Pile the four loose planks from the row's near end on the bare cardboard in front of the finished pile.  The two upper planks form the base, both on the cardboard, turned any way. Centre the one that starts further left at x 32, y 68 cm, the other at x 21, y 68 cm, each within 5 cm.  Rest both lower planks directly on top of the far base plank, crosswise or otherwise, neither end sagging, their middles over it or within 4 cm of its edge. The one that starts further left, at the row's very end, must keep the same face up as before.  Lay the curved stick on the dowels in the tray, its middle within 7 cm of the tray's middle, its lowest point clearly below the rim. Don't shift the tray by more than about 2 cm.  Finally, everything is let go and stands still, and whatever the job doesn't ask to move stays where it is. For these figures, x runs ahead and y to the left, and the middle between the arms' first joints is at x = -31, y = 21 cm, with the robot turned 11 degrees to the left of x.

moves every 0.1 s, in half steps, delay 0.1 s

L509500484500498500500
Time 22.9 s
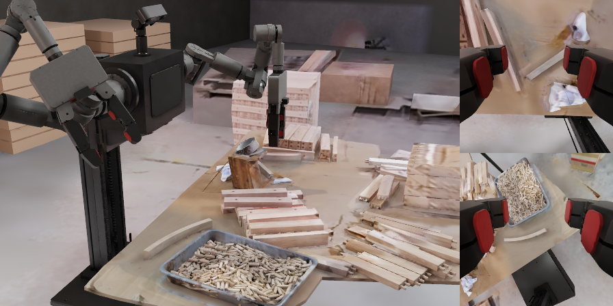C519 R418613596552583479423535447106e329573585 L549672792501600495466496406106e532609840

R499500496 L520496462497494499500
R499500496 L536496431497490497500e512468470
L548494407496488495500e514462452
L558492388493486494500
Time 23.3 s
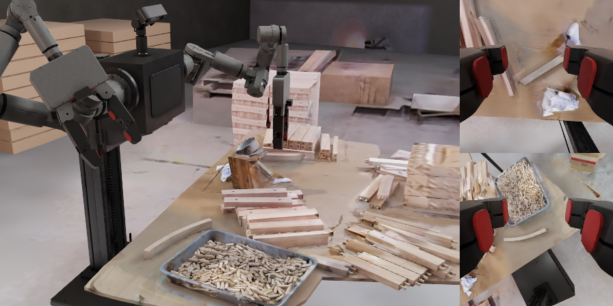C519 R418613596552583479423535447106e329573585 L554672783502600495470496405106e534606835

L561492380493484494500
L545494372496482495500
L527494368496482495500
L496494365497484497500e481492377
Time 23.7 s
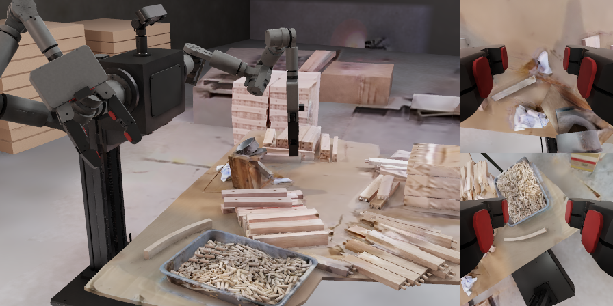C519 R418613596552583479423535447106e329573585 L564672759506600493482494402106e534601816

L473496367499484498500e471496372
L453500370499486498500
L450498374497486499500
L442508381500488500500
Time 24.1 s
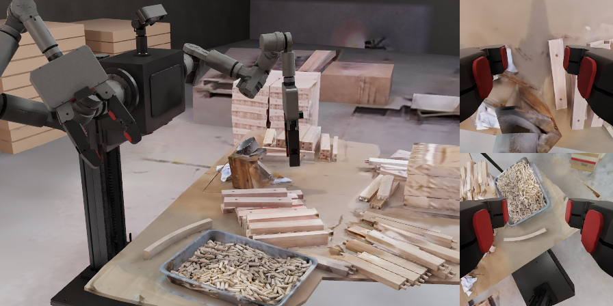C519 R418613596552583479423535447106e329573585 L558672732508599493494494400106e529598793

L436518383500490500500
L433530402
L433536419500498500500
L449532445
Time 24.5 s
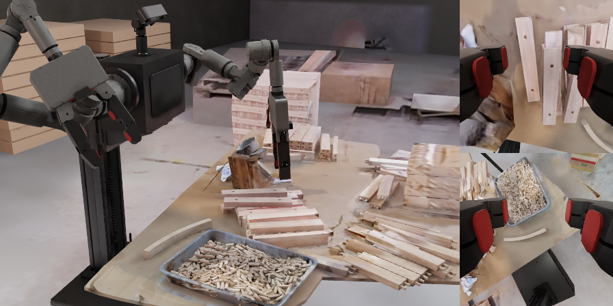C519 R418613596552583479423535447106e329573585 L545676710508599494500494400106e520596776

L464522462
L485508482
L495500493
L499498496
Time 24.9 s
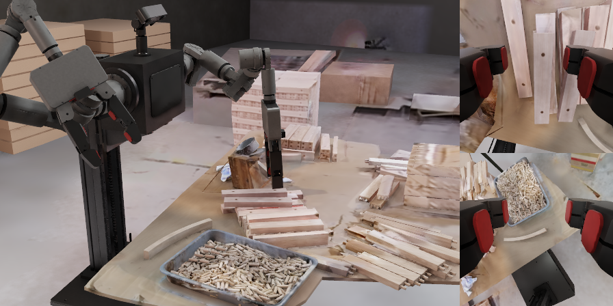C519 R418613596552583479423535447106e329573585 L539681705509599495500495400106e516597771

L500498496
L500498496
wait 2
L498504501502500499500
L495510504
L493516505
L493520505502498499500
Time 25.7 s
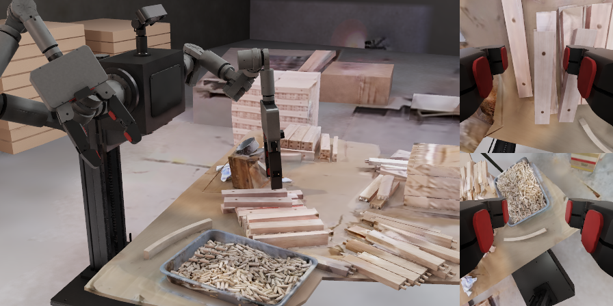C519 R418613596552583479423535447106e329573585 L538682705509600495500495400106e516597771

L495522504
L496522501
L498520501
L500516500
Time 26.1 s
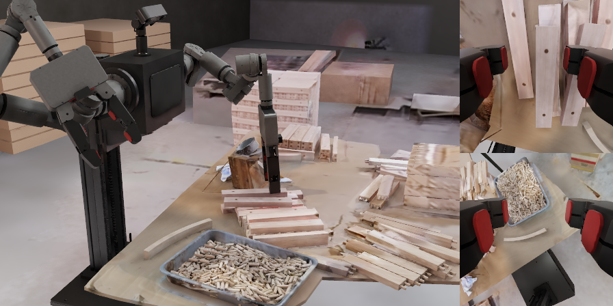C519 R418613596552583479423535447106e329573585 L537686706509600496501496400106e516600772

L500512500502500499500
L500512500e493506492
L501512497
L500512496
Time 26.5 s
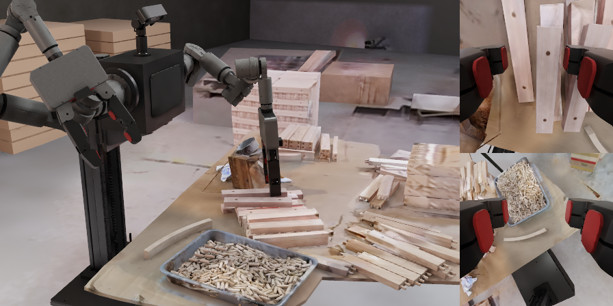C519 R418613596552583479423535447106e329573585 L537689706510599497501497400106e515602771

L500508496
L500504496
hold
hold
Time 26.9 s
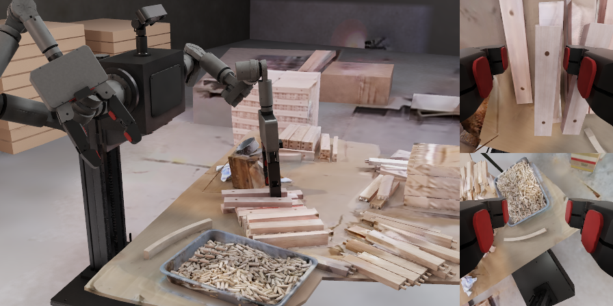C519 R418613596552583479423535447106e329573585 L537690705509600497502497400106e515602771

hold
hold
L501502491500500500460
L502502482500500500460
L501504480500500500460
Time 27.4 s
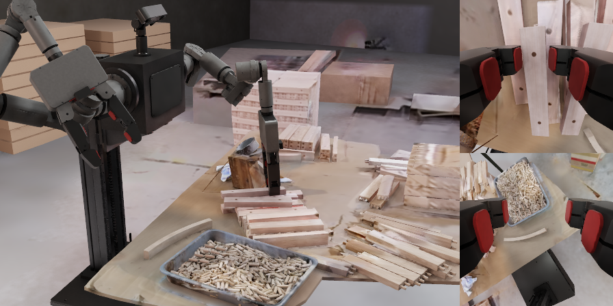C519 R418613596552583479423535447106e329573585 L537691704509600497502497400062e515600771

L500504478500500500460
L501504485500500500477
L501500491500500500475
L500502496
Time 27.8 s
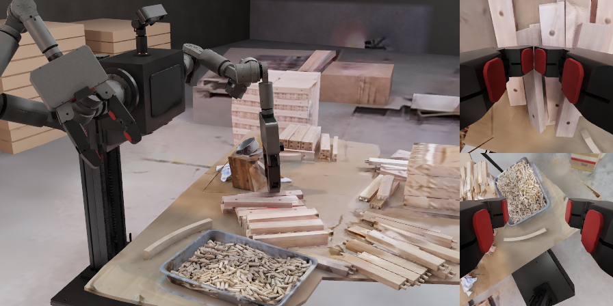C519 R418613596552583479423535447106e329573585 L538691701510599498501497400003e514591769

hold
hold
hold
L500488500
L500478500
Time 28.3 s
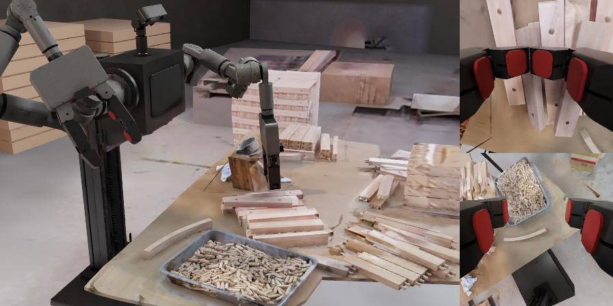C519 R418613596552583479423535447106e329573585 L537692700509600497501497400001e514590769

L500470500498500501499
L501466497496500501499
L502460499496500500499
L503458501496500500499
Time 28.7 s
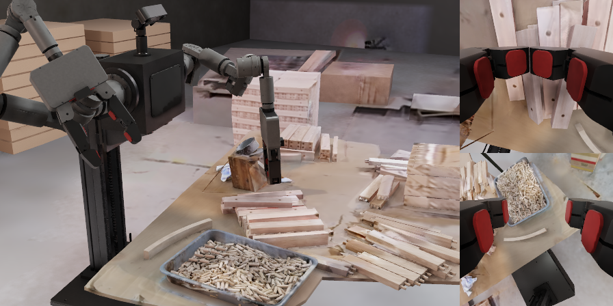C519 R418613596552583479423535447106e329573585 L538685700509599495501495400001e514589770

L500464500
L501470502497500499499
L500484500
L502496499
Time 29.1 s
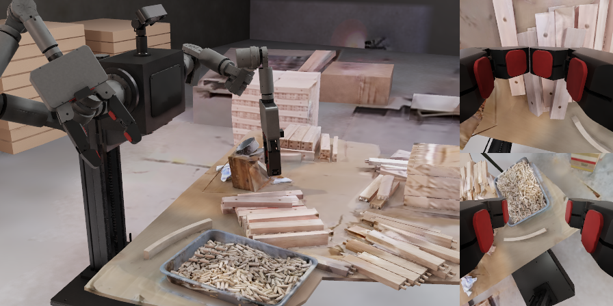C519 R418613596552583479423535447106e329573585 L537678700510599493500493400001e515589771

hold
hold
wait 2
L517504506500498500540
L536506510497494499540
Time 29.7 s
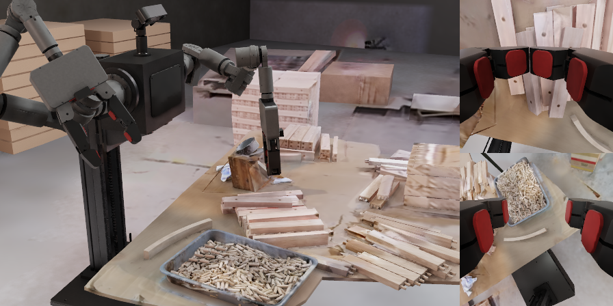C519 R418613596552583479423535447106e329573585 L538678700510599493501493400002e516590771

L568512517497490497540
L592516523497488497500e508516510
L604526527499486496515e505516507
L602536527499484496500
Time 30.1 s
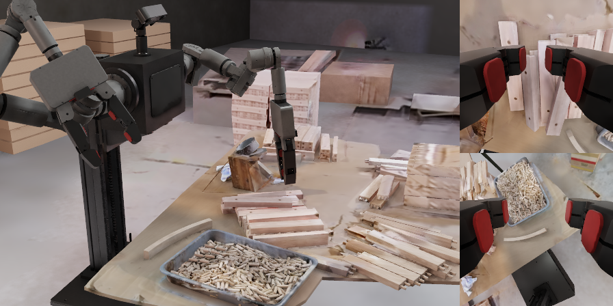C519 R418613596552583479423535447106e329573585 L554681704512599492508491401048e518591774

L568544517499490498500
L535548508500496500515
L515540505
L504530500500500500505
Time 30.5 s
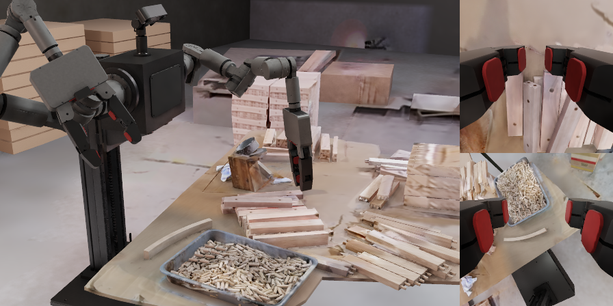C519 R418613596552583479423535447106e329573585 L566690708513599493515491402041e518593774

L502526499502500499512
L502524499
L500512500500500500506
L500504500500500500507
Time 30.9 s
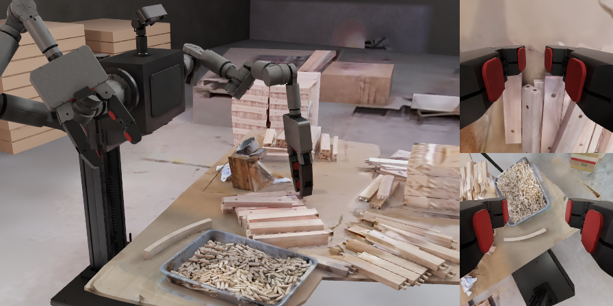C519 R418613596552583479423535447106e329573585 L566695707513599493515491402048e517595773

hold
L500500500500500500509
hold
hold
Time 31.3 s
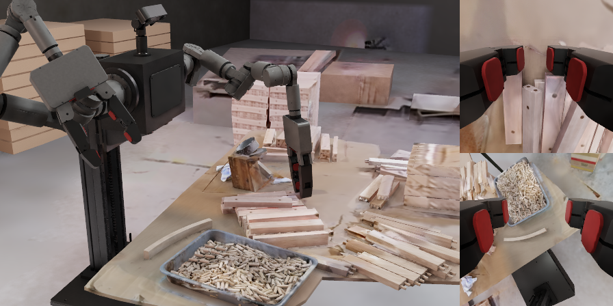C519 R418613596552583479423535447106e329573585 L566695708513599493515491401042e518595773

L500500500500500500511
hold
hold
L500500500500500500511
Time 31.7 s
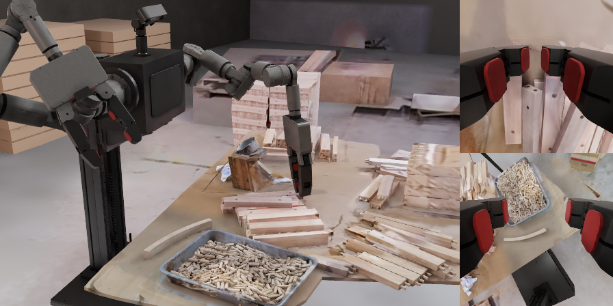C519 R418613596552583479423535447106e329573585 L566695707513599493515491401041e518595773

hold
hold
L500500500500500500514
hold
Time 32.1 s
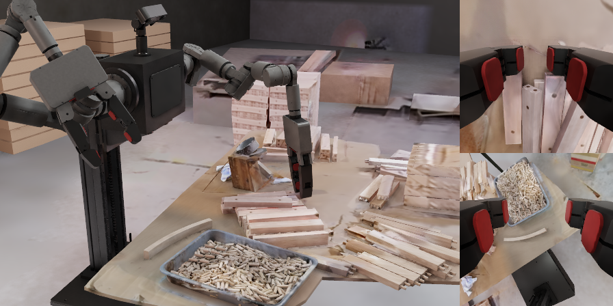C519 R418613596552583479423535447106e329573585 L566695707513599493515491401050e518595773

hold
L500500500500500500514
hold
L500500500500500500505
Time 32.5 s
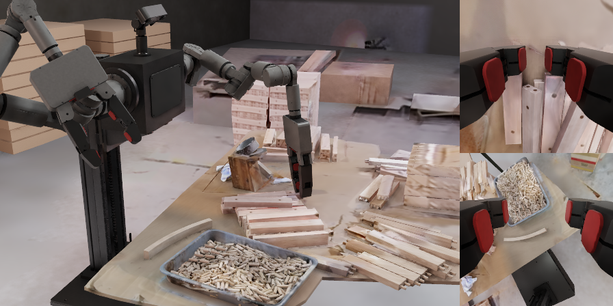C519 R418613596552583479423535447106e329573585 L566695707513599493515491401041e518595773

L500500500500500500512
hold
L500500500500500500508
L500500500500500500505
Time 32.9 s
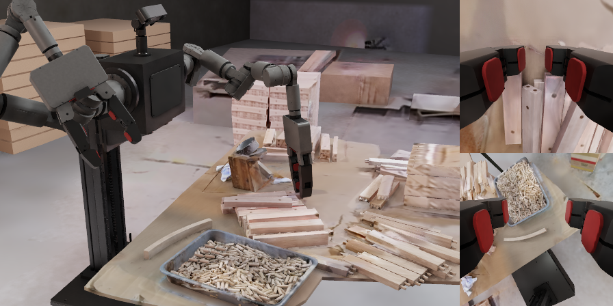C519 R418613596552583479423535447106e329573585 L566695707513599493515491401048e518595773

hold
L500500500500500500512
hold
hold
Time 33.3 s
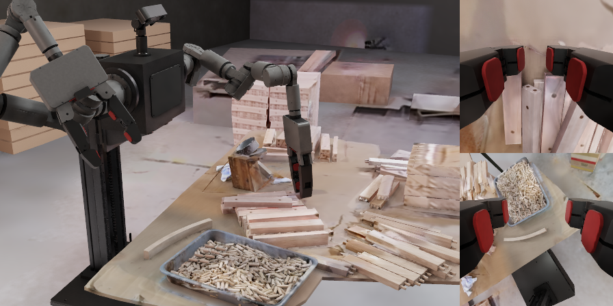C519 R418613596552583479423535447106e329573585 L566695707513599493515491402040e518595773

L500500500500500500515
hold
hold
L500500500500500500514
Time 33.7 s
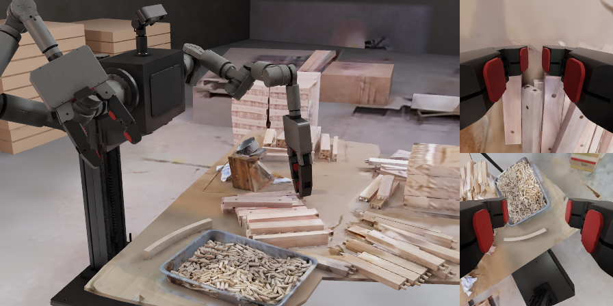C519 R418613596552583479423535447106e329573585 L566695707513599493515491402043e518595773

hold
hold
L500500500500500500509
hold
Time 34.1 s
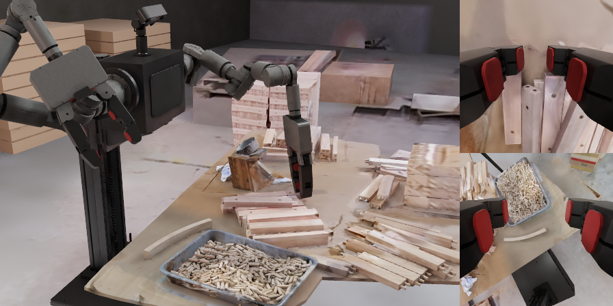C519 R418613596552583479423535447106e329573585 L566695707513599493515491402045e518595773

L500500500500500500507
hold
hold
L500500500500500500512
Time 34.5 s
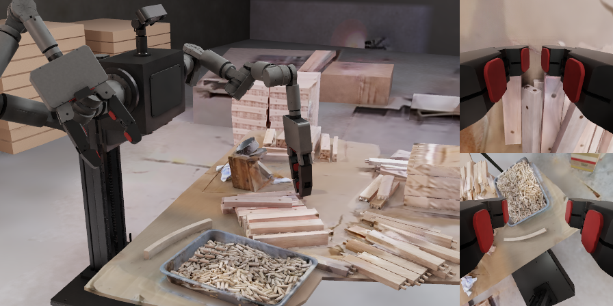C519 R418613596552583479423535447106e329573585 L566695707513599493515491402042e518595773

hold
hold
L500500500500500500516
hold
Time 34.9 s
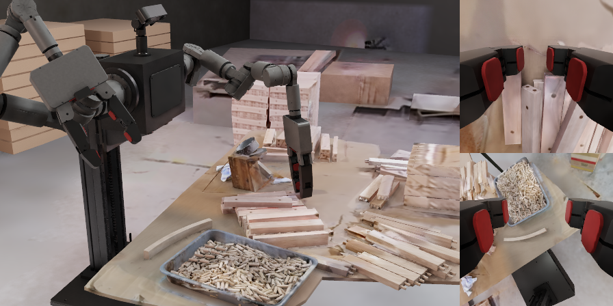C519 R418613596552583479423535447106e329573585 L566695707513599493515491402048e518595773

hold
L500500500500500500511
hold
L500500500500500500506
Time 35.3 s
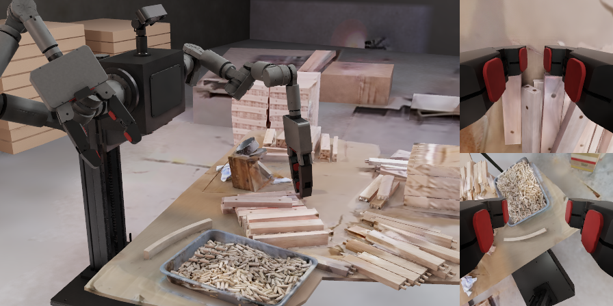C519 R418613596552583479423535447106e329573585 L566695707513599493515491402043e518595773

L500500500500500500506
hold
L500500500500500500511
hold
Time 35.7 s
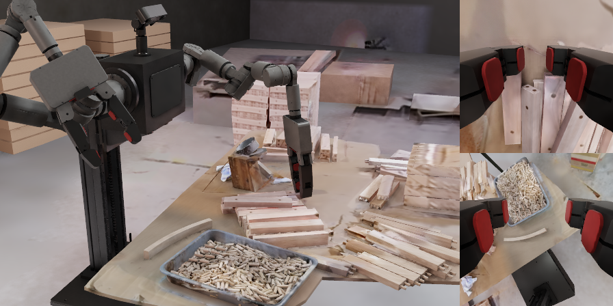C519 R418613596552583479423535447106e329573585 L566695707513599493515491402050e518595773

hold
L500500500500500500510
hold
hold
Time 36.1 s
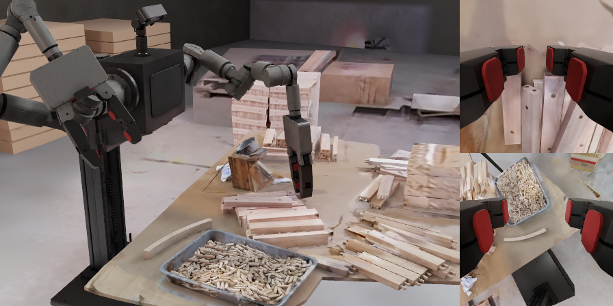C519 R418613596552583479423535447106e329573585 L566695707513599493515491402041e518595773

L500500500500500500512
hold
hold
L500500500500500500514
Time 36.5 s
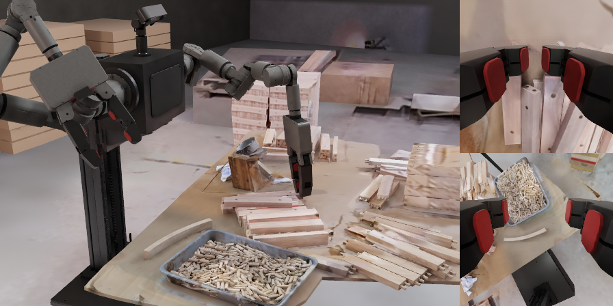C519 R418613596552583479423535447106e329573585 L566695707513599493515491402043e518595773

hold
hold
L500500500500500500512
hold
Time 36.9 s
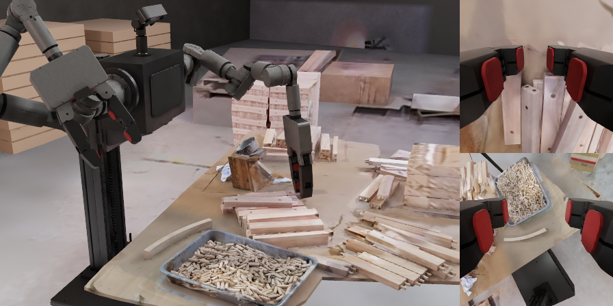C519 R418613596552583479423535447106e329573585 L566695707513599492515491402046e518595773

L500500500500500500506
L500500500500500500506
hold
L491502499503500501519
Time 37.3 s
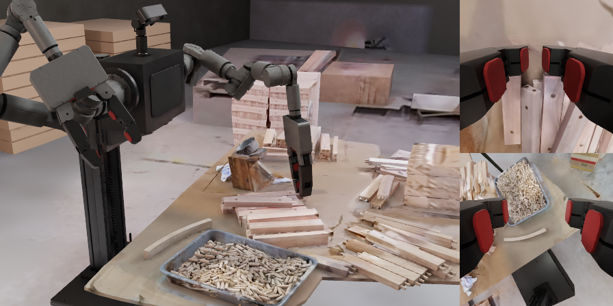C519 R418613596552583479423535447106e329573585 L566695707513599492515490402042e517595773

L482502498504500500508
L474500495e492506490
L471500496503502501515
L469504497505502502500
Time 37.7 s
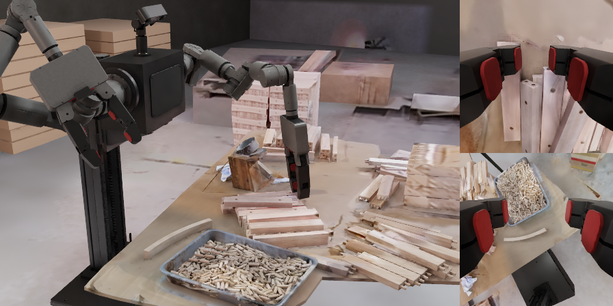C519 R418613596552583479423535447106e329573585 L562695706513599494514492401055e516595772

L468502495
L464500495503502501509e497500497
L464502495503502501500
L464502496503502503510
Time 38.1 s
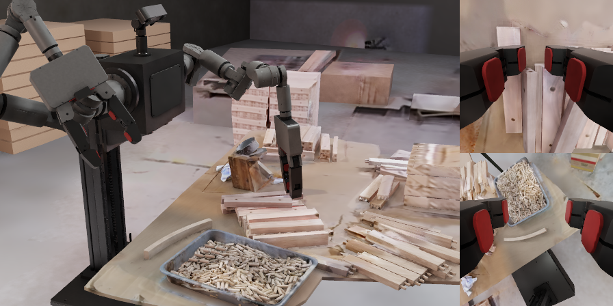C519 R418613596552583479423535447106e329573585 L556695705513599497513495401051e515594771

L464502496502502506500
L464500495500500506500
L466500496500500506510
L469502497
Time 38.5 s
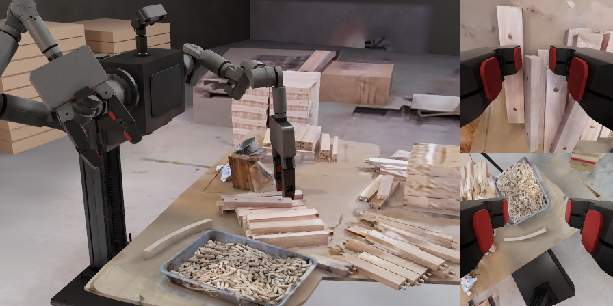C519 R418613596552583479423535447106e329573585 L548696705509600498513497401058e515593770

L471502498500502504500
L478502498500502504514
L485502499
L494500500501500502505e497514499
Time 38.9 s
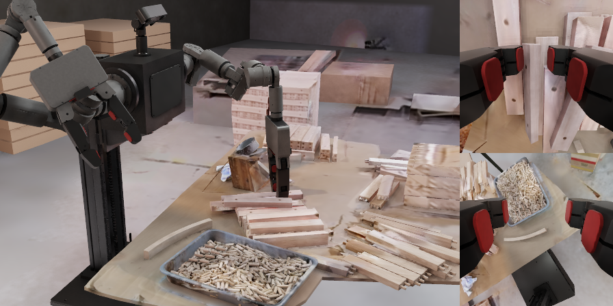C519 R418613596552583479423535447106e329573585 L544696704507600498511497401050e515594770

L498500501500500500511e497512499
hold
L500500500500500500506
L500500500500500500506
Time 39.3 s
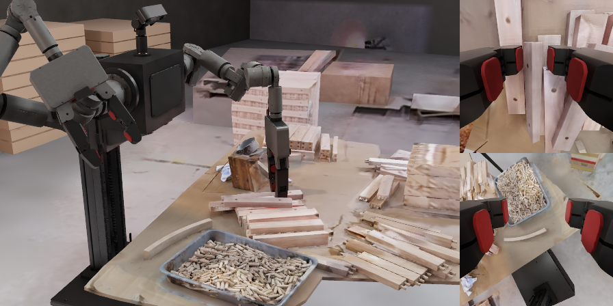C519 R418613596552583479423535447106e329573585 L543696704506600498511497401056e515595770

hold
L500500500500500500511
hold
hold
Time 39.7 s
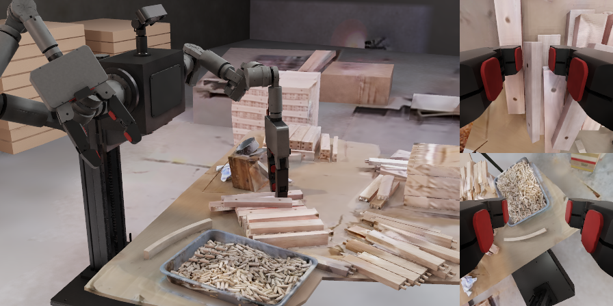C519 R418613596552583479423535447106e329573585 L543696704506600498511497401048e515595770

L500500500500500500512
hold
hold
L500500500500500500514
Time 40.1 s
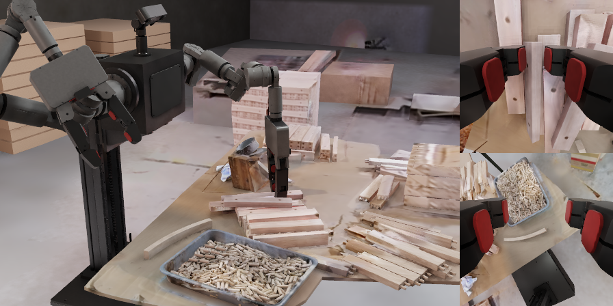C519 R418613596552583479423535447106e329573585 L543696704506600498511497401051e515595770

hold
L500500500500500500506
L500500500500500500506
hold
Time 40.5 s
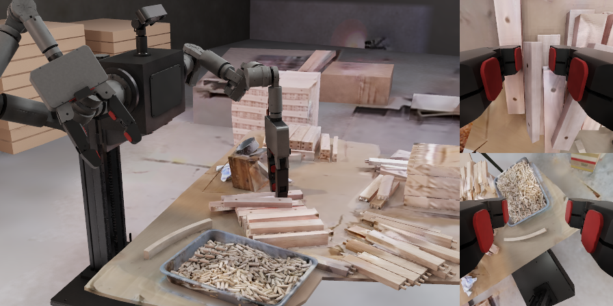C519 R418613596552583479423535447106e329573585 L543696704506600498511497401050e515595770

L500500500500500500511
hold
hold
L500500500500500500516
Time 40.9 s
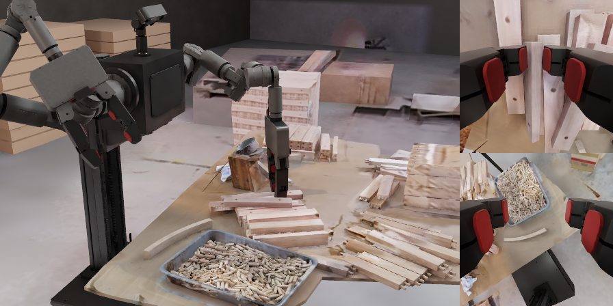C519 R418613596552583479423535447106e329573585 L543696704506600498511497401048e515595770

hold
L500500500500500500505
L500500500500500500511
hold
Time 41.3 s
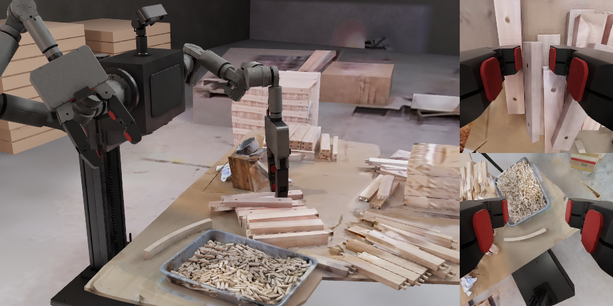C519 R418613596552583479423535447106e329573585 L543696704506600498511497401052e515595770

L500500500500500500508
hold
hold
L500500500500500500511
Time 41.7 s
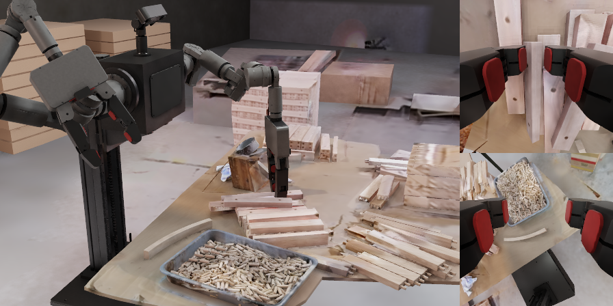C519 R418613596552583479423535447106e329573585 L543696704506600498511497401050e515595770

hold
hold
L500500500500500500511
hold
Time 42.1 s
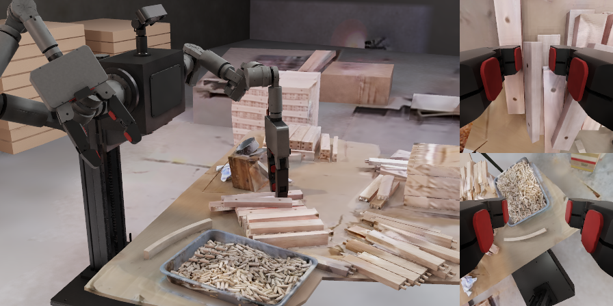C519 R418613596552583479423535447106e329573585 L543696704506600498511497401058e515595770

hold
L500500500500500500515
hold
L500500500500500500505
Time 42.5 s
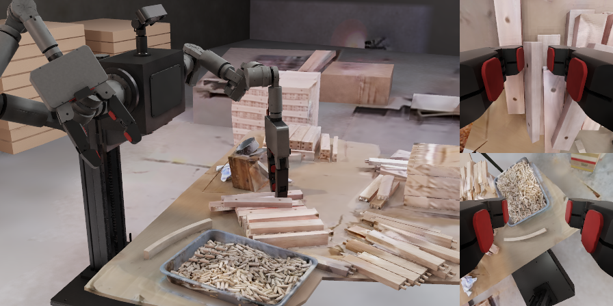C519 R418613596552583479423535447106e329573585 L543696704506600498511497401050e515595770

L500500500500500500509
hold
L500500500500500500506
L500500500500500500506
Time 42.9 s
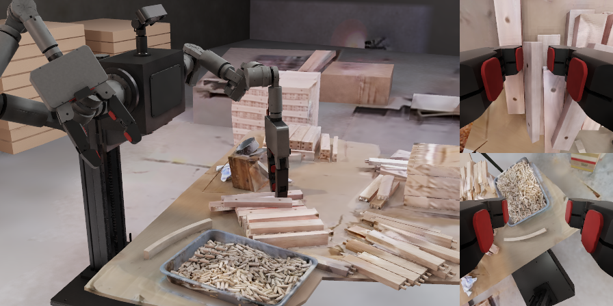C519 R418613596552583479423535447106e329573585 L543696704506600498511497401056e515595770

hold
L500500500500500500511
hold
hold
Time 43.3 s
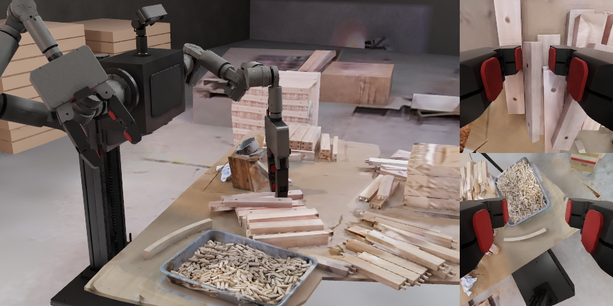C519 R418613596552583479423535447106e329573585 L543696704506600498511497401049e515595770

L501500502500500500507
L501500504501500502493
L501500504
L501502504500500500511e501518502
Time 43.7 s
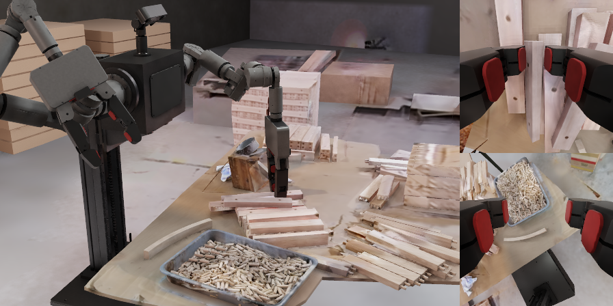C519 R418613596552583479423535447106e329573585 L543696705505600498512498401049e515595770

L502502506e501524504
L502502506
L502500506500502500509
hold
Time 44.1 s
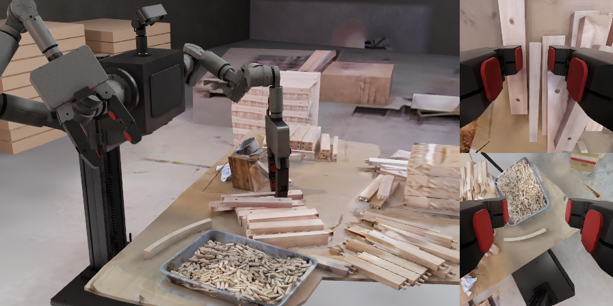C519 R418613596552583479423535447106e329573585 L543696706506600499511498401048e515597771

L500500504501500502509
L500500504
L500500504e498514501
L500502504500502500510e498518501
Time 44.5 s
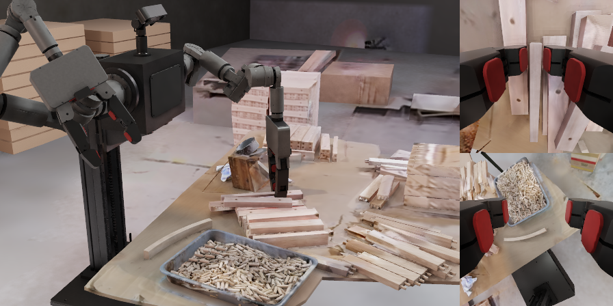C519 R418613596552583479423535447106e329573585 L543696707505600499511498401047e515598771

L500502506
L500500504
L500500504501500502512
L500500504
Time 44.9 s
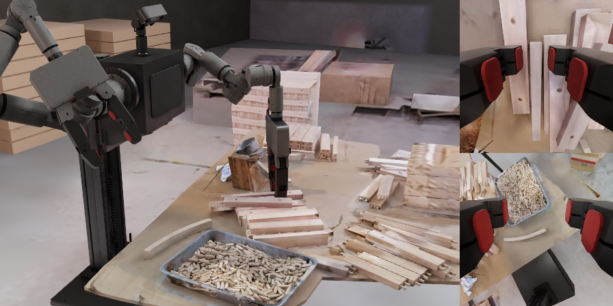C519 R418613596552583479423535447106e329573585 L543696707505600498510498400053e516600771

L500500504
L500500504500500500513
L500500504
L500502504e494512496
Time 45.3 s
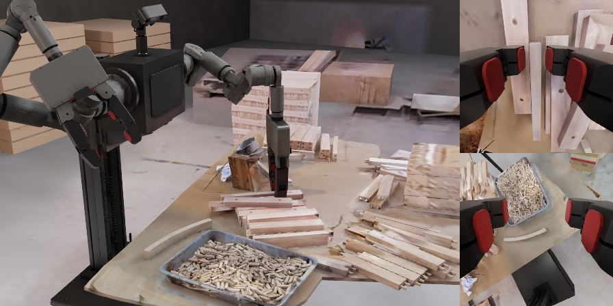C519 R418613596552583479423535447106e329573585 L543696708504600499510498400046e516600772

L500502506502500499509e494512496
L500502506
L499500503501502502509
L500500504
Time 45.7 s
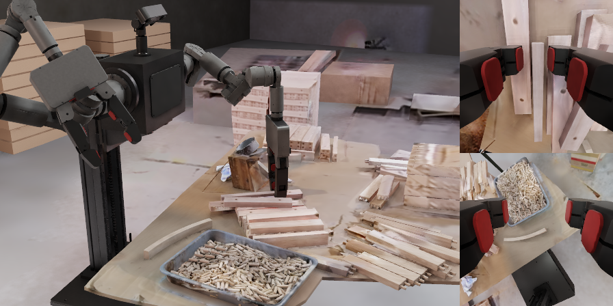C519 R418613596552583479423535447106e329573585 L543697709504600499510499400054e516602772

L500500504
L500502504500500500510
hold
hold
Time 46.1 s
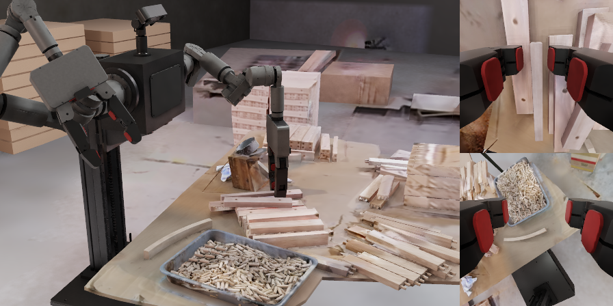C519 R418613596552583479423535447106e329573585 L543697709504600499509499400045e516602772

L500500500500500500512
hold
hold
L500500500500500500514
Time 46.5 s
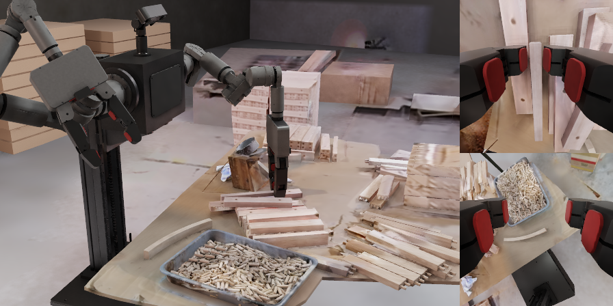C519 R418613596552583479423535447106e329573585 L543697710504600499509499400047e516602772

hold
hold
L500500500500500500511
hold
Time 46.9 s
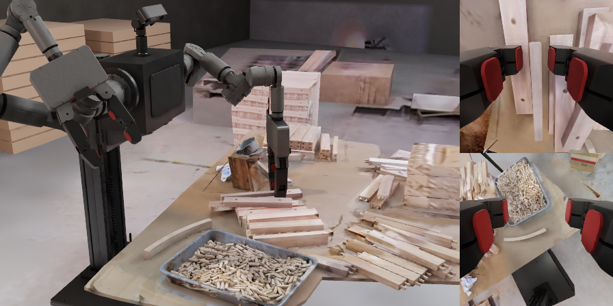C519 R418613596552583479423535447106e329573585 L543697710504600499509499400051e516602772

L500500500500500500505
L500500500500500500508
hold
L500500500500500500509
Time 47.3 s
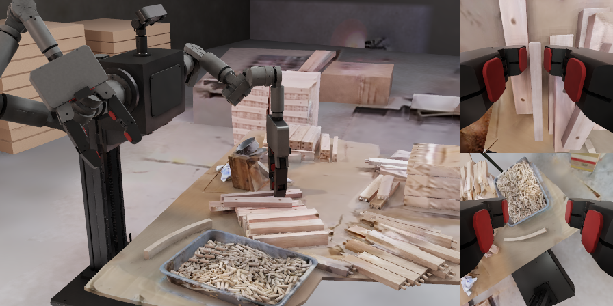C519 R418613596552583479423535447106e329573585 L543697710504600499509499400046e516602772

hold
hold
L500500500500500500511
hold
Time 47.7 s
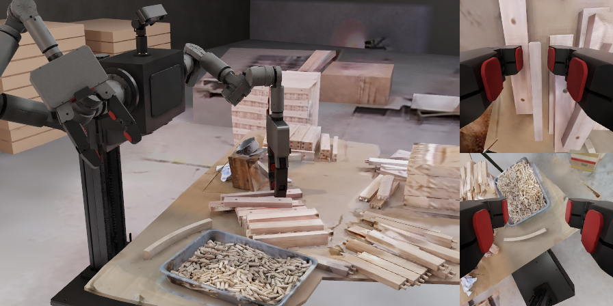C519 R418613596552583479423535447106e329573585 L543697710504600499509499400054e516602772

hold
L500500500500500500511
hold
hold
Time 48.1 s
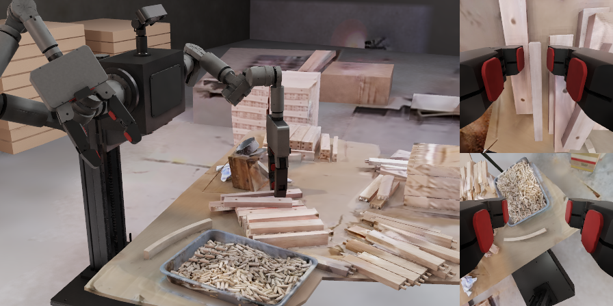C519 R418613596552583479423535447106e329573585 L543697710504600499509499400044e516602772

L500500500500500500514
hold
L500500500500500500505
L500500500500500500512
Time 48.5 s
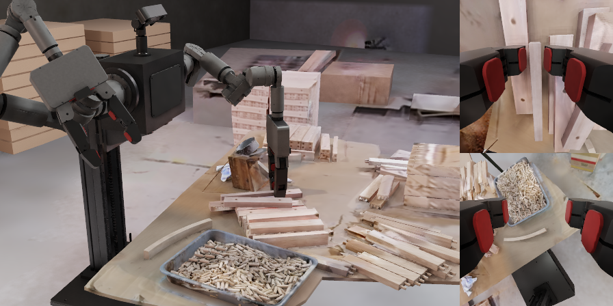C519 R418613596552583479423535447106e329573585 L543697710504600499509499400048e516602772

hold
L500500500500500500505
L500500500500500500508
hold
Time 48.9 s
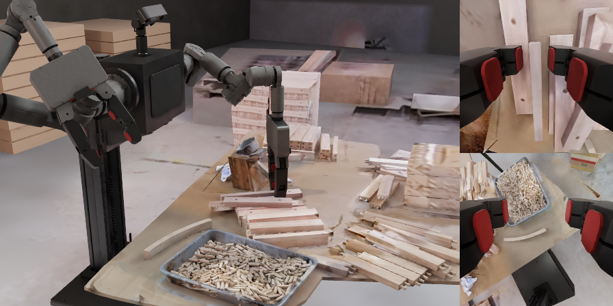C519 R418613596552583479423535447106e329573585 L543697710504600499509499400048e516602772

L500500500500500500508
hold
hold
L500500500500500500509
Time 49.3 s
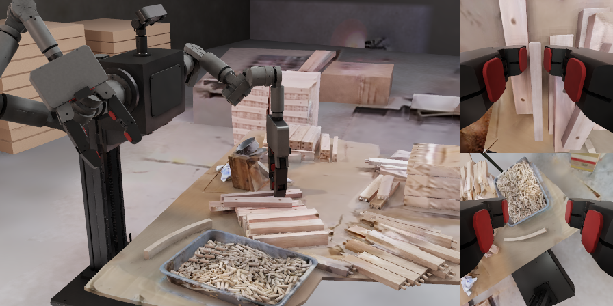C519 R418613596552583479423535447106e329573585 L543697710504600499509499400047e516602772

hold
hold
L500500500500500500512
hold
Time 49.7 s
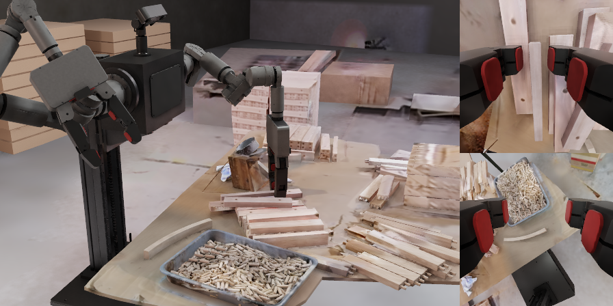C519 R418613596552583479423535447106e329573585 L543697710504600499509499400054e516602772

hold
L500500500500500500512
hold
hold
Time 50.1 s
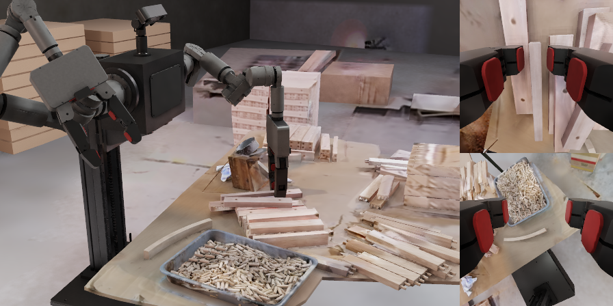C519 R418613596552583479423535447106e329573585 L543697710504600499509499400045e516602772

L500500500500500500513
hold
L500500500500500500505
L500500500500500500509
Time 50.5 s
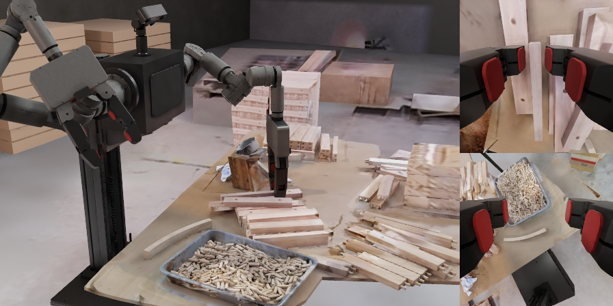C519 R418613596552583479423535447106e329573585 L543697710504600499509499400050e516602772

hold
L500500500500500500508
L500500500500500500505
L502500499500498500460
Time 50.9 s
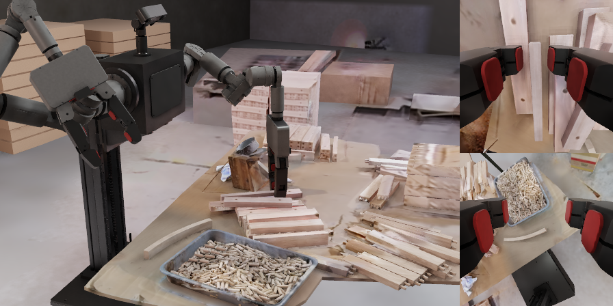C519 R418613596552583479423535447106e329573585 L543697710504600499509499400047e516602772

L503502501500496500460
L500502500500498500482
L500504500
hold
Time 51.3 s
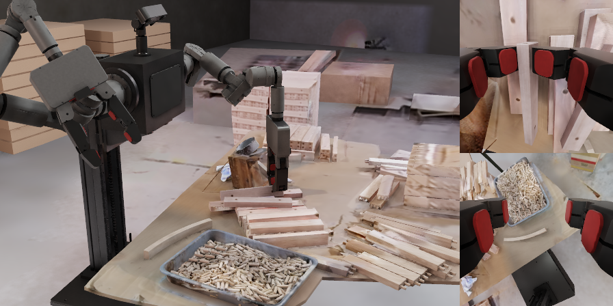C519 R418613596552583479423535447106e329573585 L543697710503600500510499401003e516602772

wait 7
L500496500
L500492500
L499480498
L500470500499500498498
L500460500e504492505
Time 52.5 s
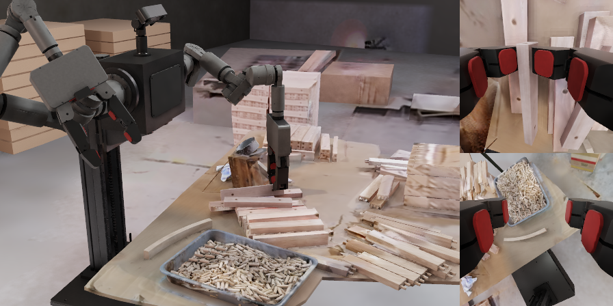C519 R418613596552583479423535447106e329573585 L543695710504600500510499401003e516601772

L500456500497500499498
L500456500e507484506
L499458498499500496498
L500476500
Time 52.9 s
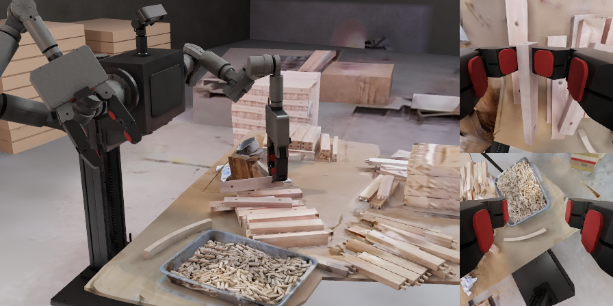C519 R418613596552583479423535447106e329573585 L543686710505600498510498401003e516598772

L500494500
hold
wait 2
L517494506496496501498
L533488513494492500498
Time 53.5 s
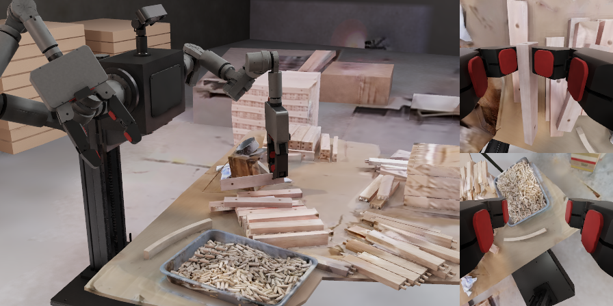C519 R418613596552583479423535447106e329573585 L543684710506600498511497401003e517597773

L563480525489484500498
L584474530487476499498
L600474539484472498498
L602474543483472496498
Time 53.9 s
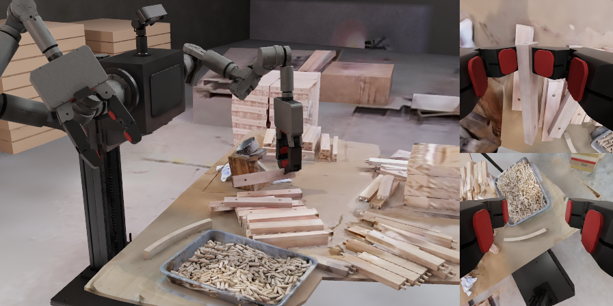C519 R418613596552583479423535447106e329573585 L556680716506599491523490403003e523598782

L603480551483472496498
L600486556483472496498
L597496564485472495498
L596502566487474494498
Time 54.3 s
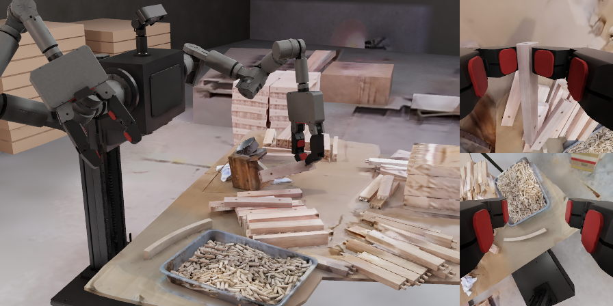C519 R418613596552583479423535447106e329573585 L577676726513597481541477412003e530601797

L593510570490474495498
L590514573490474495498e507538551
L587516576489474493498e502544551
L587518576489474493498
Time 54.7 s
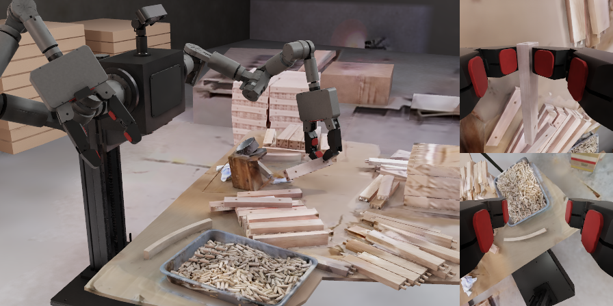C519 R418613596552583479423535447106e329573585 L596678740521595476556468423003e533607809

L587518576491474493498
L586516574491474493498
L583522573490476491498
L583528573490476491498
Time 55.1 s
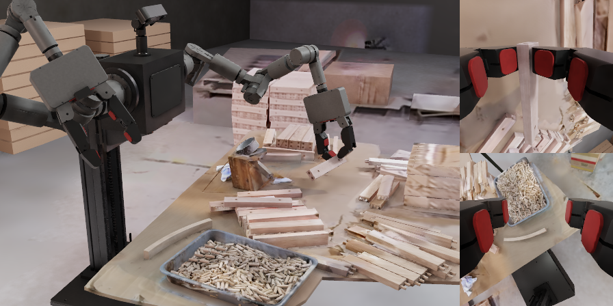C519 R418613596552583479423535447106e329573585 L614682756530591473567460437003e532614820

L565552559493480492498
L547570540493486492498
L521564522496492495498
L507546508
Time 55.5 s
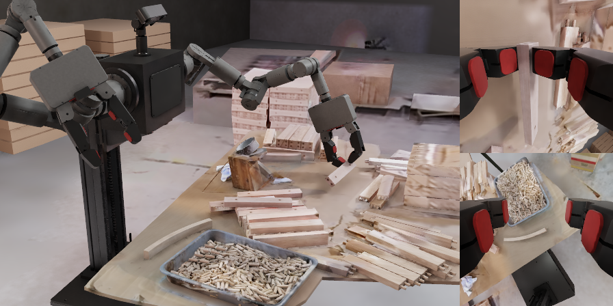C519 R418613596552583479423535447106e329573585 L626693767539588473571453448003e530623827

L501532502
L500524500499500498498
L500512500
hold
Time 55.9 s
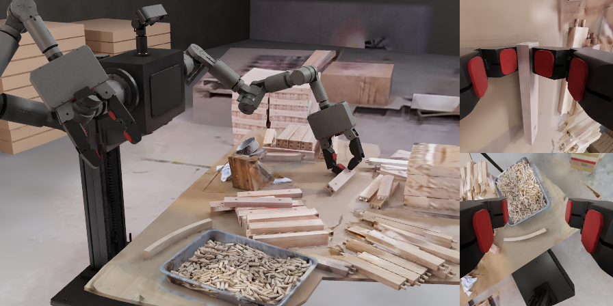C519 R418613596552583479423535447106e329572585 L626699766540588473571452449003e528627829

hold
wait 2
R512508510501496502500 L499494503500500500540
R525516520500492504500 L495486504500500500540
R547526540500486506500 L489478506500500500540
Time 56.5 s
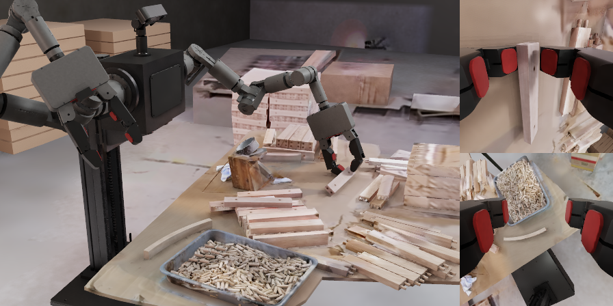C519 R419614597551583480423534446106e330571585 L626698766540587472571451449030e527628829

R566536554499480509500 L486474508500500500540
R579544566499476509500 L481466512500500500540
R585548571498474511500 L478458515500500500531
R588550574498474511500e534410532 L471442509501500504517
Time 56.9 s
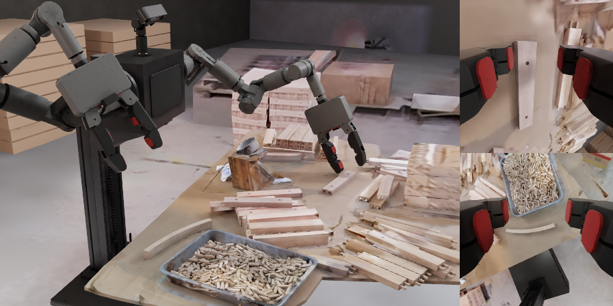C519 R433622609549586487430529435106e334562588 L623691768541587472571451449097e528626831

R588550574498474511500e521390582 L465428505504502505506
R587550572496474512500 L447416478505506509500
R588550569496474512500 L423418454507510512500
R589552571496474512500 L410438427505514513500
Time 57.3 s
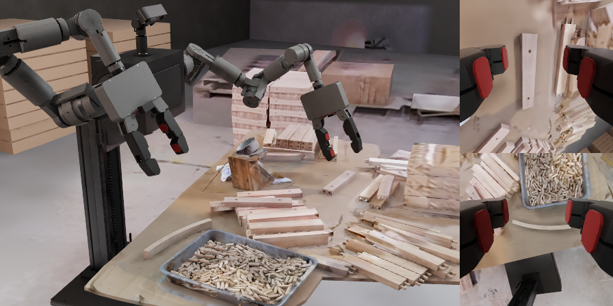C519 R452632624544590494442523422106e343540601 L614676767536590474572456447106e531618828

R587552572495474510500 L408460415504516511500
R589552575495474510500e638428554 L405470408504516511500
R586552574493474511500e645444560 L405472408507516512500
R587552572493474511500 L406472405507518512500
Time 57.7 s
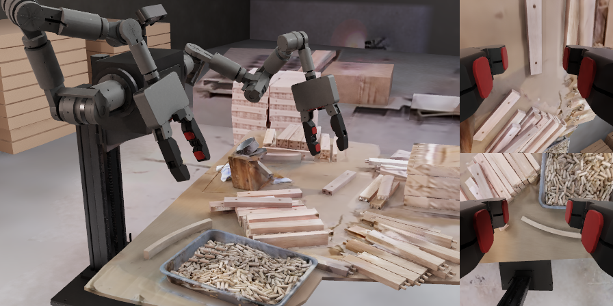C519 R470643639537593498456516411106e369524611 L595668749525593474570464438106e533609815

R588554574493474511500 L404472406506518511500
R586554574491474510500 L412474414506516511500e481464417
R586554574491474510500 L419478422506514511500e478462421
R585554572493474509500 L442484443503510507500
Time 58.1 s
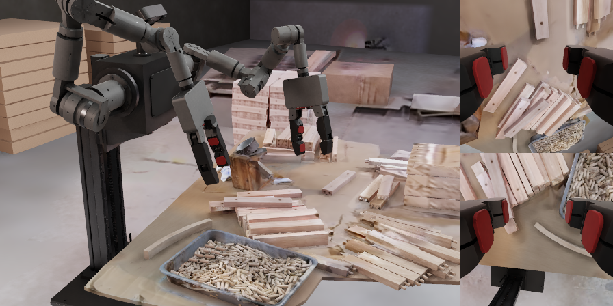C519 R489653654531595499473508404106e400521622 L576663731514596476565473429106e531601799

R585554572493476509500 L462486461501508504500
R580562570493480509500 L483494483
R578572569492482507500 L496498495
R562576556495488504500 L500500500
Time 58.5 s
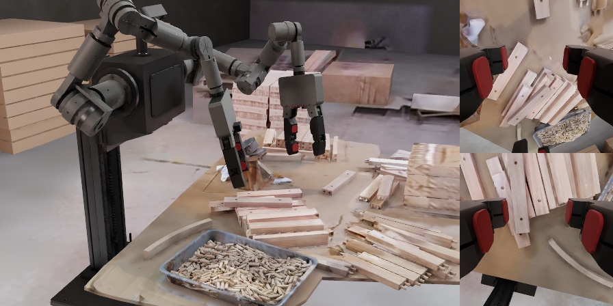C519 R508664669526597499488502401106e426531632 L569660724510597477563476426106e529597792

R552574547497492503500e582574520
R535554531e565564501
R523538521
R511520511
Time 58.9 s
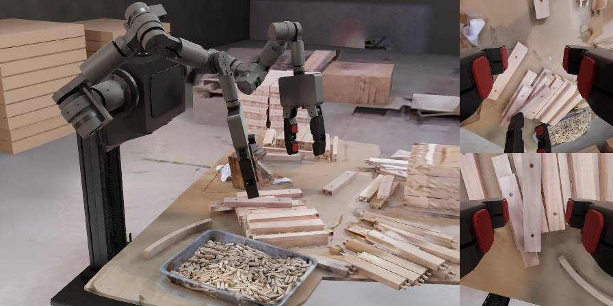C519 R518677678524597499494500400106e442543637 L569660724510597477563476426106e528597792

R503506501
R500500500
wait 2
R494506502
R491514504
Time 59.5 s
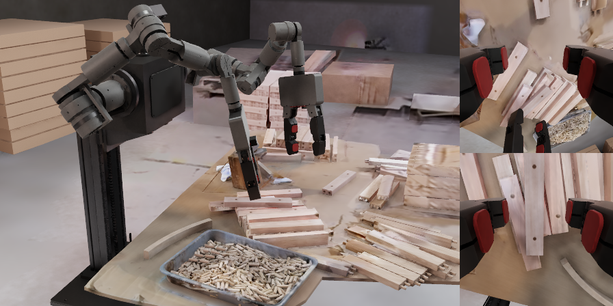C519 R519678679524597498494500400106e443545638 L569660724510597477562476426106e528597792

R487524505
R486532508e516520479
R491536505e522528473
R497536503
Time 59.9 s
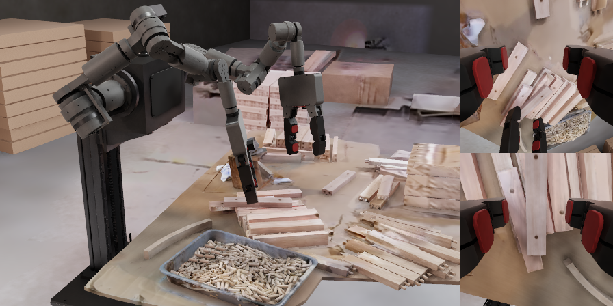C519 R516684680524597499494500400106e445547637 L569660724510597477562476426106e528597792

R498528501
R498522501e514522480
R501516502e516524475
R502510499
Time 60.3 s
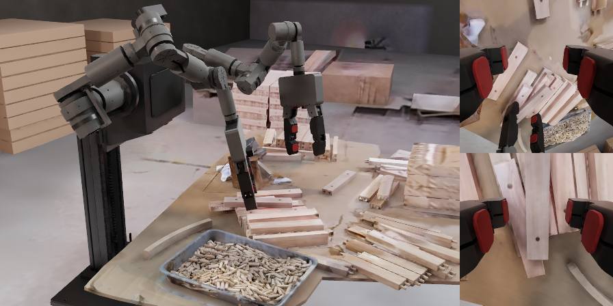C519 R516689681524597499494500400106e448552635 L569660724510597477562476426106e528597792

R499504498
Re501502491
Re501502491
hold
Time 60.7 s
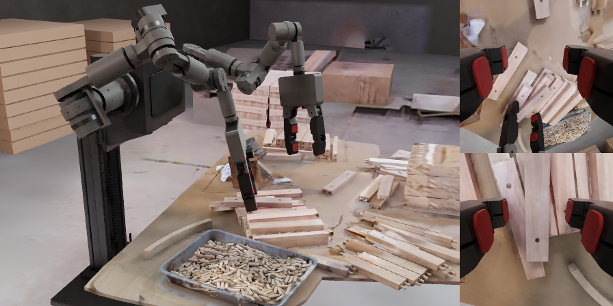C519 R516690680524597498494500400106e449554633 L569660724510597477562476426106e528597792

hold
hold
R502502499502500499460
R502502499502500499460
R503502501500500500460
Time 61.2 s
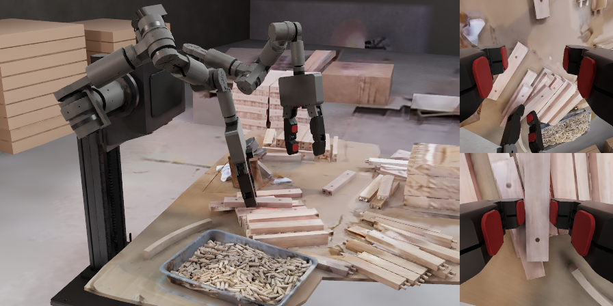C519 R516690680524597499494500400061e449554632 L569660724510597477562476426106e528597792

R503506501500500500460e511522483
R502506499500500500467e513526478
R504504499500500500489
R500504500502500499495
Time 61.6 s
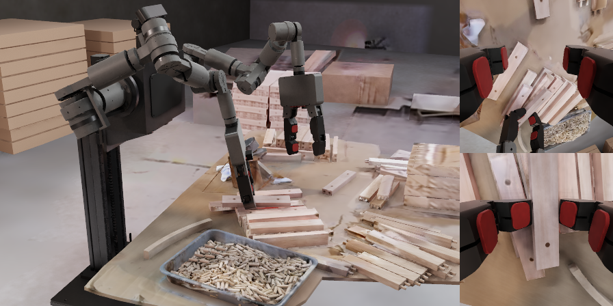C519 R515692680523597499494500400014e451557631 L569660724510597477562476426106e528597792

R500502500502500499495
R502500499500500500495e506514487
Re507514489
R502490499
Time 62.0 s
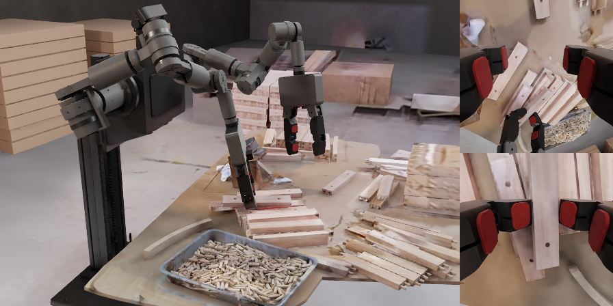C519 R516692680524597499494500400014e451558629 L569660724510597477562476426106e528597792

R502478499
R500470500
R500466500e498502484
R502460499e500504483
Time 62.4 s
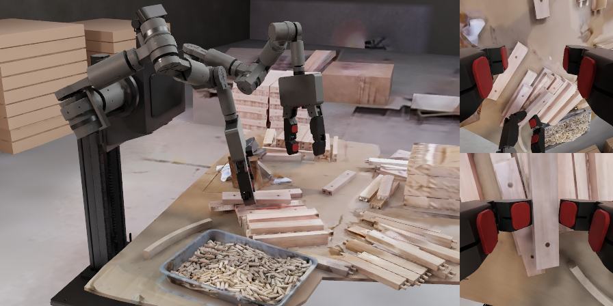C519 R515687681524597499494500400015e451557629 L569660724510597477562476426106e528597792

R501456497
R501462497
R502470499
R502484499
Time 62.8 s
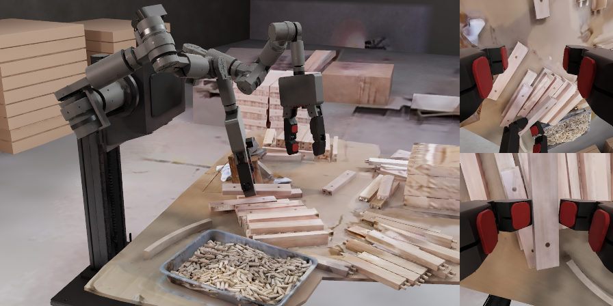C519 R515680681524597499494500400015e450556627 L569660724510597477562476426106e528597792

R501494497
hold
hold
hold
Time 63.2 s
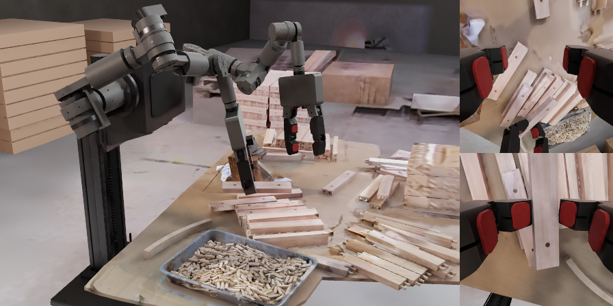C519 R515678680524597499494501400015e449555627 L569660724510597477562476426106e528597792

hold
hold
hold
hold
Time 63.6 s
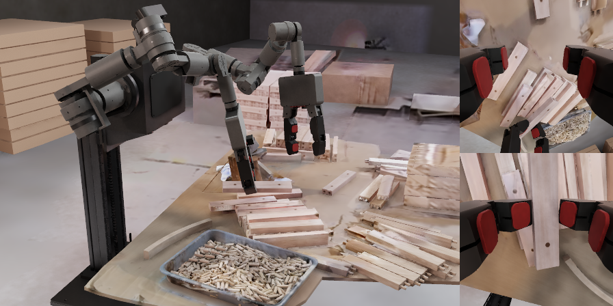C519 R516678680524597499494500400015e450556627 L569660724510597477562476426106e528596792

hold
R508500505497488499495 L482498487
R515502511493476498495 L467494474501502502500
R531502518487454494495 L444490455501506504500
R542504527484436491495 L429488443501508504500
R547504527483432489495 L419488434500508504500
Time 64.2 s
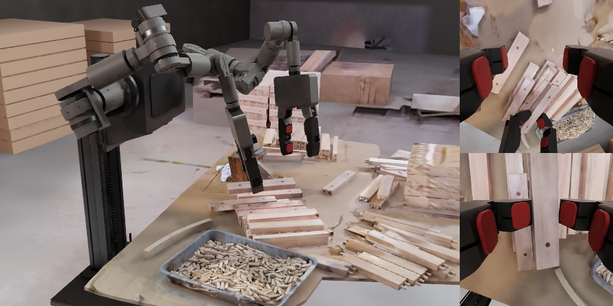C519 R520678682527596498519493402015e451558629 L561659718508597477561477424106e526595787

R545504528485434489495e515530494 L417490433501508504500
R531502520490452491495e511528485 L420504436501506504500
R522502513495468493495 L423514439501506504500
R510502505497484497495 L442522456e485494478
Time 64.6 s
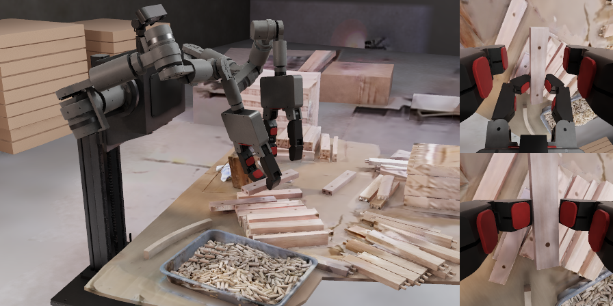C519 R528679688533594503556483419015e453563629 L544658704504597477557479420106e520594777

L463524471503502501500e495494491
L482516487
Re502508495 L497504497
Re502508495
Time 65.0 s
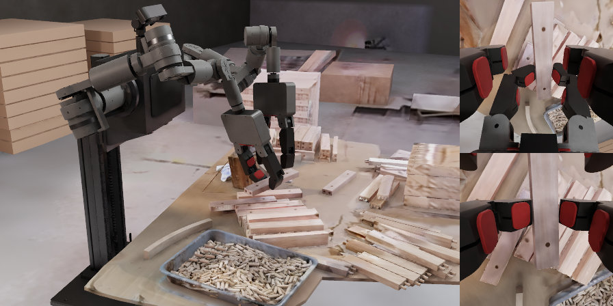C519 R529679687534594503559481422015e454563628 L538662700503598480556481419106e518594775

hold
hold
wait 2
L500508496501498502500
L502514493
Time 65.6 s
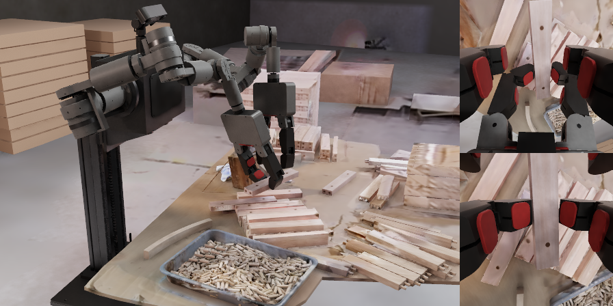C519 R529679688534594503560481422015e454564628 L538663699503598480556482420106e518594774

L506528487500496500500
L509538484500494500500
L508544482500492500500e507512506
L508544482498492501500e507510508
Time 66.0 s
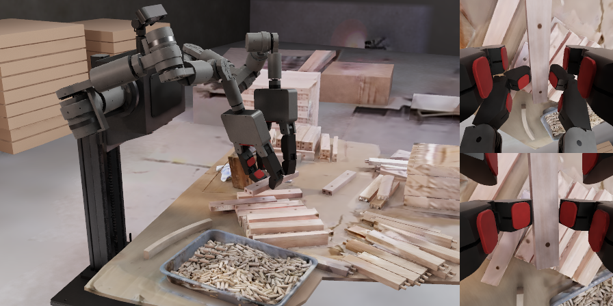C519 R530679688534594503559481422015e454564628 L539668696503598479559482421106e517596774

L506532487
L503524492
L502512495
hold
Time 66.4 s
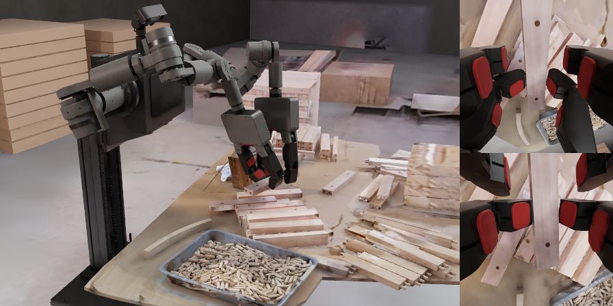C519 R530679688534594503559481422015e454564628 L540675694503598479562481423106e518598775

hold
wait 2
L500500500500498500460
L500500500500498500460
L500502500500500500464
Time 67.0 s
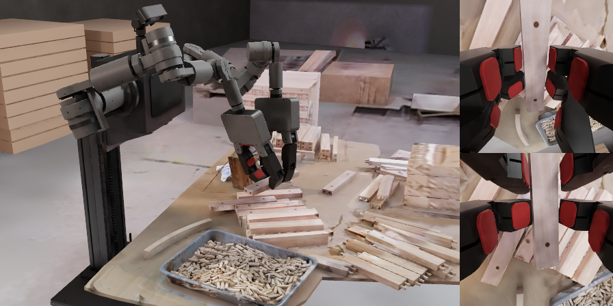C519 R529679688534594503559481422015e454564628 L541675694503598479562481424062e518598774

L500502500500500500460
L500502500500500500486
L500504500e507490506
Le507488508
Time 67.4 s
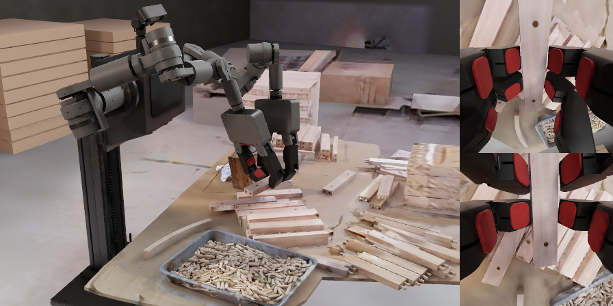C519 R529678689534594504560481422013e454564628 L541676694504598479562482424027e518598775

L497502499
hold
hold
hold
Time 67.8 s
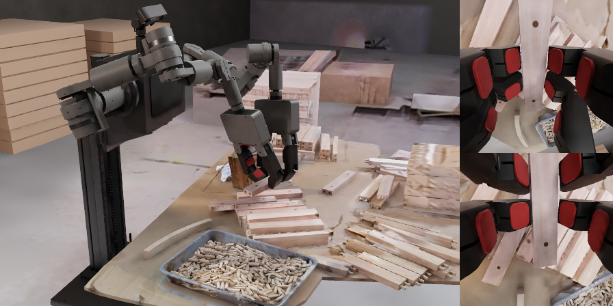C519 R529679689534594504560481422013e454564628 L540676694503598479563482424026e519597775

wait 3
R500498500500500500540 L500502500500500500484
R498496501500500500540 L500502500500500500484
R497494499500500500540 L500500500500500500484
R498490501502500499540 L500500500500500500485
R485482493502502499540 L512498515500496500488
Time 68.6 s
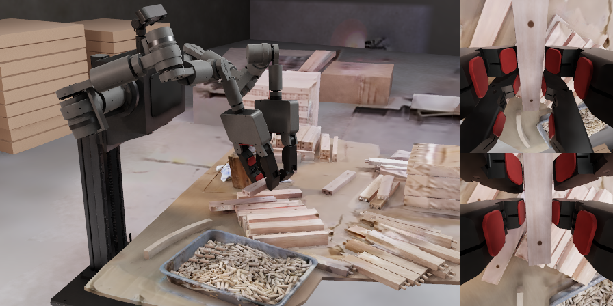C519 R529678688534594503560481422068e454564627 L540677694503598479562482423021e519597776

R473476487500502500525e492492473 L523498532501494502489
R451464467499510503515e483478466 L545498562503490501490
R431454449499520503505 L557496583503488501490
R421462427499544509500 L568500600501488504490
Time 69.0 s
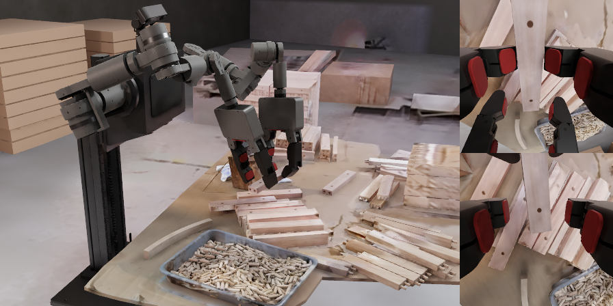C519 R521672683533594501555482419106e451560623 L547675702504598480565482427020e523598782

R417474416501566513500 L575504606501488504490
R414482409504576516500 L576510610501488504490
R415486406504580516500 L575512608501488504490
R416490408506582517500 L574520609501490504490
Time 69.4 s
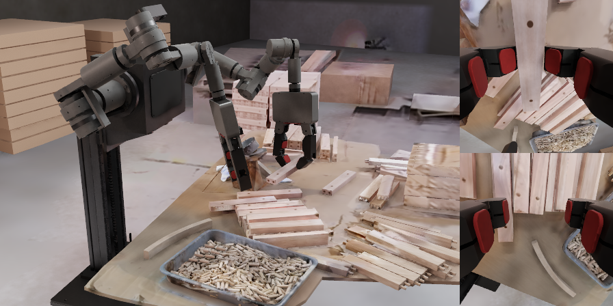C519 R503667666522597489513486402106e445552618 L562676724503598481573484433020e530601796

R414490409510580515500 L573524607500490504490
R416490408511580513500 L575526606500490504490e509514552
R416488408512580510500e439476425 L575524606501492504490e506506543
R422490418514574508500e430478422 L573526607501492504490
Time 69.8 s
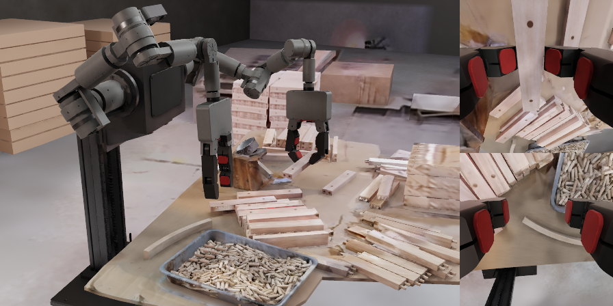C519 R486665646504599489456492411106e437548606 L577681747501598482577488438020e533603809

R431490426514568508500 L572526605501490504490
R452494448510548505500 L565544591501492504490
R468496465507530502500 L554560574502494506490
R484498485504514500500 L531558542
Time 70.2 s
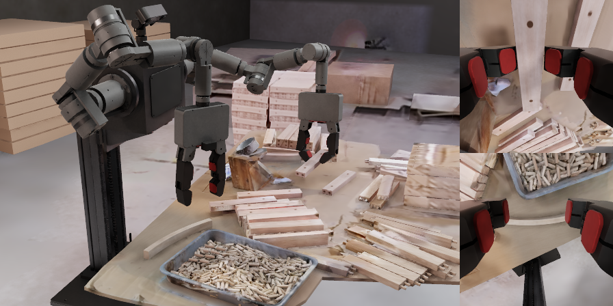C519 R473664632496600496423494436106e425546593 L591690767499599483581491442020e535600816

R497498497 L512548515501500502490e497500482
L503536501501500502490
L500526500
L499514498
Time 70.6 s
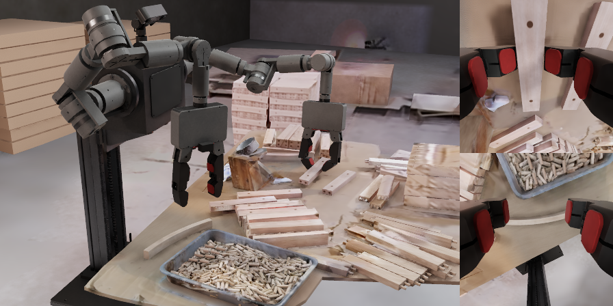C519 R471663630496600498420495440106e422546590 L593699771497599484582494444020e534599814

L500504500e499490492
Le499486492
Le499486492
Le498488490
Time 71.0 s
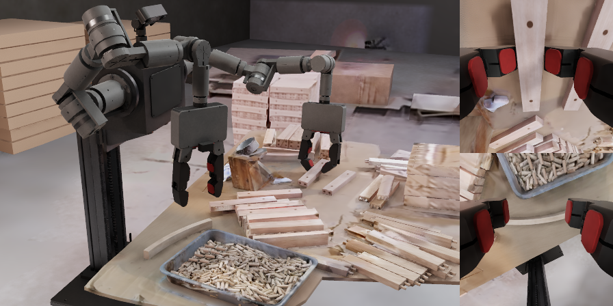C519 R471663631496600498420495440106e422546590 L593700770496599484582494443020e534600813

Le498488490
Le498488490
Le498488490
Le498488490
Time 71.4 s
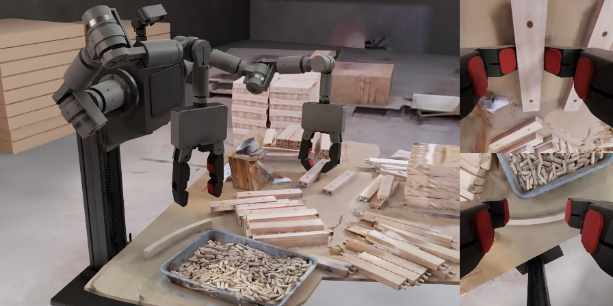C519 R471663631496600498420495440106e422546590 L593700771497599484582494443020e534600813

Le498486490
Le498488490
Le498488490
Le498486490
Le498486490
Le498488490
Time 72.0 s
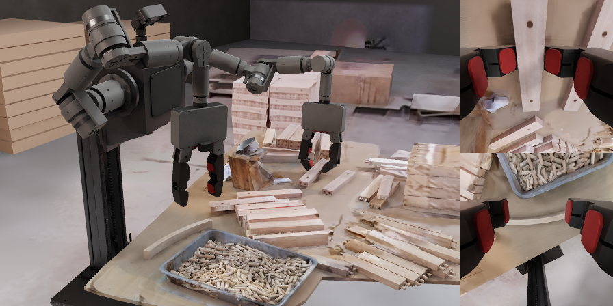C519 R471663631496600498421495440106e423546591 L593700771496599484582494443020e534600813

Le498488490
Le498488490
R508502516497488499500 L500494500501500502540e500484489
R518504532496478495500 L500488500500500500540e500480489
R534506560495458491500 L501478497500500500540e499488498
R543508580494444489500 L499478503500500500540e499478492
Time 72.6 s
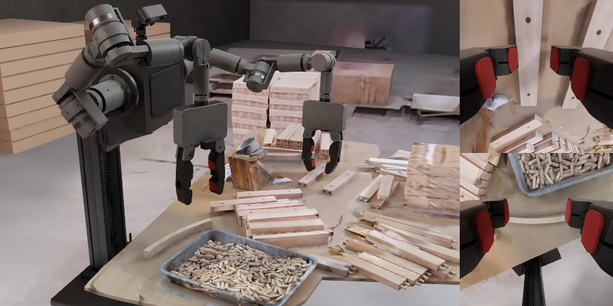C519 R475664636499600495428496431106e426545594 L594698771497599484582494443052e534597812

R553512600495432487500 L500460500499502498540
R559514606496426484500 L499448498499502496524e503504520
R561514609497426482500 L488430479497502493513
R558514608500426483500e531508542 L479416461496506491507
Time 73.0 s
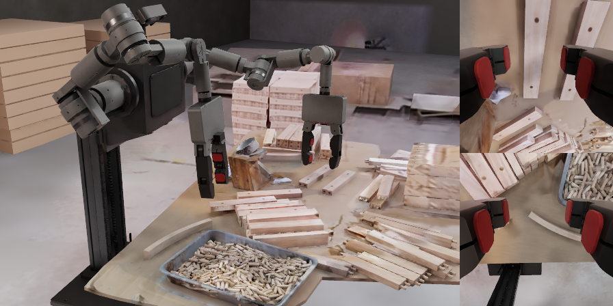C519 R486666656512599495470499405106e435546605 L593688770499599483581491442104e534596813

R558528606501436487500 L463428437496510491500
R556540603502446489500 L453442417498514490500
R546554587503464490500 L447452405499516492500
R538562571502482495500 L446456403499516492500
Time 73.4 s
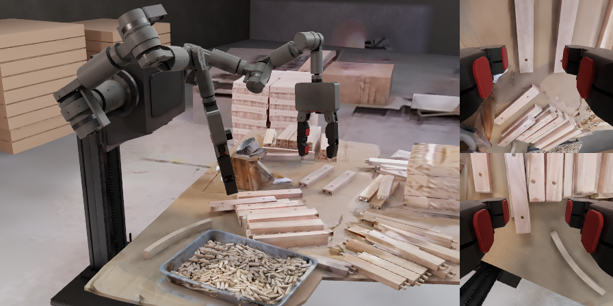C519 R497673677522597503514500401106e443551613 L586674755505598480576484437106e534599812

R525552548502492499500 L445458401499516492500
R514538527 L445458401499516492500e482496430
R505518513 L452460413497514493500e479494433
R501504504 L458466424498512494500
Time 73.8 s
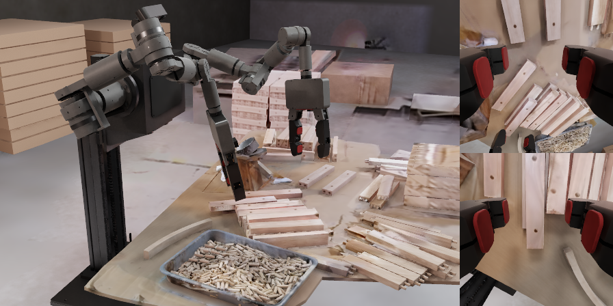C519 R502682686523597506519501402106e449557619 L574666735508598479566480428106e531598800

L473476446499508496500
L481484462499506496500
L491492482
L496498495
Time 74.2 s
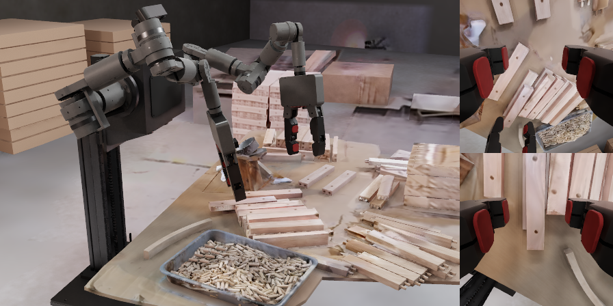C519 R502683686523597506519501402106e449557619 L569661724509597477562476425106e529596793

hold
hold
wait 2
R487506499
R473512497
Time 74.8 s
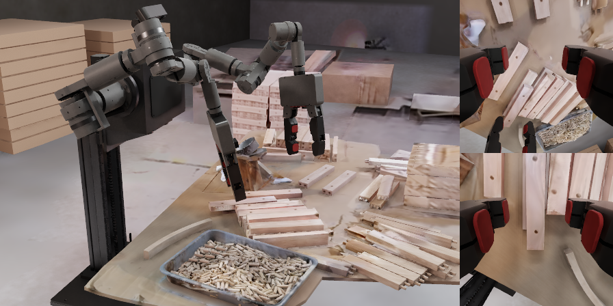C519 R502683686523597506519501402106e449557619 L569661724510597477562476425106e529596792

R466522496500502500500
R466528496
R478536498
R491540499
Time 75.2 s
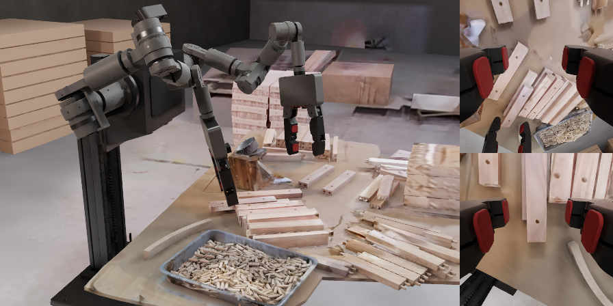C519 R495688685523597505519501402106e449557618 L569661724510597477562476425106e529596792

R496534501
R499526503
R500518500
R500500500500500500500
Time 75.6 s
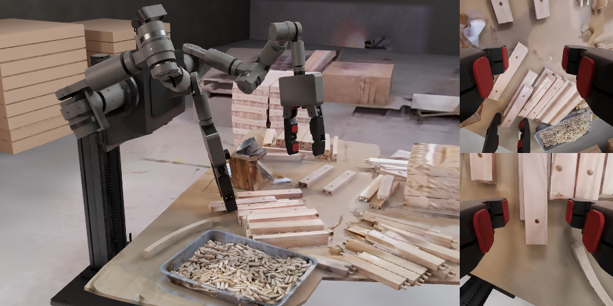C519 R495692685524597505517501401106e450559618 L569661724510597477562476425106e529596792

R500500500
R500492506
R501490502
R500496500
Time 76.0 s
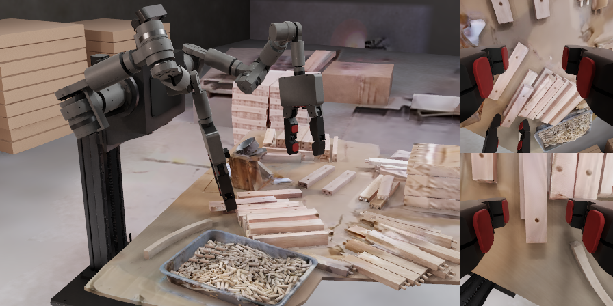C519 R495691685523597505517501402106e449558618 L569661724510597477562476425106e529596792

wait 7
R498500501
R496500500
R496500500499498498500
R496500500
R496500500
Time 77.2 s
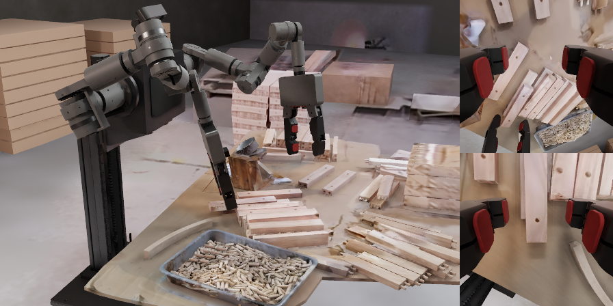C519 R494690685524597505518500402106e449558618 L569661724510597477562476425106e529596792

R496500500
R495500498
hold
R497500499
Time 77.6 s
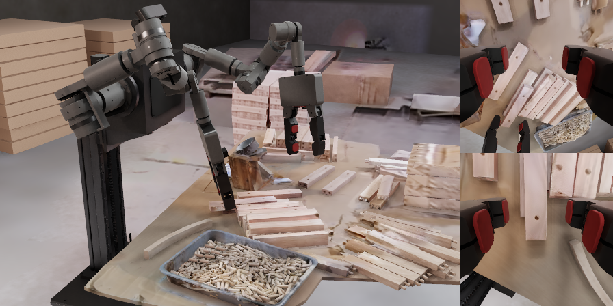C519 R494691685524597505518500402106e449557618 L569661724510597477562476425106e529596792

R496502500
R496502500e502508493
R496502500e503508490
R496502501
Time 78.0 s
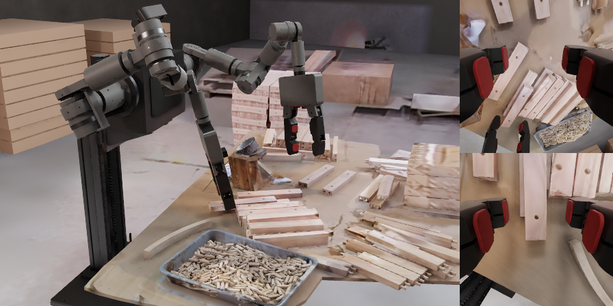C519 R493690685525597505518500402106e449558617 L569661724510597477562476425106e529596792

R496502500500498500500
R496504500
R496502500
R497502499
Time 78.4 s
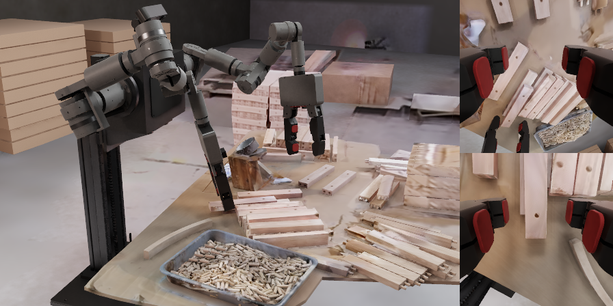C519 R492691684524597505519500402106e449558617 L569661724510597477562476425106e529596792

R500504500
R500506500
R500506500
R500504500
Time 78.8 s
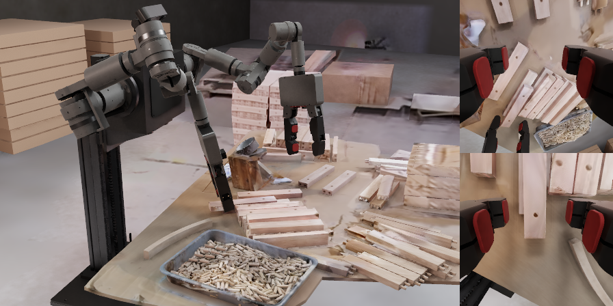C519 R492692684524597505519500402106e449559617 L569661724510597477562476425106e529596792

R500504500
R500506500
R498506501
hold
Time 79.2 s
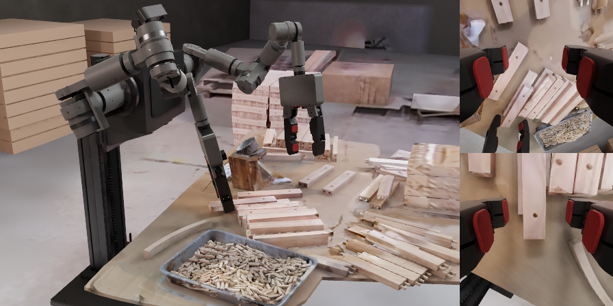C519 R493693684525597505519500402106e449559617 L569661724510597477562476425106e529596792

R500504500
R500504500
R500504500
R501504502
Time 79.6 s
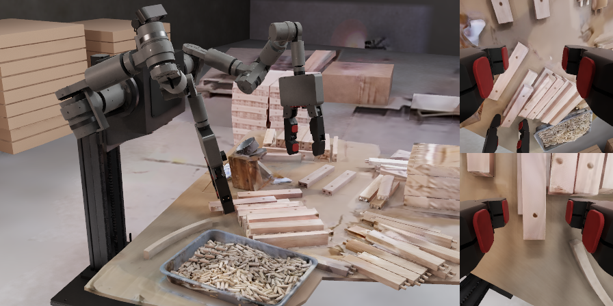C519 R493693684525597505519500402106e450559617 L569661724510597477562476425106e529596792

R500506500
R500506500
R500504500
hold
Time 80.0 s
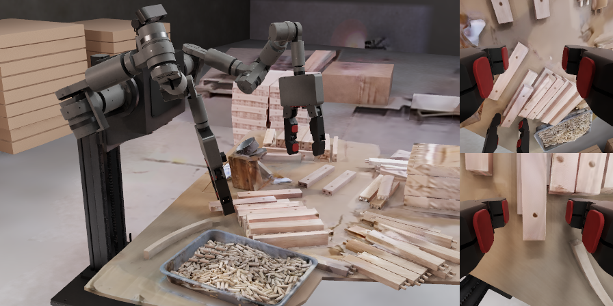C519 R492695684524597505519500402106e450560617 L569661724510597477562476425106e529596792

hold
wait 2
R500502500501500502460
R500502500501500502460
R500504500500500500460
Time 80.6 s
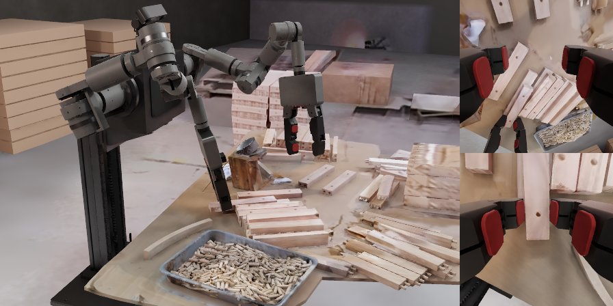C519 R492695684524597505519501402061e450560617 L569661724510597477562476425106e529596792

R503506501500500500460
R503506501500500500468
R500506500500500500490
hold
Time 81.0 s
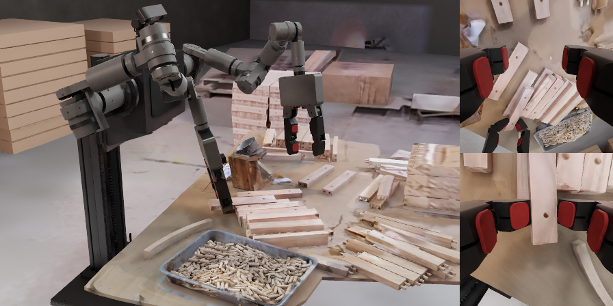C519 R492696684524597505519500402013e450561617 L569661724510597477562476425106e529596792

hold
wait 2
R500488500
R500478500
R502470499
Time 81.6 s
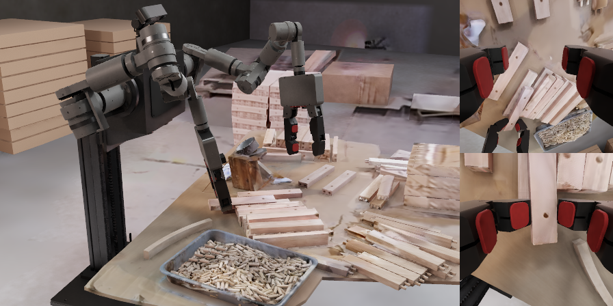C519 R491695685523597505519501402013e450560617 L569661724510597477562476425106e529596792

R502468499
R502460499
R500456500
R500462500
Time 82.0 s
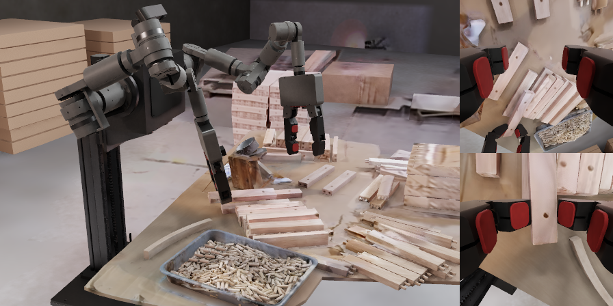C519 R491688685523597506519501402013e448557616 L569661724510597477562476425106e529596792

R500470500
R502484499
R502496499
hold
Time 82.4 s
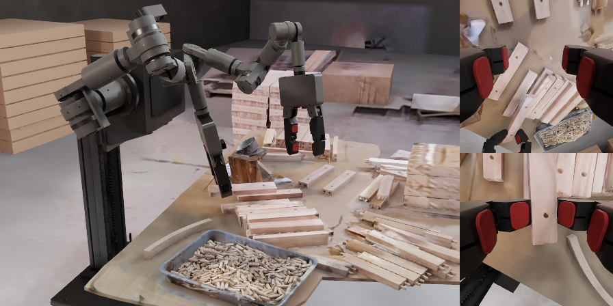C519 R492683685524597506519501402013e446555616 L569661724510597477562476425106e528596792

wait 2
R515498501497494499497 L488496490504500499500
R531496503497488497497 L475494480505500496500
R558494506494480496497 L456488463508502493500
R576492508490474495497 L444486455511504489500
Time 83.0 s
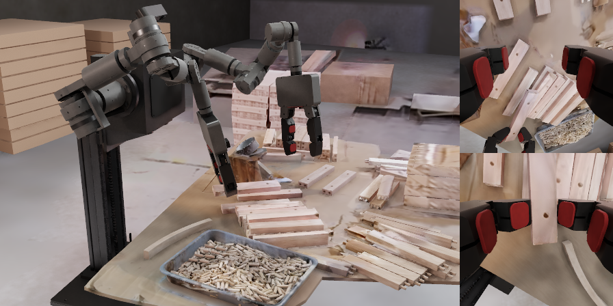C519 R497682685525597505525499403013e447556617 L565660721512597480562477425106e526595788

R595490509486466492497 L435490448513506489500
R607490511488462490497 L436492450513504489500
R598492510489466489497 L438502449510504492500
R585492508490470491497 L441512452509502495500
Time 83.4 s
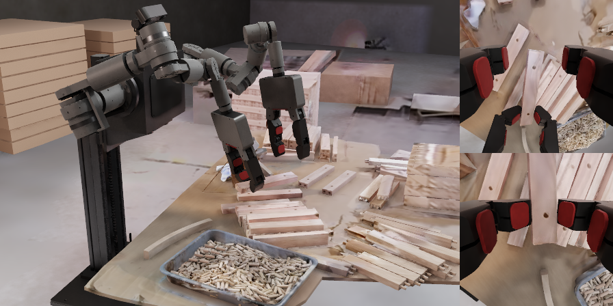C519 R518680687530595504548488413013e452561623 L552658710518598488557479421106e519592776

R559494508493478494497 L457518465
R540496504496486495497 L470518477
R520500501497494499497 L487510488
R504502500e506512498 L496502495
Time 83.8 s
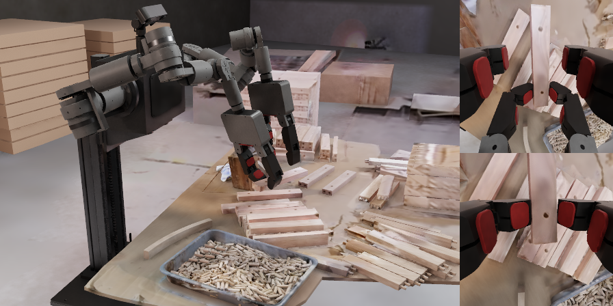C519 R529679687534594504559482421013e454564627 L544661705521597490556480420106e516590772

Re504510494
hold
hold
hold
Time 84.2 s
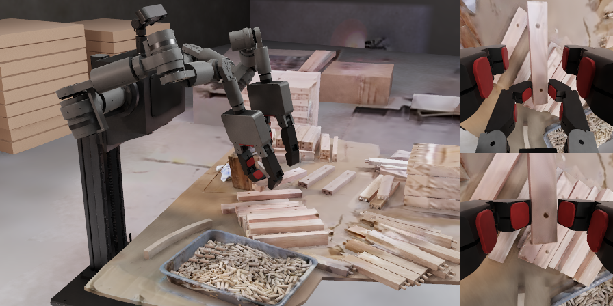C519 R529679688533594504560482422013e455566628 L544661705520597490556480420106e516591772

hold
L502508499500500500500
L505518496
L508532493501496502500
L511544489
L513548489502494499500
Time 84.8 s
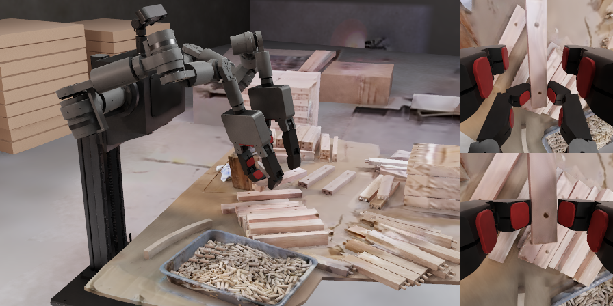C519 R529679688533594504560482422013e455566628 L545666703520597491558480421106e516592772

L513548489502494499500
L510536492
L506526493501498502500
L503512497
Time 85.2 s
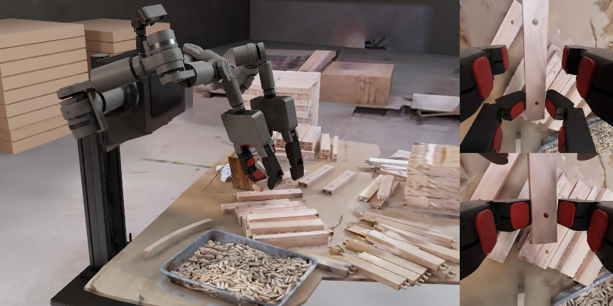C519 R529679688533594504560482422013e455566628 L548675701520598492560481423106e516594771

L500506500
hold
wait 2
L500500500500500500460
L500500500500500500460
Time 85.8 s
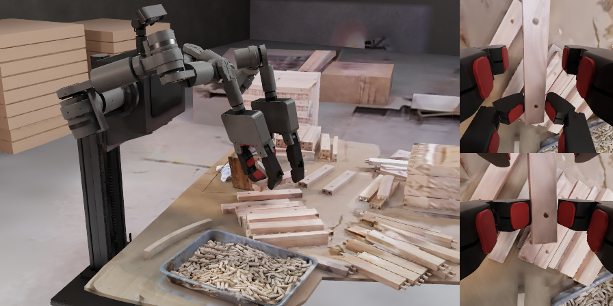C519 R529679688533594504560482422013e455566628 L548676702520598493561482423082e516594771

L500502500500500500462
L500502500500500500465
L500502500500500500486
L500504500
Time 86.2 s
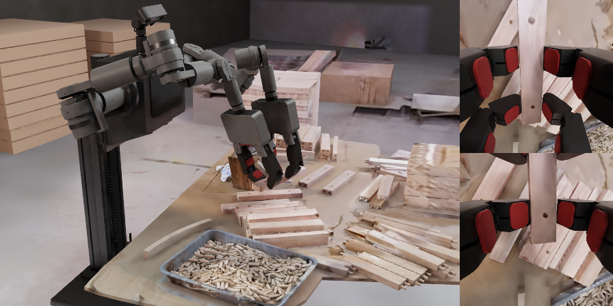C519 R529679689533594504560482422012e455566628 L549676701521598493561481423024e516594771

L500504500500500500508
L500504500500500500508
L500502500500500500508
L502502499500500500508
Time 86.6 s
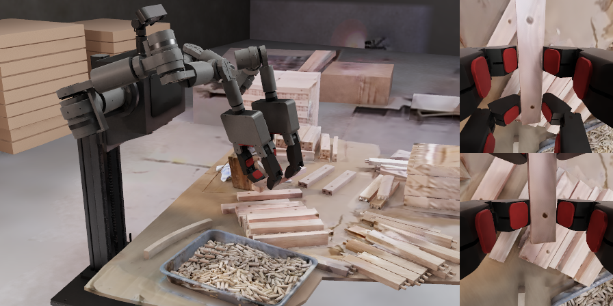C519 R528679689533594504560482422012e455566628 L549676701521598492561481423022e516594771

L500502500500500500508
L500502500500500500508
L500500500500500500508
L500500500500500500508
L500500500500500500508
R500496500500500500540 L500500500500500500488
R498496501500500500540 L500500500500500500488
R498494501500500500540 L500500500500500500488
R496492501500498500540
R484484491500500500540e496498478 L516498513502502499489
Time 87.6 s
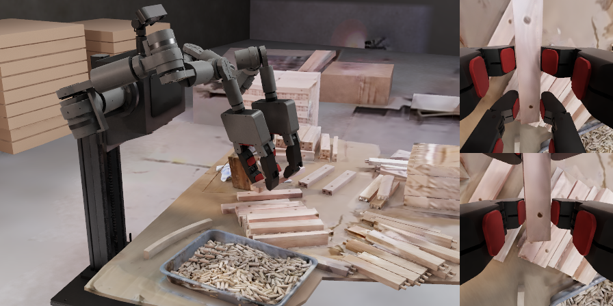C519 R529678688533594504560482422067e454565627 L549677701520598492560481422021e516594771

R473476485500500500526e492490467 L531494525504506499489
R450464465501510502515 L557490549506512498489e517500521
R433454446499518503505 L579486568508516499490e524498529
R420462425499542509500 L596488583511526496490
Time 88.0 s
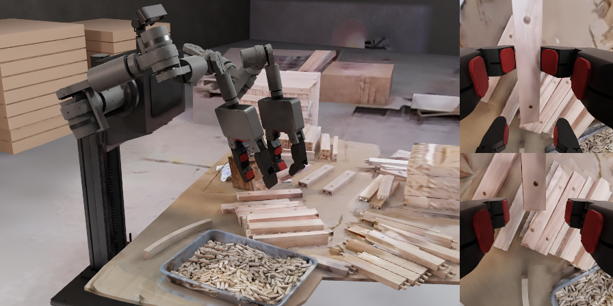C519 R521672683533594503555483418106e452561622 L557676708520598494555483418021e519594775

R414474415499564513500 L600488584511534496490
R414484409501576515500 L604494589511542494490
R416488408504578516500 L604496587511550494490
R415490406506580517500 L602502588510558492490
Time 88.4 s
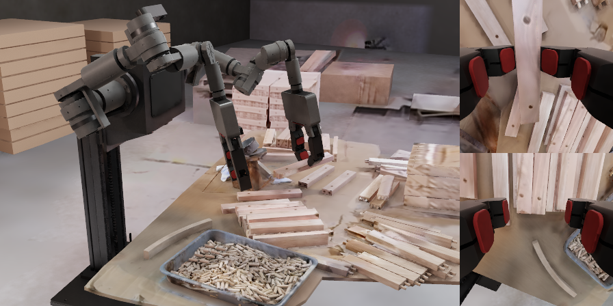C519 R503667666522597490513487402106e445553617 L578674727523597497531490405020e526593787

R415490406508580516500 L604504587508564493490e532522578
R415490406509580514500e451472438 L604508589507566491490e527524577
R416490408511580513500e438474427 L604508589507564489490
R421490417512572510500 L602514589507564489490
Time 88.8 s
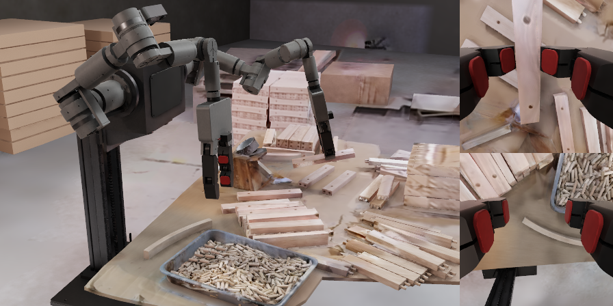C519 R486665646504599489456492411106e437549606 L599675744525596491483496402020e532595802

R430492424513566506500 L599522586505564490490
R449494445510546503500 L574552564505548496490
R467496463507530502500 L547580540505530502490e496502484
R486498486504514500500 L523568515503514503490e494502466
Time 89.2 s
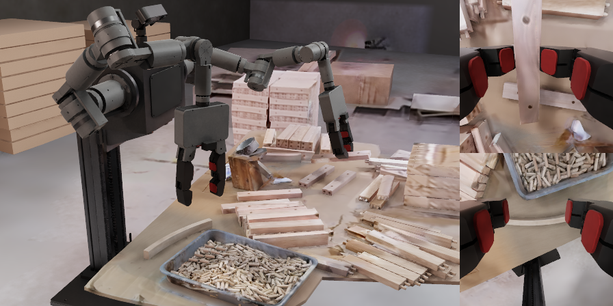C519 R473663632496600496423495436106e425547592 L617683760524596485447500415020e535595813

R496500495 L505550502503504503490
L500534500
L501524497501502502490
L500514500e496488478
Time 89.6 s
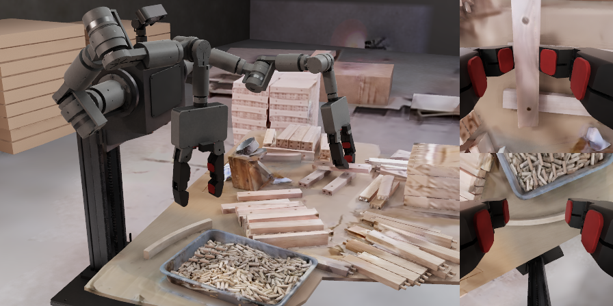C519 R472663630496600498420495440106e423547590 L618694761521597486443501418019e534596808

hold
hold
hold
hold
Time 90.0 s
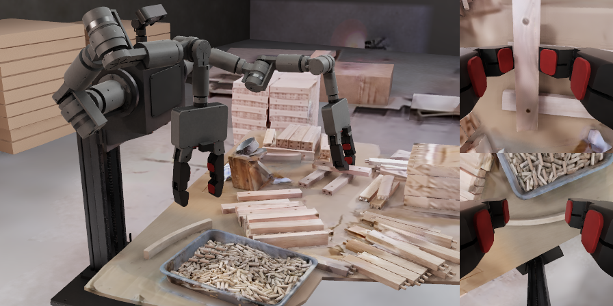C519 R472663630496600498421495439106e423547590 L618695762521597486443500418018e533595807

L502494499500500500540
L500488500500500500540
L499478498500500500540
L500476500500500500540
L499460498497500499540
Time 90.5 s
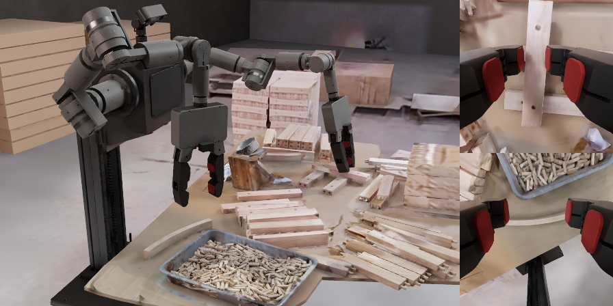C519 R472663630496600498421495439106e423547590 L619691761521597486442501418068e533594807

L499444498496498495524
L470438484496486495511
L439436470498476494500
L410468455500466500500e491562476
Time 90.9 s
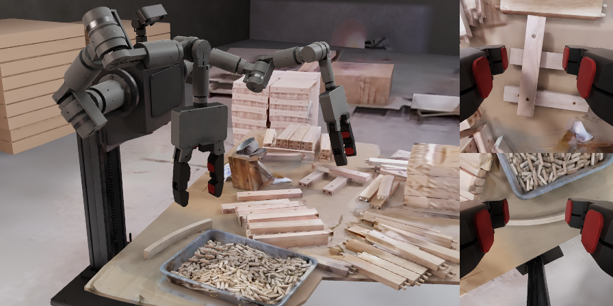C519 R472663630496600498421495439106e423547590 L615679757526595484448500414106e534598810

L398496445501460504500e482554441
L391508439502458506500
L392508436500458506500
L395510437500458504500
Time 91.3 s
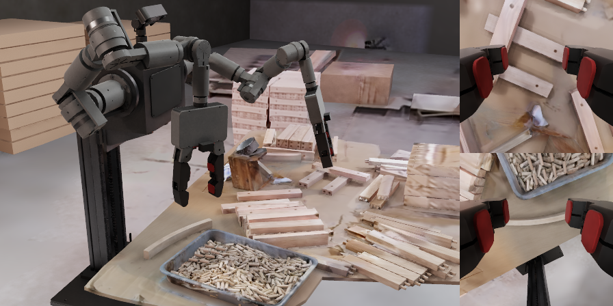C519 R472663630496600498421495439106e423547590 L594677746527596492476499403106e530607800

L394512435501460504500
L395520433501468504500
L399528431501474504500
L415536438501484504500
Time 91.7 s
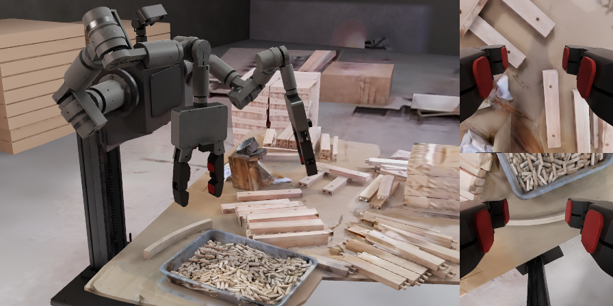C519 R472663630496600498421495439106e423547590 L572680731525597500502499400106e523611785

L427538442501492502500e476504466
L450532459e490498485
L466524472
L484510487
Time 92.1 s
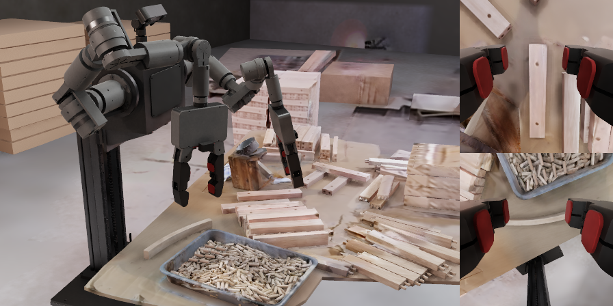C519 R472663630496600498421495439106e423547590 L559687722524597503508501400106e518612777

L497502497
hold
hold
L500506504
L497512510
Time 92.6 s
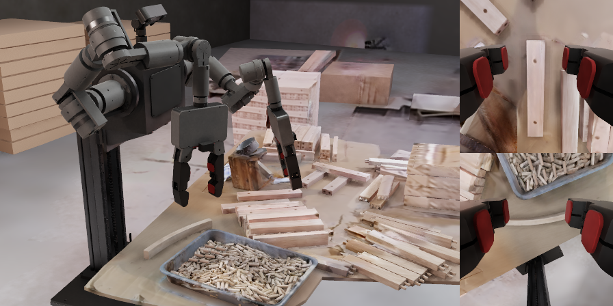C519 R472663630496600498421495439106e423547590 L557688721524597502508500400106e517613777

L496520512
L497526514e512512519
L499528513e512510519
L499528509
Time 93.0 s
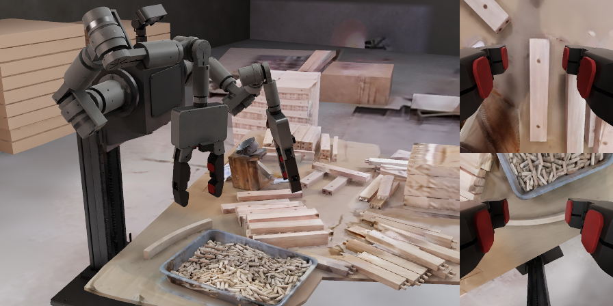C519 R472663630496600498421495439106e423547590 L557692724524597502508500400106e518617779

L500526504
L499524503
L500522500502500499500
L500518500
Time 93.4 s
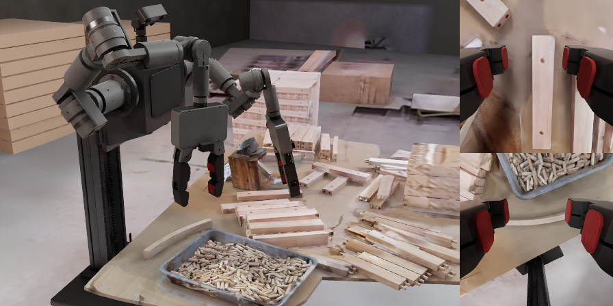C519 R472663630496600498421495439106e423547590 L557698725524597503508501400106e519620782

L500512500
L500510500
L500506500
hold
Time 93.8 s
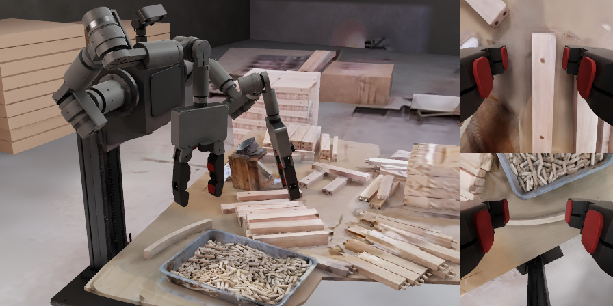C519 R472663630496600498421495439106e423547590 L557700725524597503508501400106e518621782

hold
hold
L501500497500500500460
L501502497500500500460
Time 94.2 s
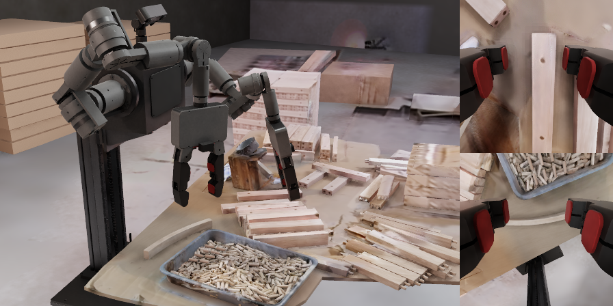C519 R472663630496600498421495439106e423547590 L557700724524597503508501400081e518621782

L500504496500500500460
L502504495500500500460
L503504497500502500468
L503504497500502500485
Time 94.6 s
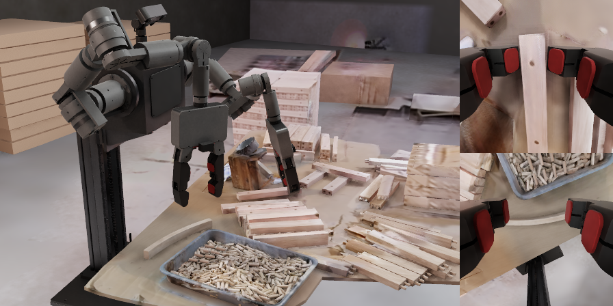C519 R472663630496600498421495439106e423547590 L558701723525597502510500400022e518621781

L501502497500502500490
L499502498500502500490
L500500500502502499491
hold
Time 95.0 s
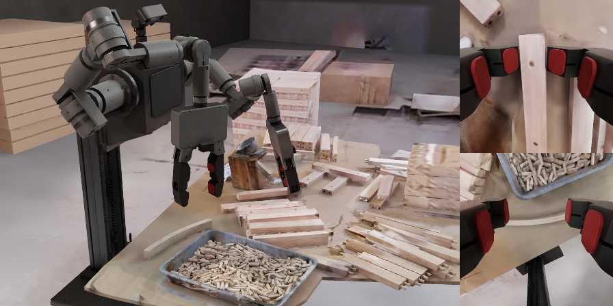C519 R472663630496600498421495439106e423547590 L558702723525597502510500400019e518621781

L499488498
L499478496
L500470494
L502468493
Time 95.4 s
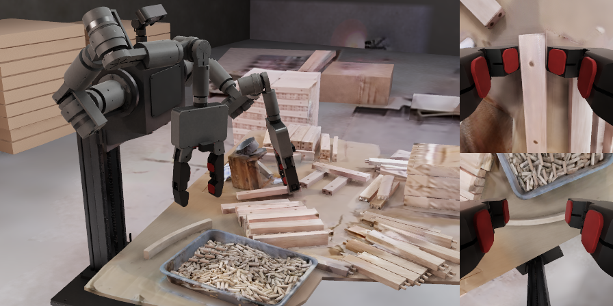C519 R472663630496600498421495439106e423547590 L557699722525597503509501400019e518619780

L502462489
L501456487498500501491
L500460489e507464495
L501468491
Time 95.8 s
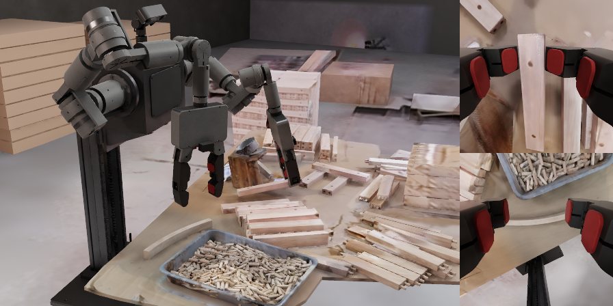C519 R472663630496600498421495439106e423547590 L557691720524597502508500400019e518613778

L500484496
L501496497
hold
hold
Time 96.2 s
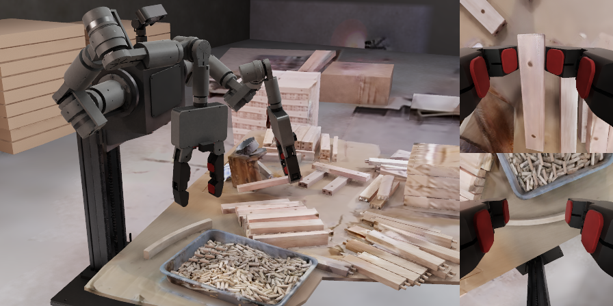C519 R472663630496600498421495439106e423547590 L558688720524597502508501400019e519609777

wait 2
L516490496
L532482494497500499491
L564468488492502497491
L587460486492504497491
L607456494494512496491
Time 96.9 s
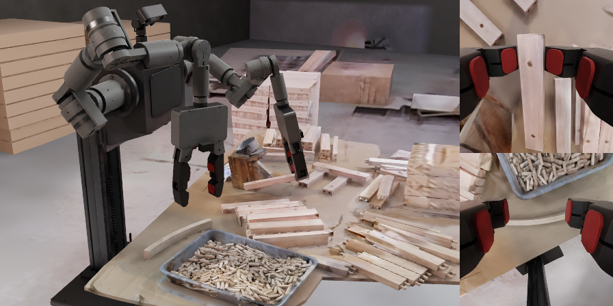C519 R472663630496600498421495439106e423547590 L567684718525597500507498400019e520604778

L617456498495522493491
L622466516500534489491
L624472528503544486491
L620486540505554485491
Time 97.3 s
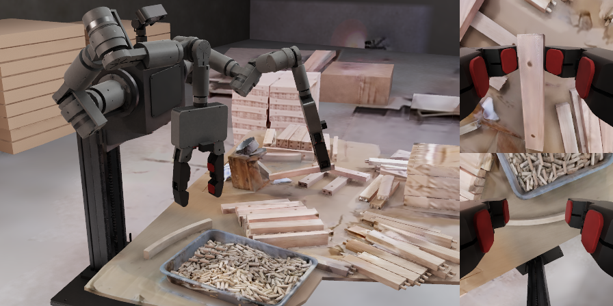C519 R472663630496600498421495439106e423547590 L591677720530595493486497401019e524594783

L620494546504560483491
L600528543504552488491
L579556534503542492491
L542560520504522499491
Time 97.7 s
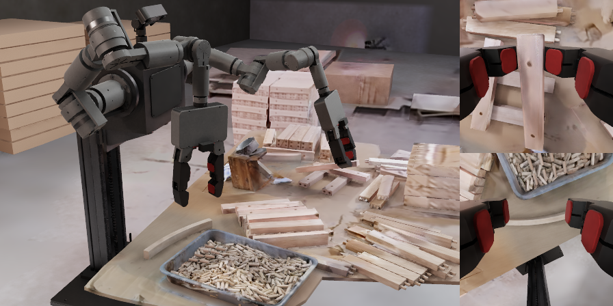C519 R472663630496600498421495439106e423547590 L614679729534593484449504414019e529594794

L517552506503506501491
L504542500
L500530496501502502492
L500528500e490498480
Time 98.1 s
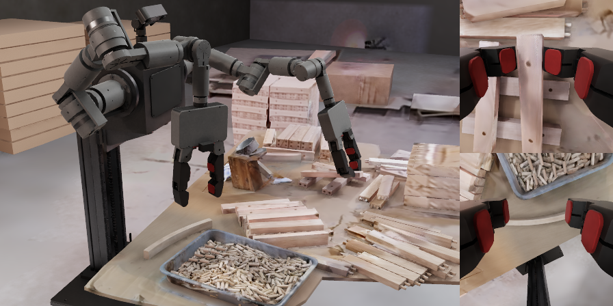C519 R472663630496600498421495439106e423547590 L617689730532593483443504418018e529595793

L499526498
L500514500
L500506500e492486486
Le494484485
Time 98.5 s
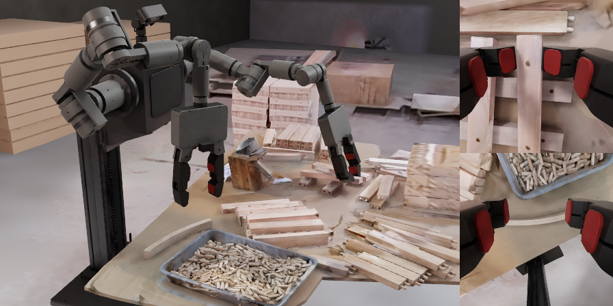C519 R472663630496600498421495439106e423547590 L617694730531594483443504418017e528597792

Le492486486
Le492488486
Le492488486
Le492488486
R496502501500512500500 L500494500501500502540e495480487
R491506504500522500500 L500486500501500502540e492476486
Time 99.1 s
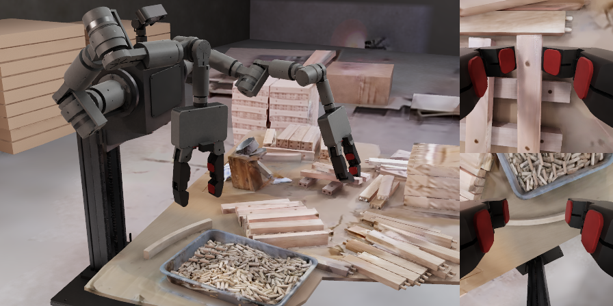C519 R472663630496600498420495440106e423547590 L617694730531594483443504418017e528596791

R485512506500542500500 L500476496500500500540e499484496
R479518508499558498500 L499474498500500500540e503498507
R476522509501570497500 L498456501499500498540
R474522510501576497500 L498440505499500496525
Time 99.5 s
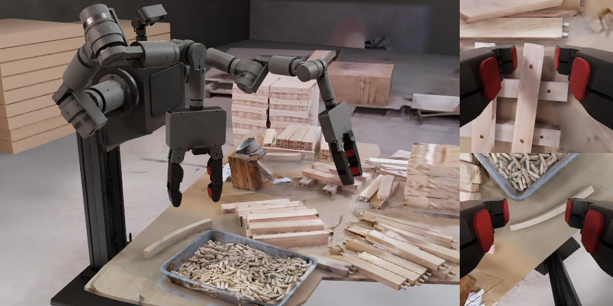C519 R468666632496600499404496471106e420544590 L617688729531593483442504418091e528593791

R474524510499578498500 L472422523497500499510
R474524510499578496500 L449414545500500504500
R470530511499578496500e471462526 L424432570504498511500
R468536512499578498500e475460535 L407448576508498516500
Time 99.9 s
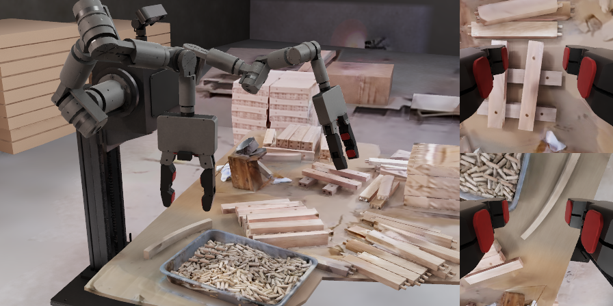C519 R463672634498600500404498528106e415539592 L610672735530594482442503418106e532595800

R464552514499566498500 L408460573508500516500
R463564514499556498500 L417464568508500514500
R471554509499530498500 L440474551504500511500e500508504
R481540507499508498500 L459482533503500507500e497510493
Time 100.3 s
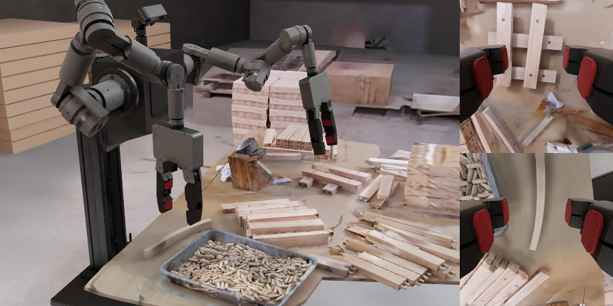C519 R455683637499600500426499567106e413534598 L592664750520597487443501418106e533594807

R493520503e507492519 L482492513
R500506500e501492515 L495498504
hold
hold
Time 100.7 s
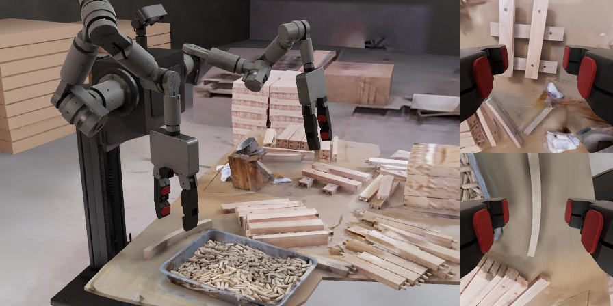C519 R453687637500600500427500569106e414532601 L589661753518598488443501418106e533595807

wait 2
R491508505
R485516512
R482528513
R482538513
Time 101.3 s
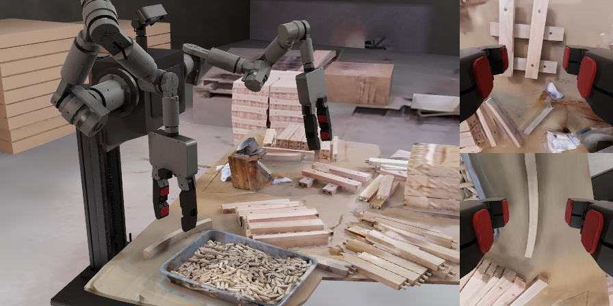C519 R452689639500600500427500569106e415531605 L588661753518598488443501418106e533595807

R486542509
R495542504e524482609
R497534503e524498570
R500526500e522506535
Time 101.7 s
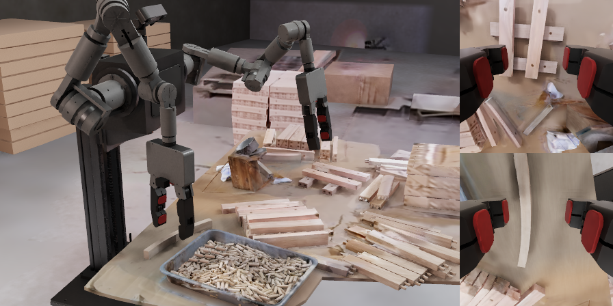C519 R450697641500600500427500569106e419526625 L588661753518598488443501418106e533595807

R500518500e516508513
R500512500
R500506500e505504496
Re502502489
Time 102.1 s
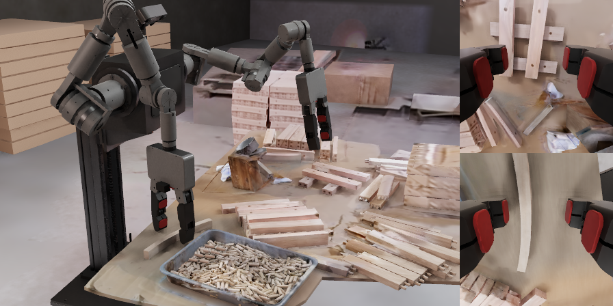C519 R450700641500600500427500569106e421527631 L588661753518598488443501418106e533595807

hold
hold
Re501502487
R503500497500502500460
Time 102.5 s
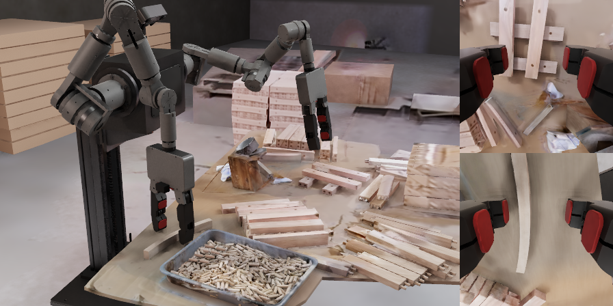C519 R450701641500600500428500569106e422527632 L588661753518598488443501418106e533595807

R508500493500502500460
R513502489500500500460
R514504486500500500460
R512504487500500500484
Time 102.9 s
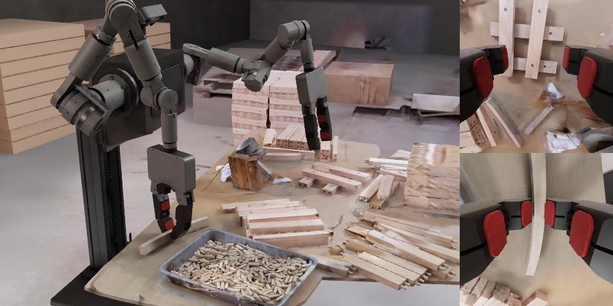C519 R451701639500600500427500569018e422527630 L588661753518598488443501418106e533595807

R511502489500500500487e509506477
R507500495e504504481
R504502499
hold
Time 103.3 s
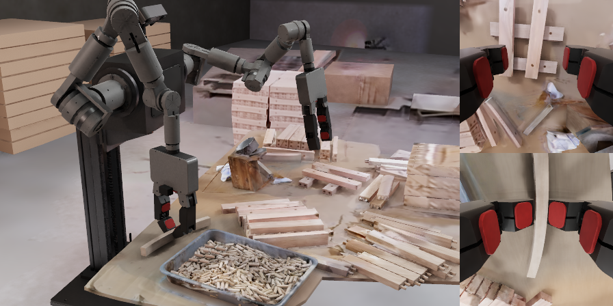C519 R452702637500600499427500569003e424528627 L588661753518598488443501418106e533595807

hold
R500492500
R500484500
R500472500
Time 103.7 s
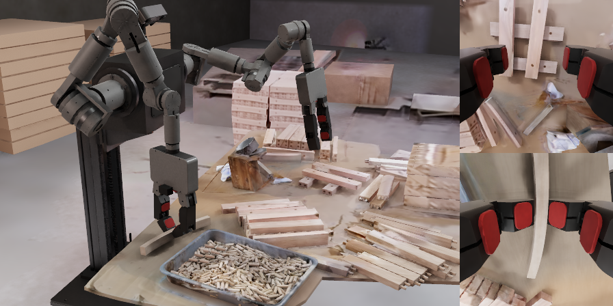C519 R452701637499600499428500569003e423528626 L588661753518598488443501418106e533595807

R500460500
R500450500
R500446500
R502454499
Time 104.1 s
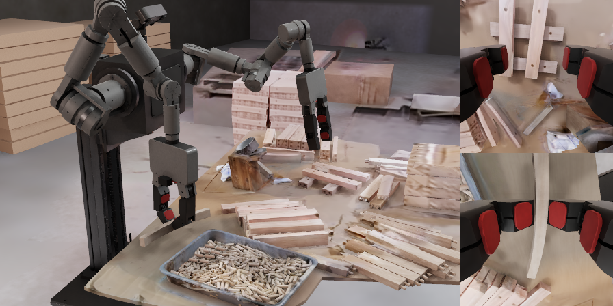C519 R452692637499600499428500569003e416525622 L588661753518598488443501418106e533595807

R502462499
R501480502
R499494503
hold
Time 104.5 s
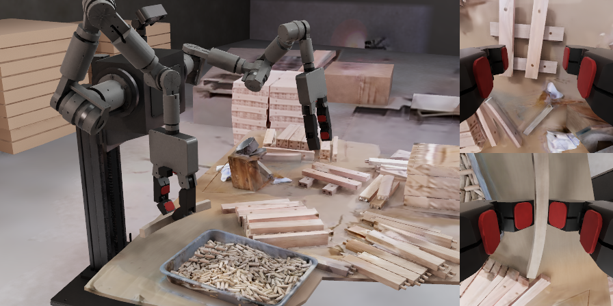C519 R453686637500600499428500569003e410524619 L588661753518598488443501418106e533595807

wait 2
R508496493503488501498
R515492484503478501498
R529486470500460500498
R540482459500444500498e504520449
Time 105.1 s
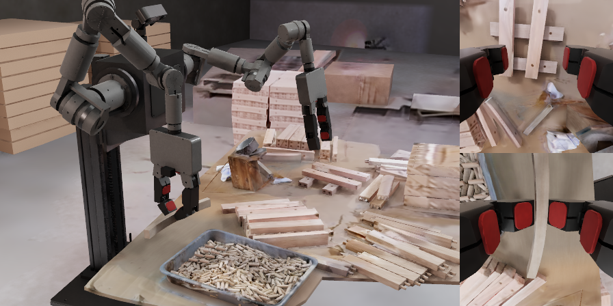C519 R455684634499600500420499559003e411525614 L588661753518598488443501418106e533595807

R550480447500434500498
R554478441500428500498
R559480435500426500498
R562484432500426500498
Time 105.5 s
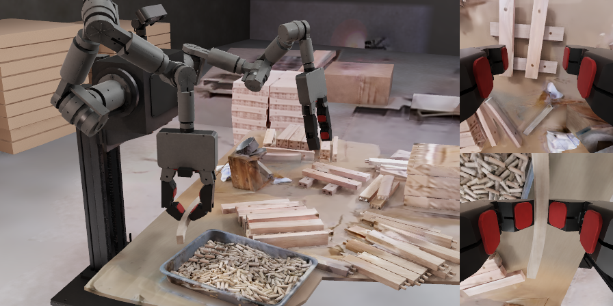C519 R466680623500600500401500513003e413532601 L588661753518598488443501418106e533595807

R568488425500424500498
R573492421502424499498
R578500417502428499498
R579506414500432500498
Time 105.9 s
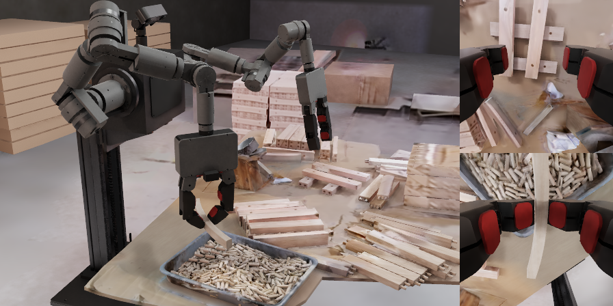C519 R482677607500600501409501458003e419543590 L588661753518598488443501418106e533595807

R581516414500436500498
R579524414501438502498
R557548436499454503498
R536568461500468500498
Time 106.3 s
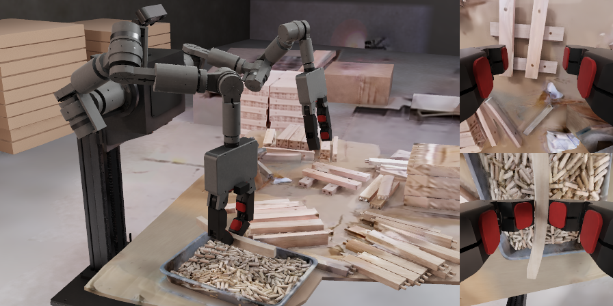C519 R499681589501600501437501422003e430557587 L588661753518598488443501418106e533595807

R515560484500484500498
R503542497
R503528501
R503522501
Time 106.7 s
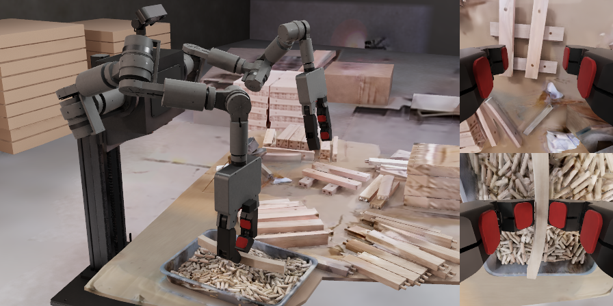C519 R502691585500600501446501416003e435564587 L588661753518598488443501418106e533595807

R500512500
hold
hold
hold
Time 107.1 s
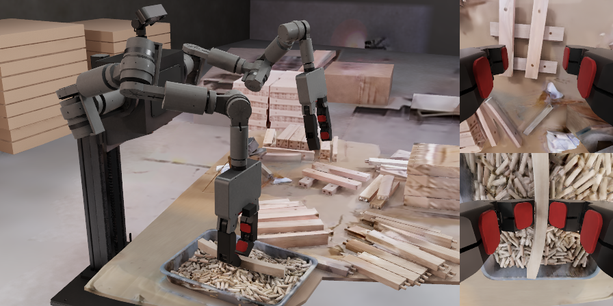C519 R502694585500600501446501416003e435565586 L588661753518598488443501418106e533595807

hold
R501498502500498500540
R501494502500498500540
R500488500500500500540
R500482500500500500540
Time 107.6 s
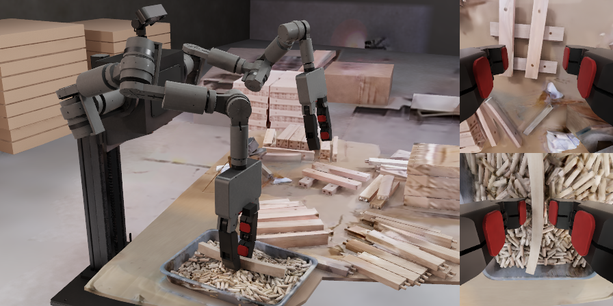C519 R502693585500600501446501416053e435565587 L588661753518598488443501418106e533595807

R500466500500500500540
R498452501500500500527
R488424507500500500513
R473406513
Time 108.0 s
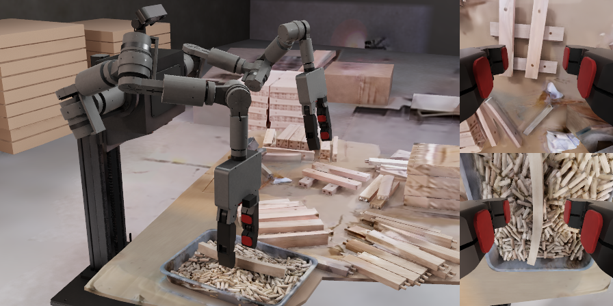C519 R501685586500600501446501416105e433561587 L588661753518598488443501418106e533595807

R447406522499500496500
R425416533498500494500
R423434534496500495500
R426448530
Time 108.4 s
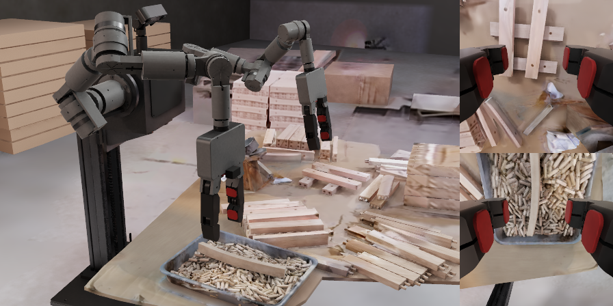C519 R489667591502600499446500416106e420548586 L588661753518598488443501418106e533595807

R445464523499500496500
R463476516
R486488508
R496498501
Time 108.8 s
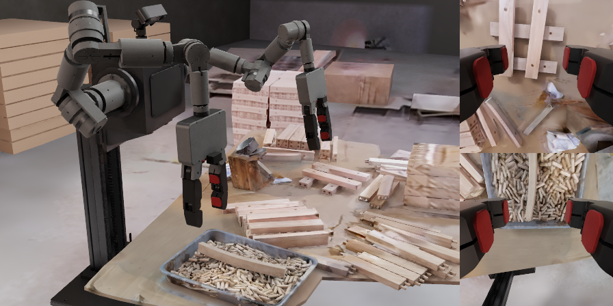C519 R479660596504600498446500416106e408542585 L588661753518598488443501418106e533595807

hold
hold
hold
hold
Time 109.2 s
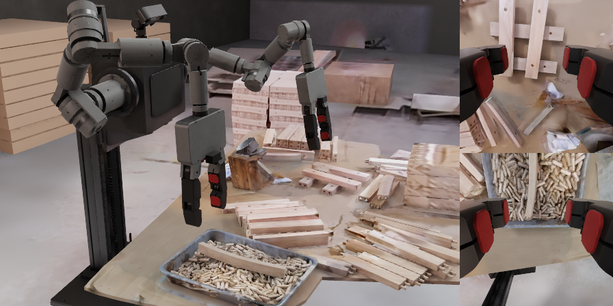C519 R479660596504600498446501416106e407542585 L588661753518598488443501418106e533595807

hold
hold
hold
hold
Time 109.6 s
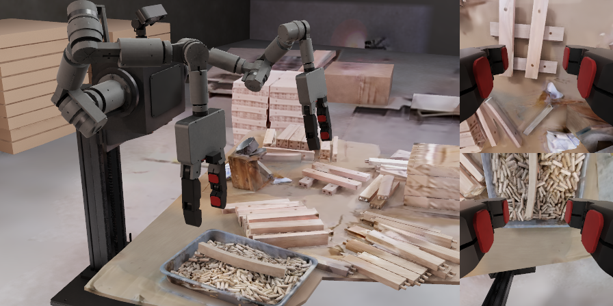C519 R479660596504600498446501416106e407542585 L588661753518598488443501418106e533595807

hold
hold
hold
hold
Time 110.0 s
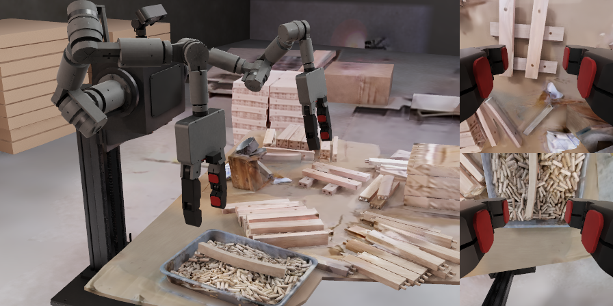C519 R479660596504600498446501416106e407542585 L588661753518598488443501418106e533595807

done
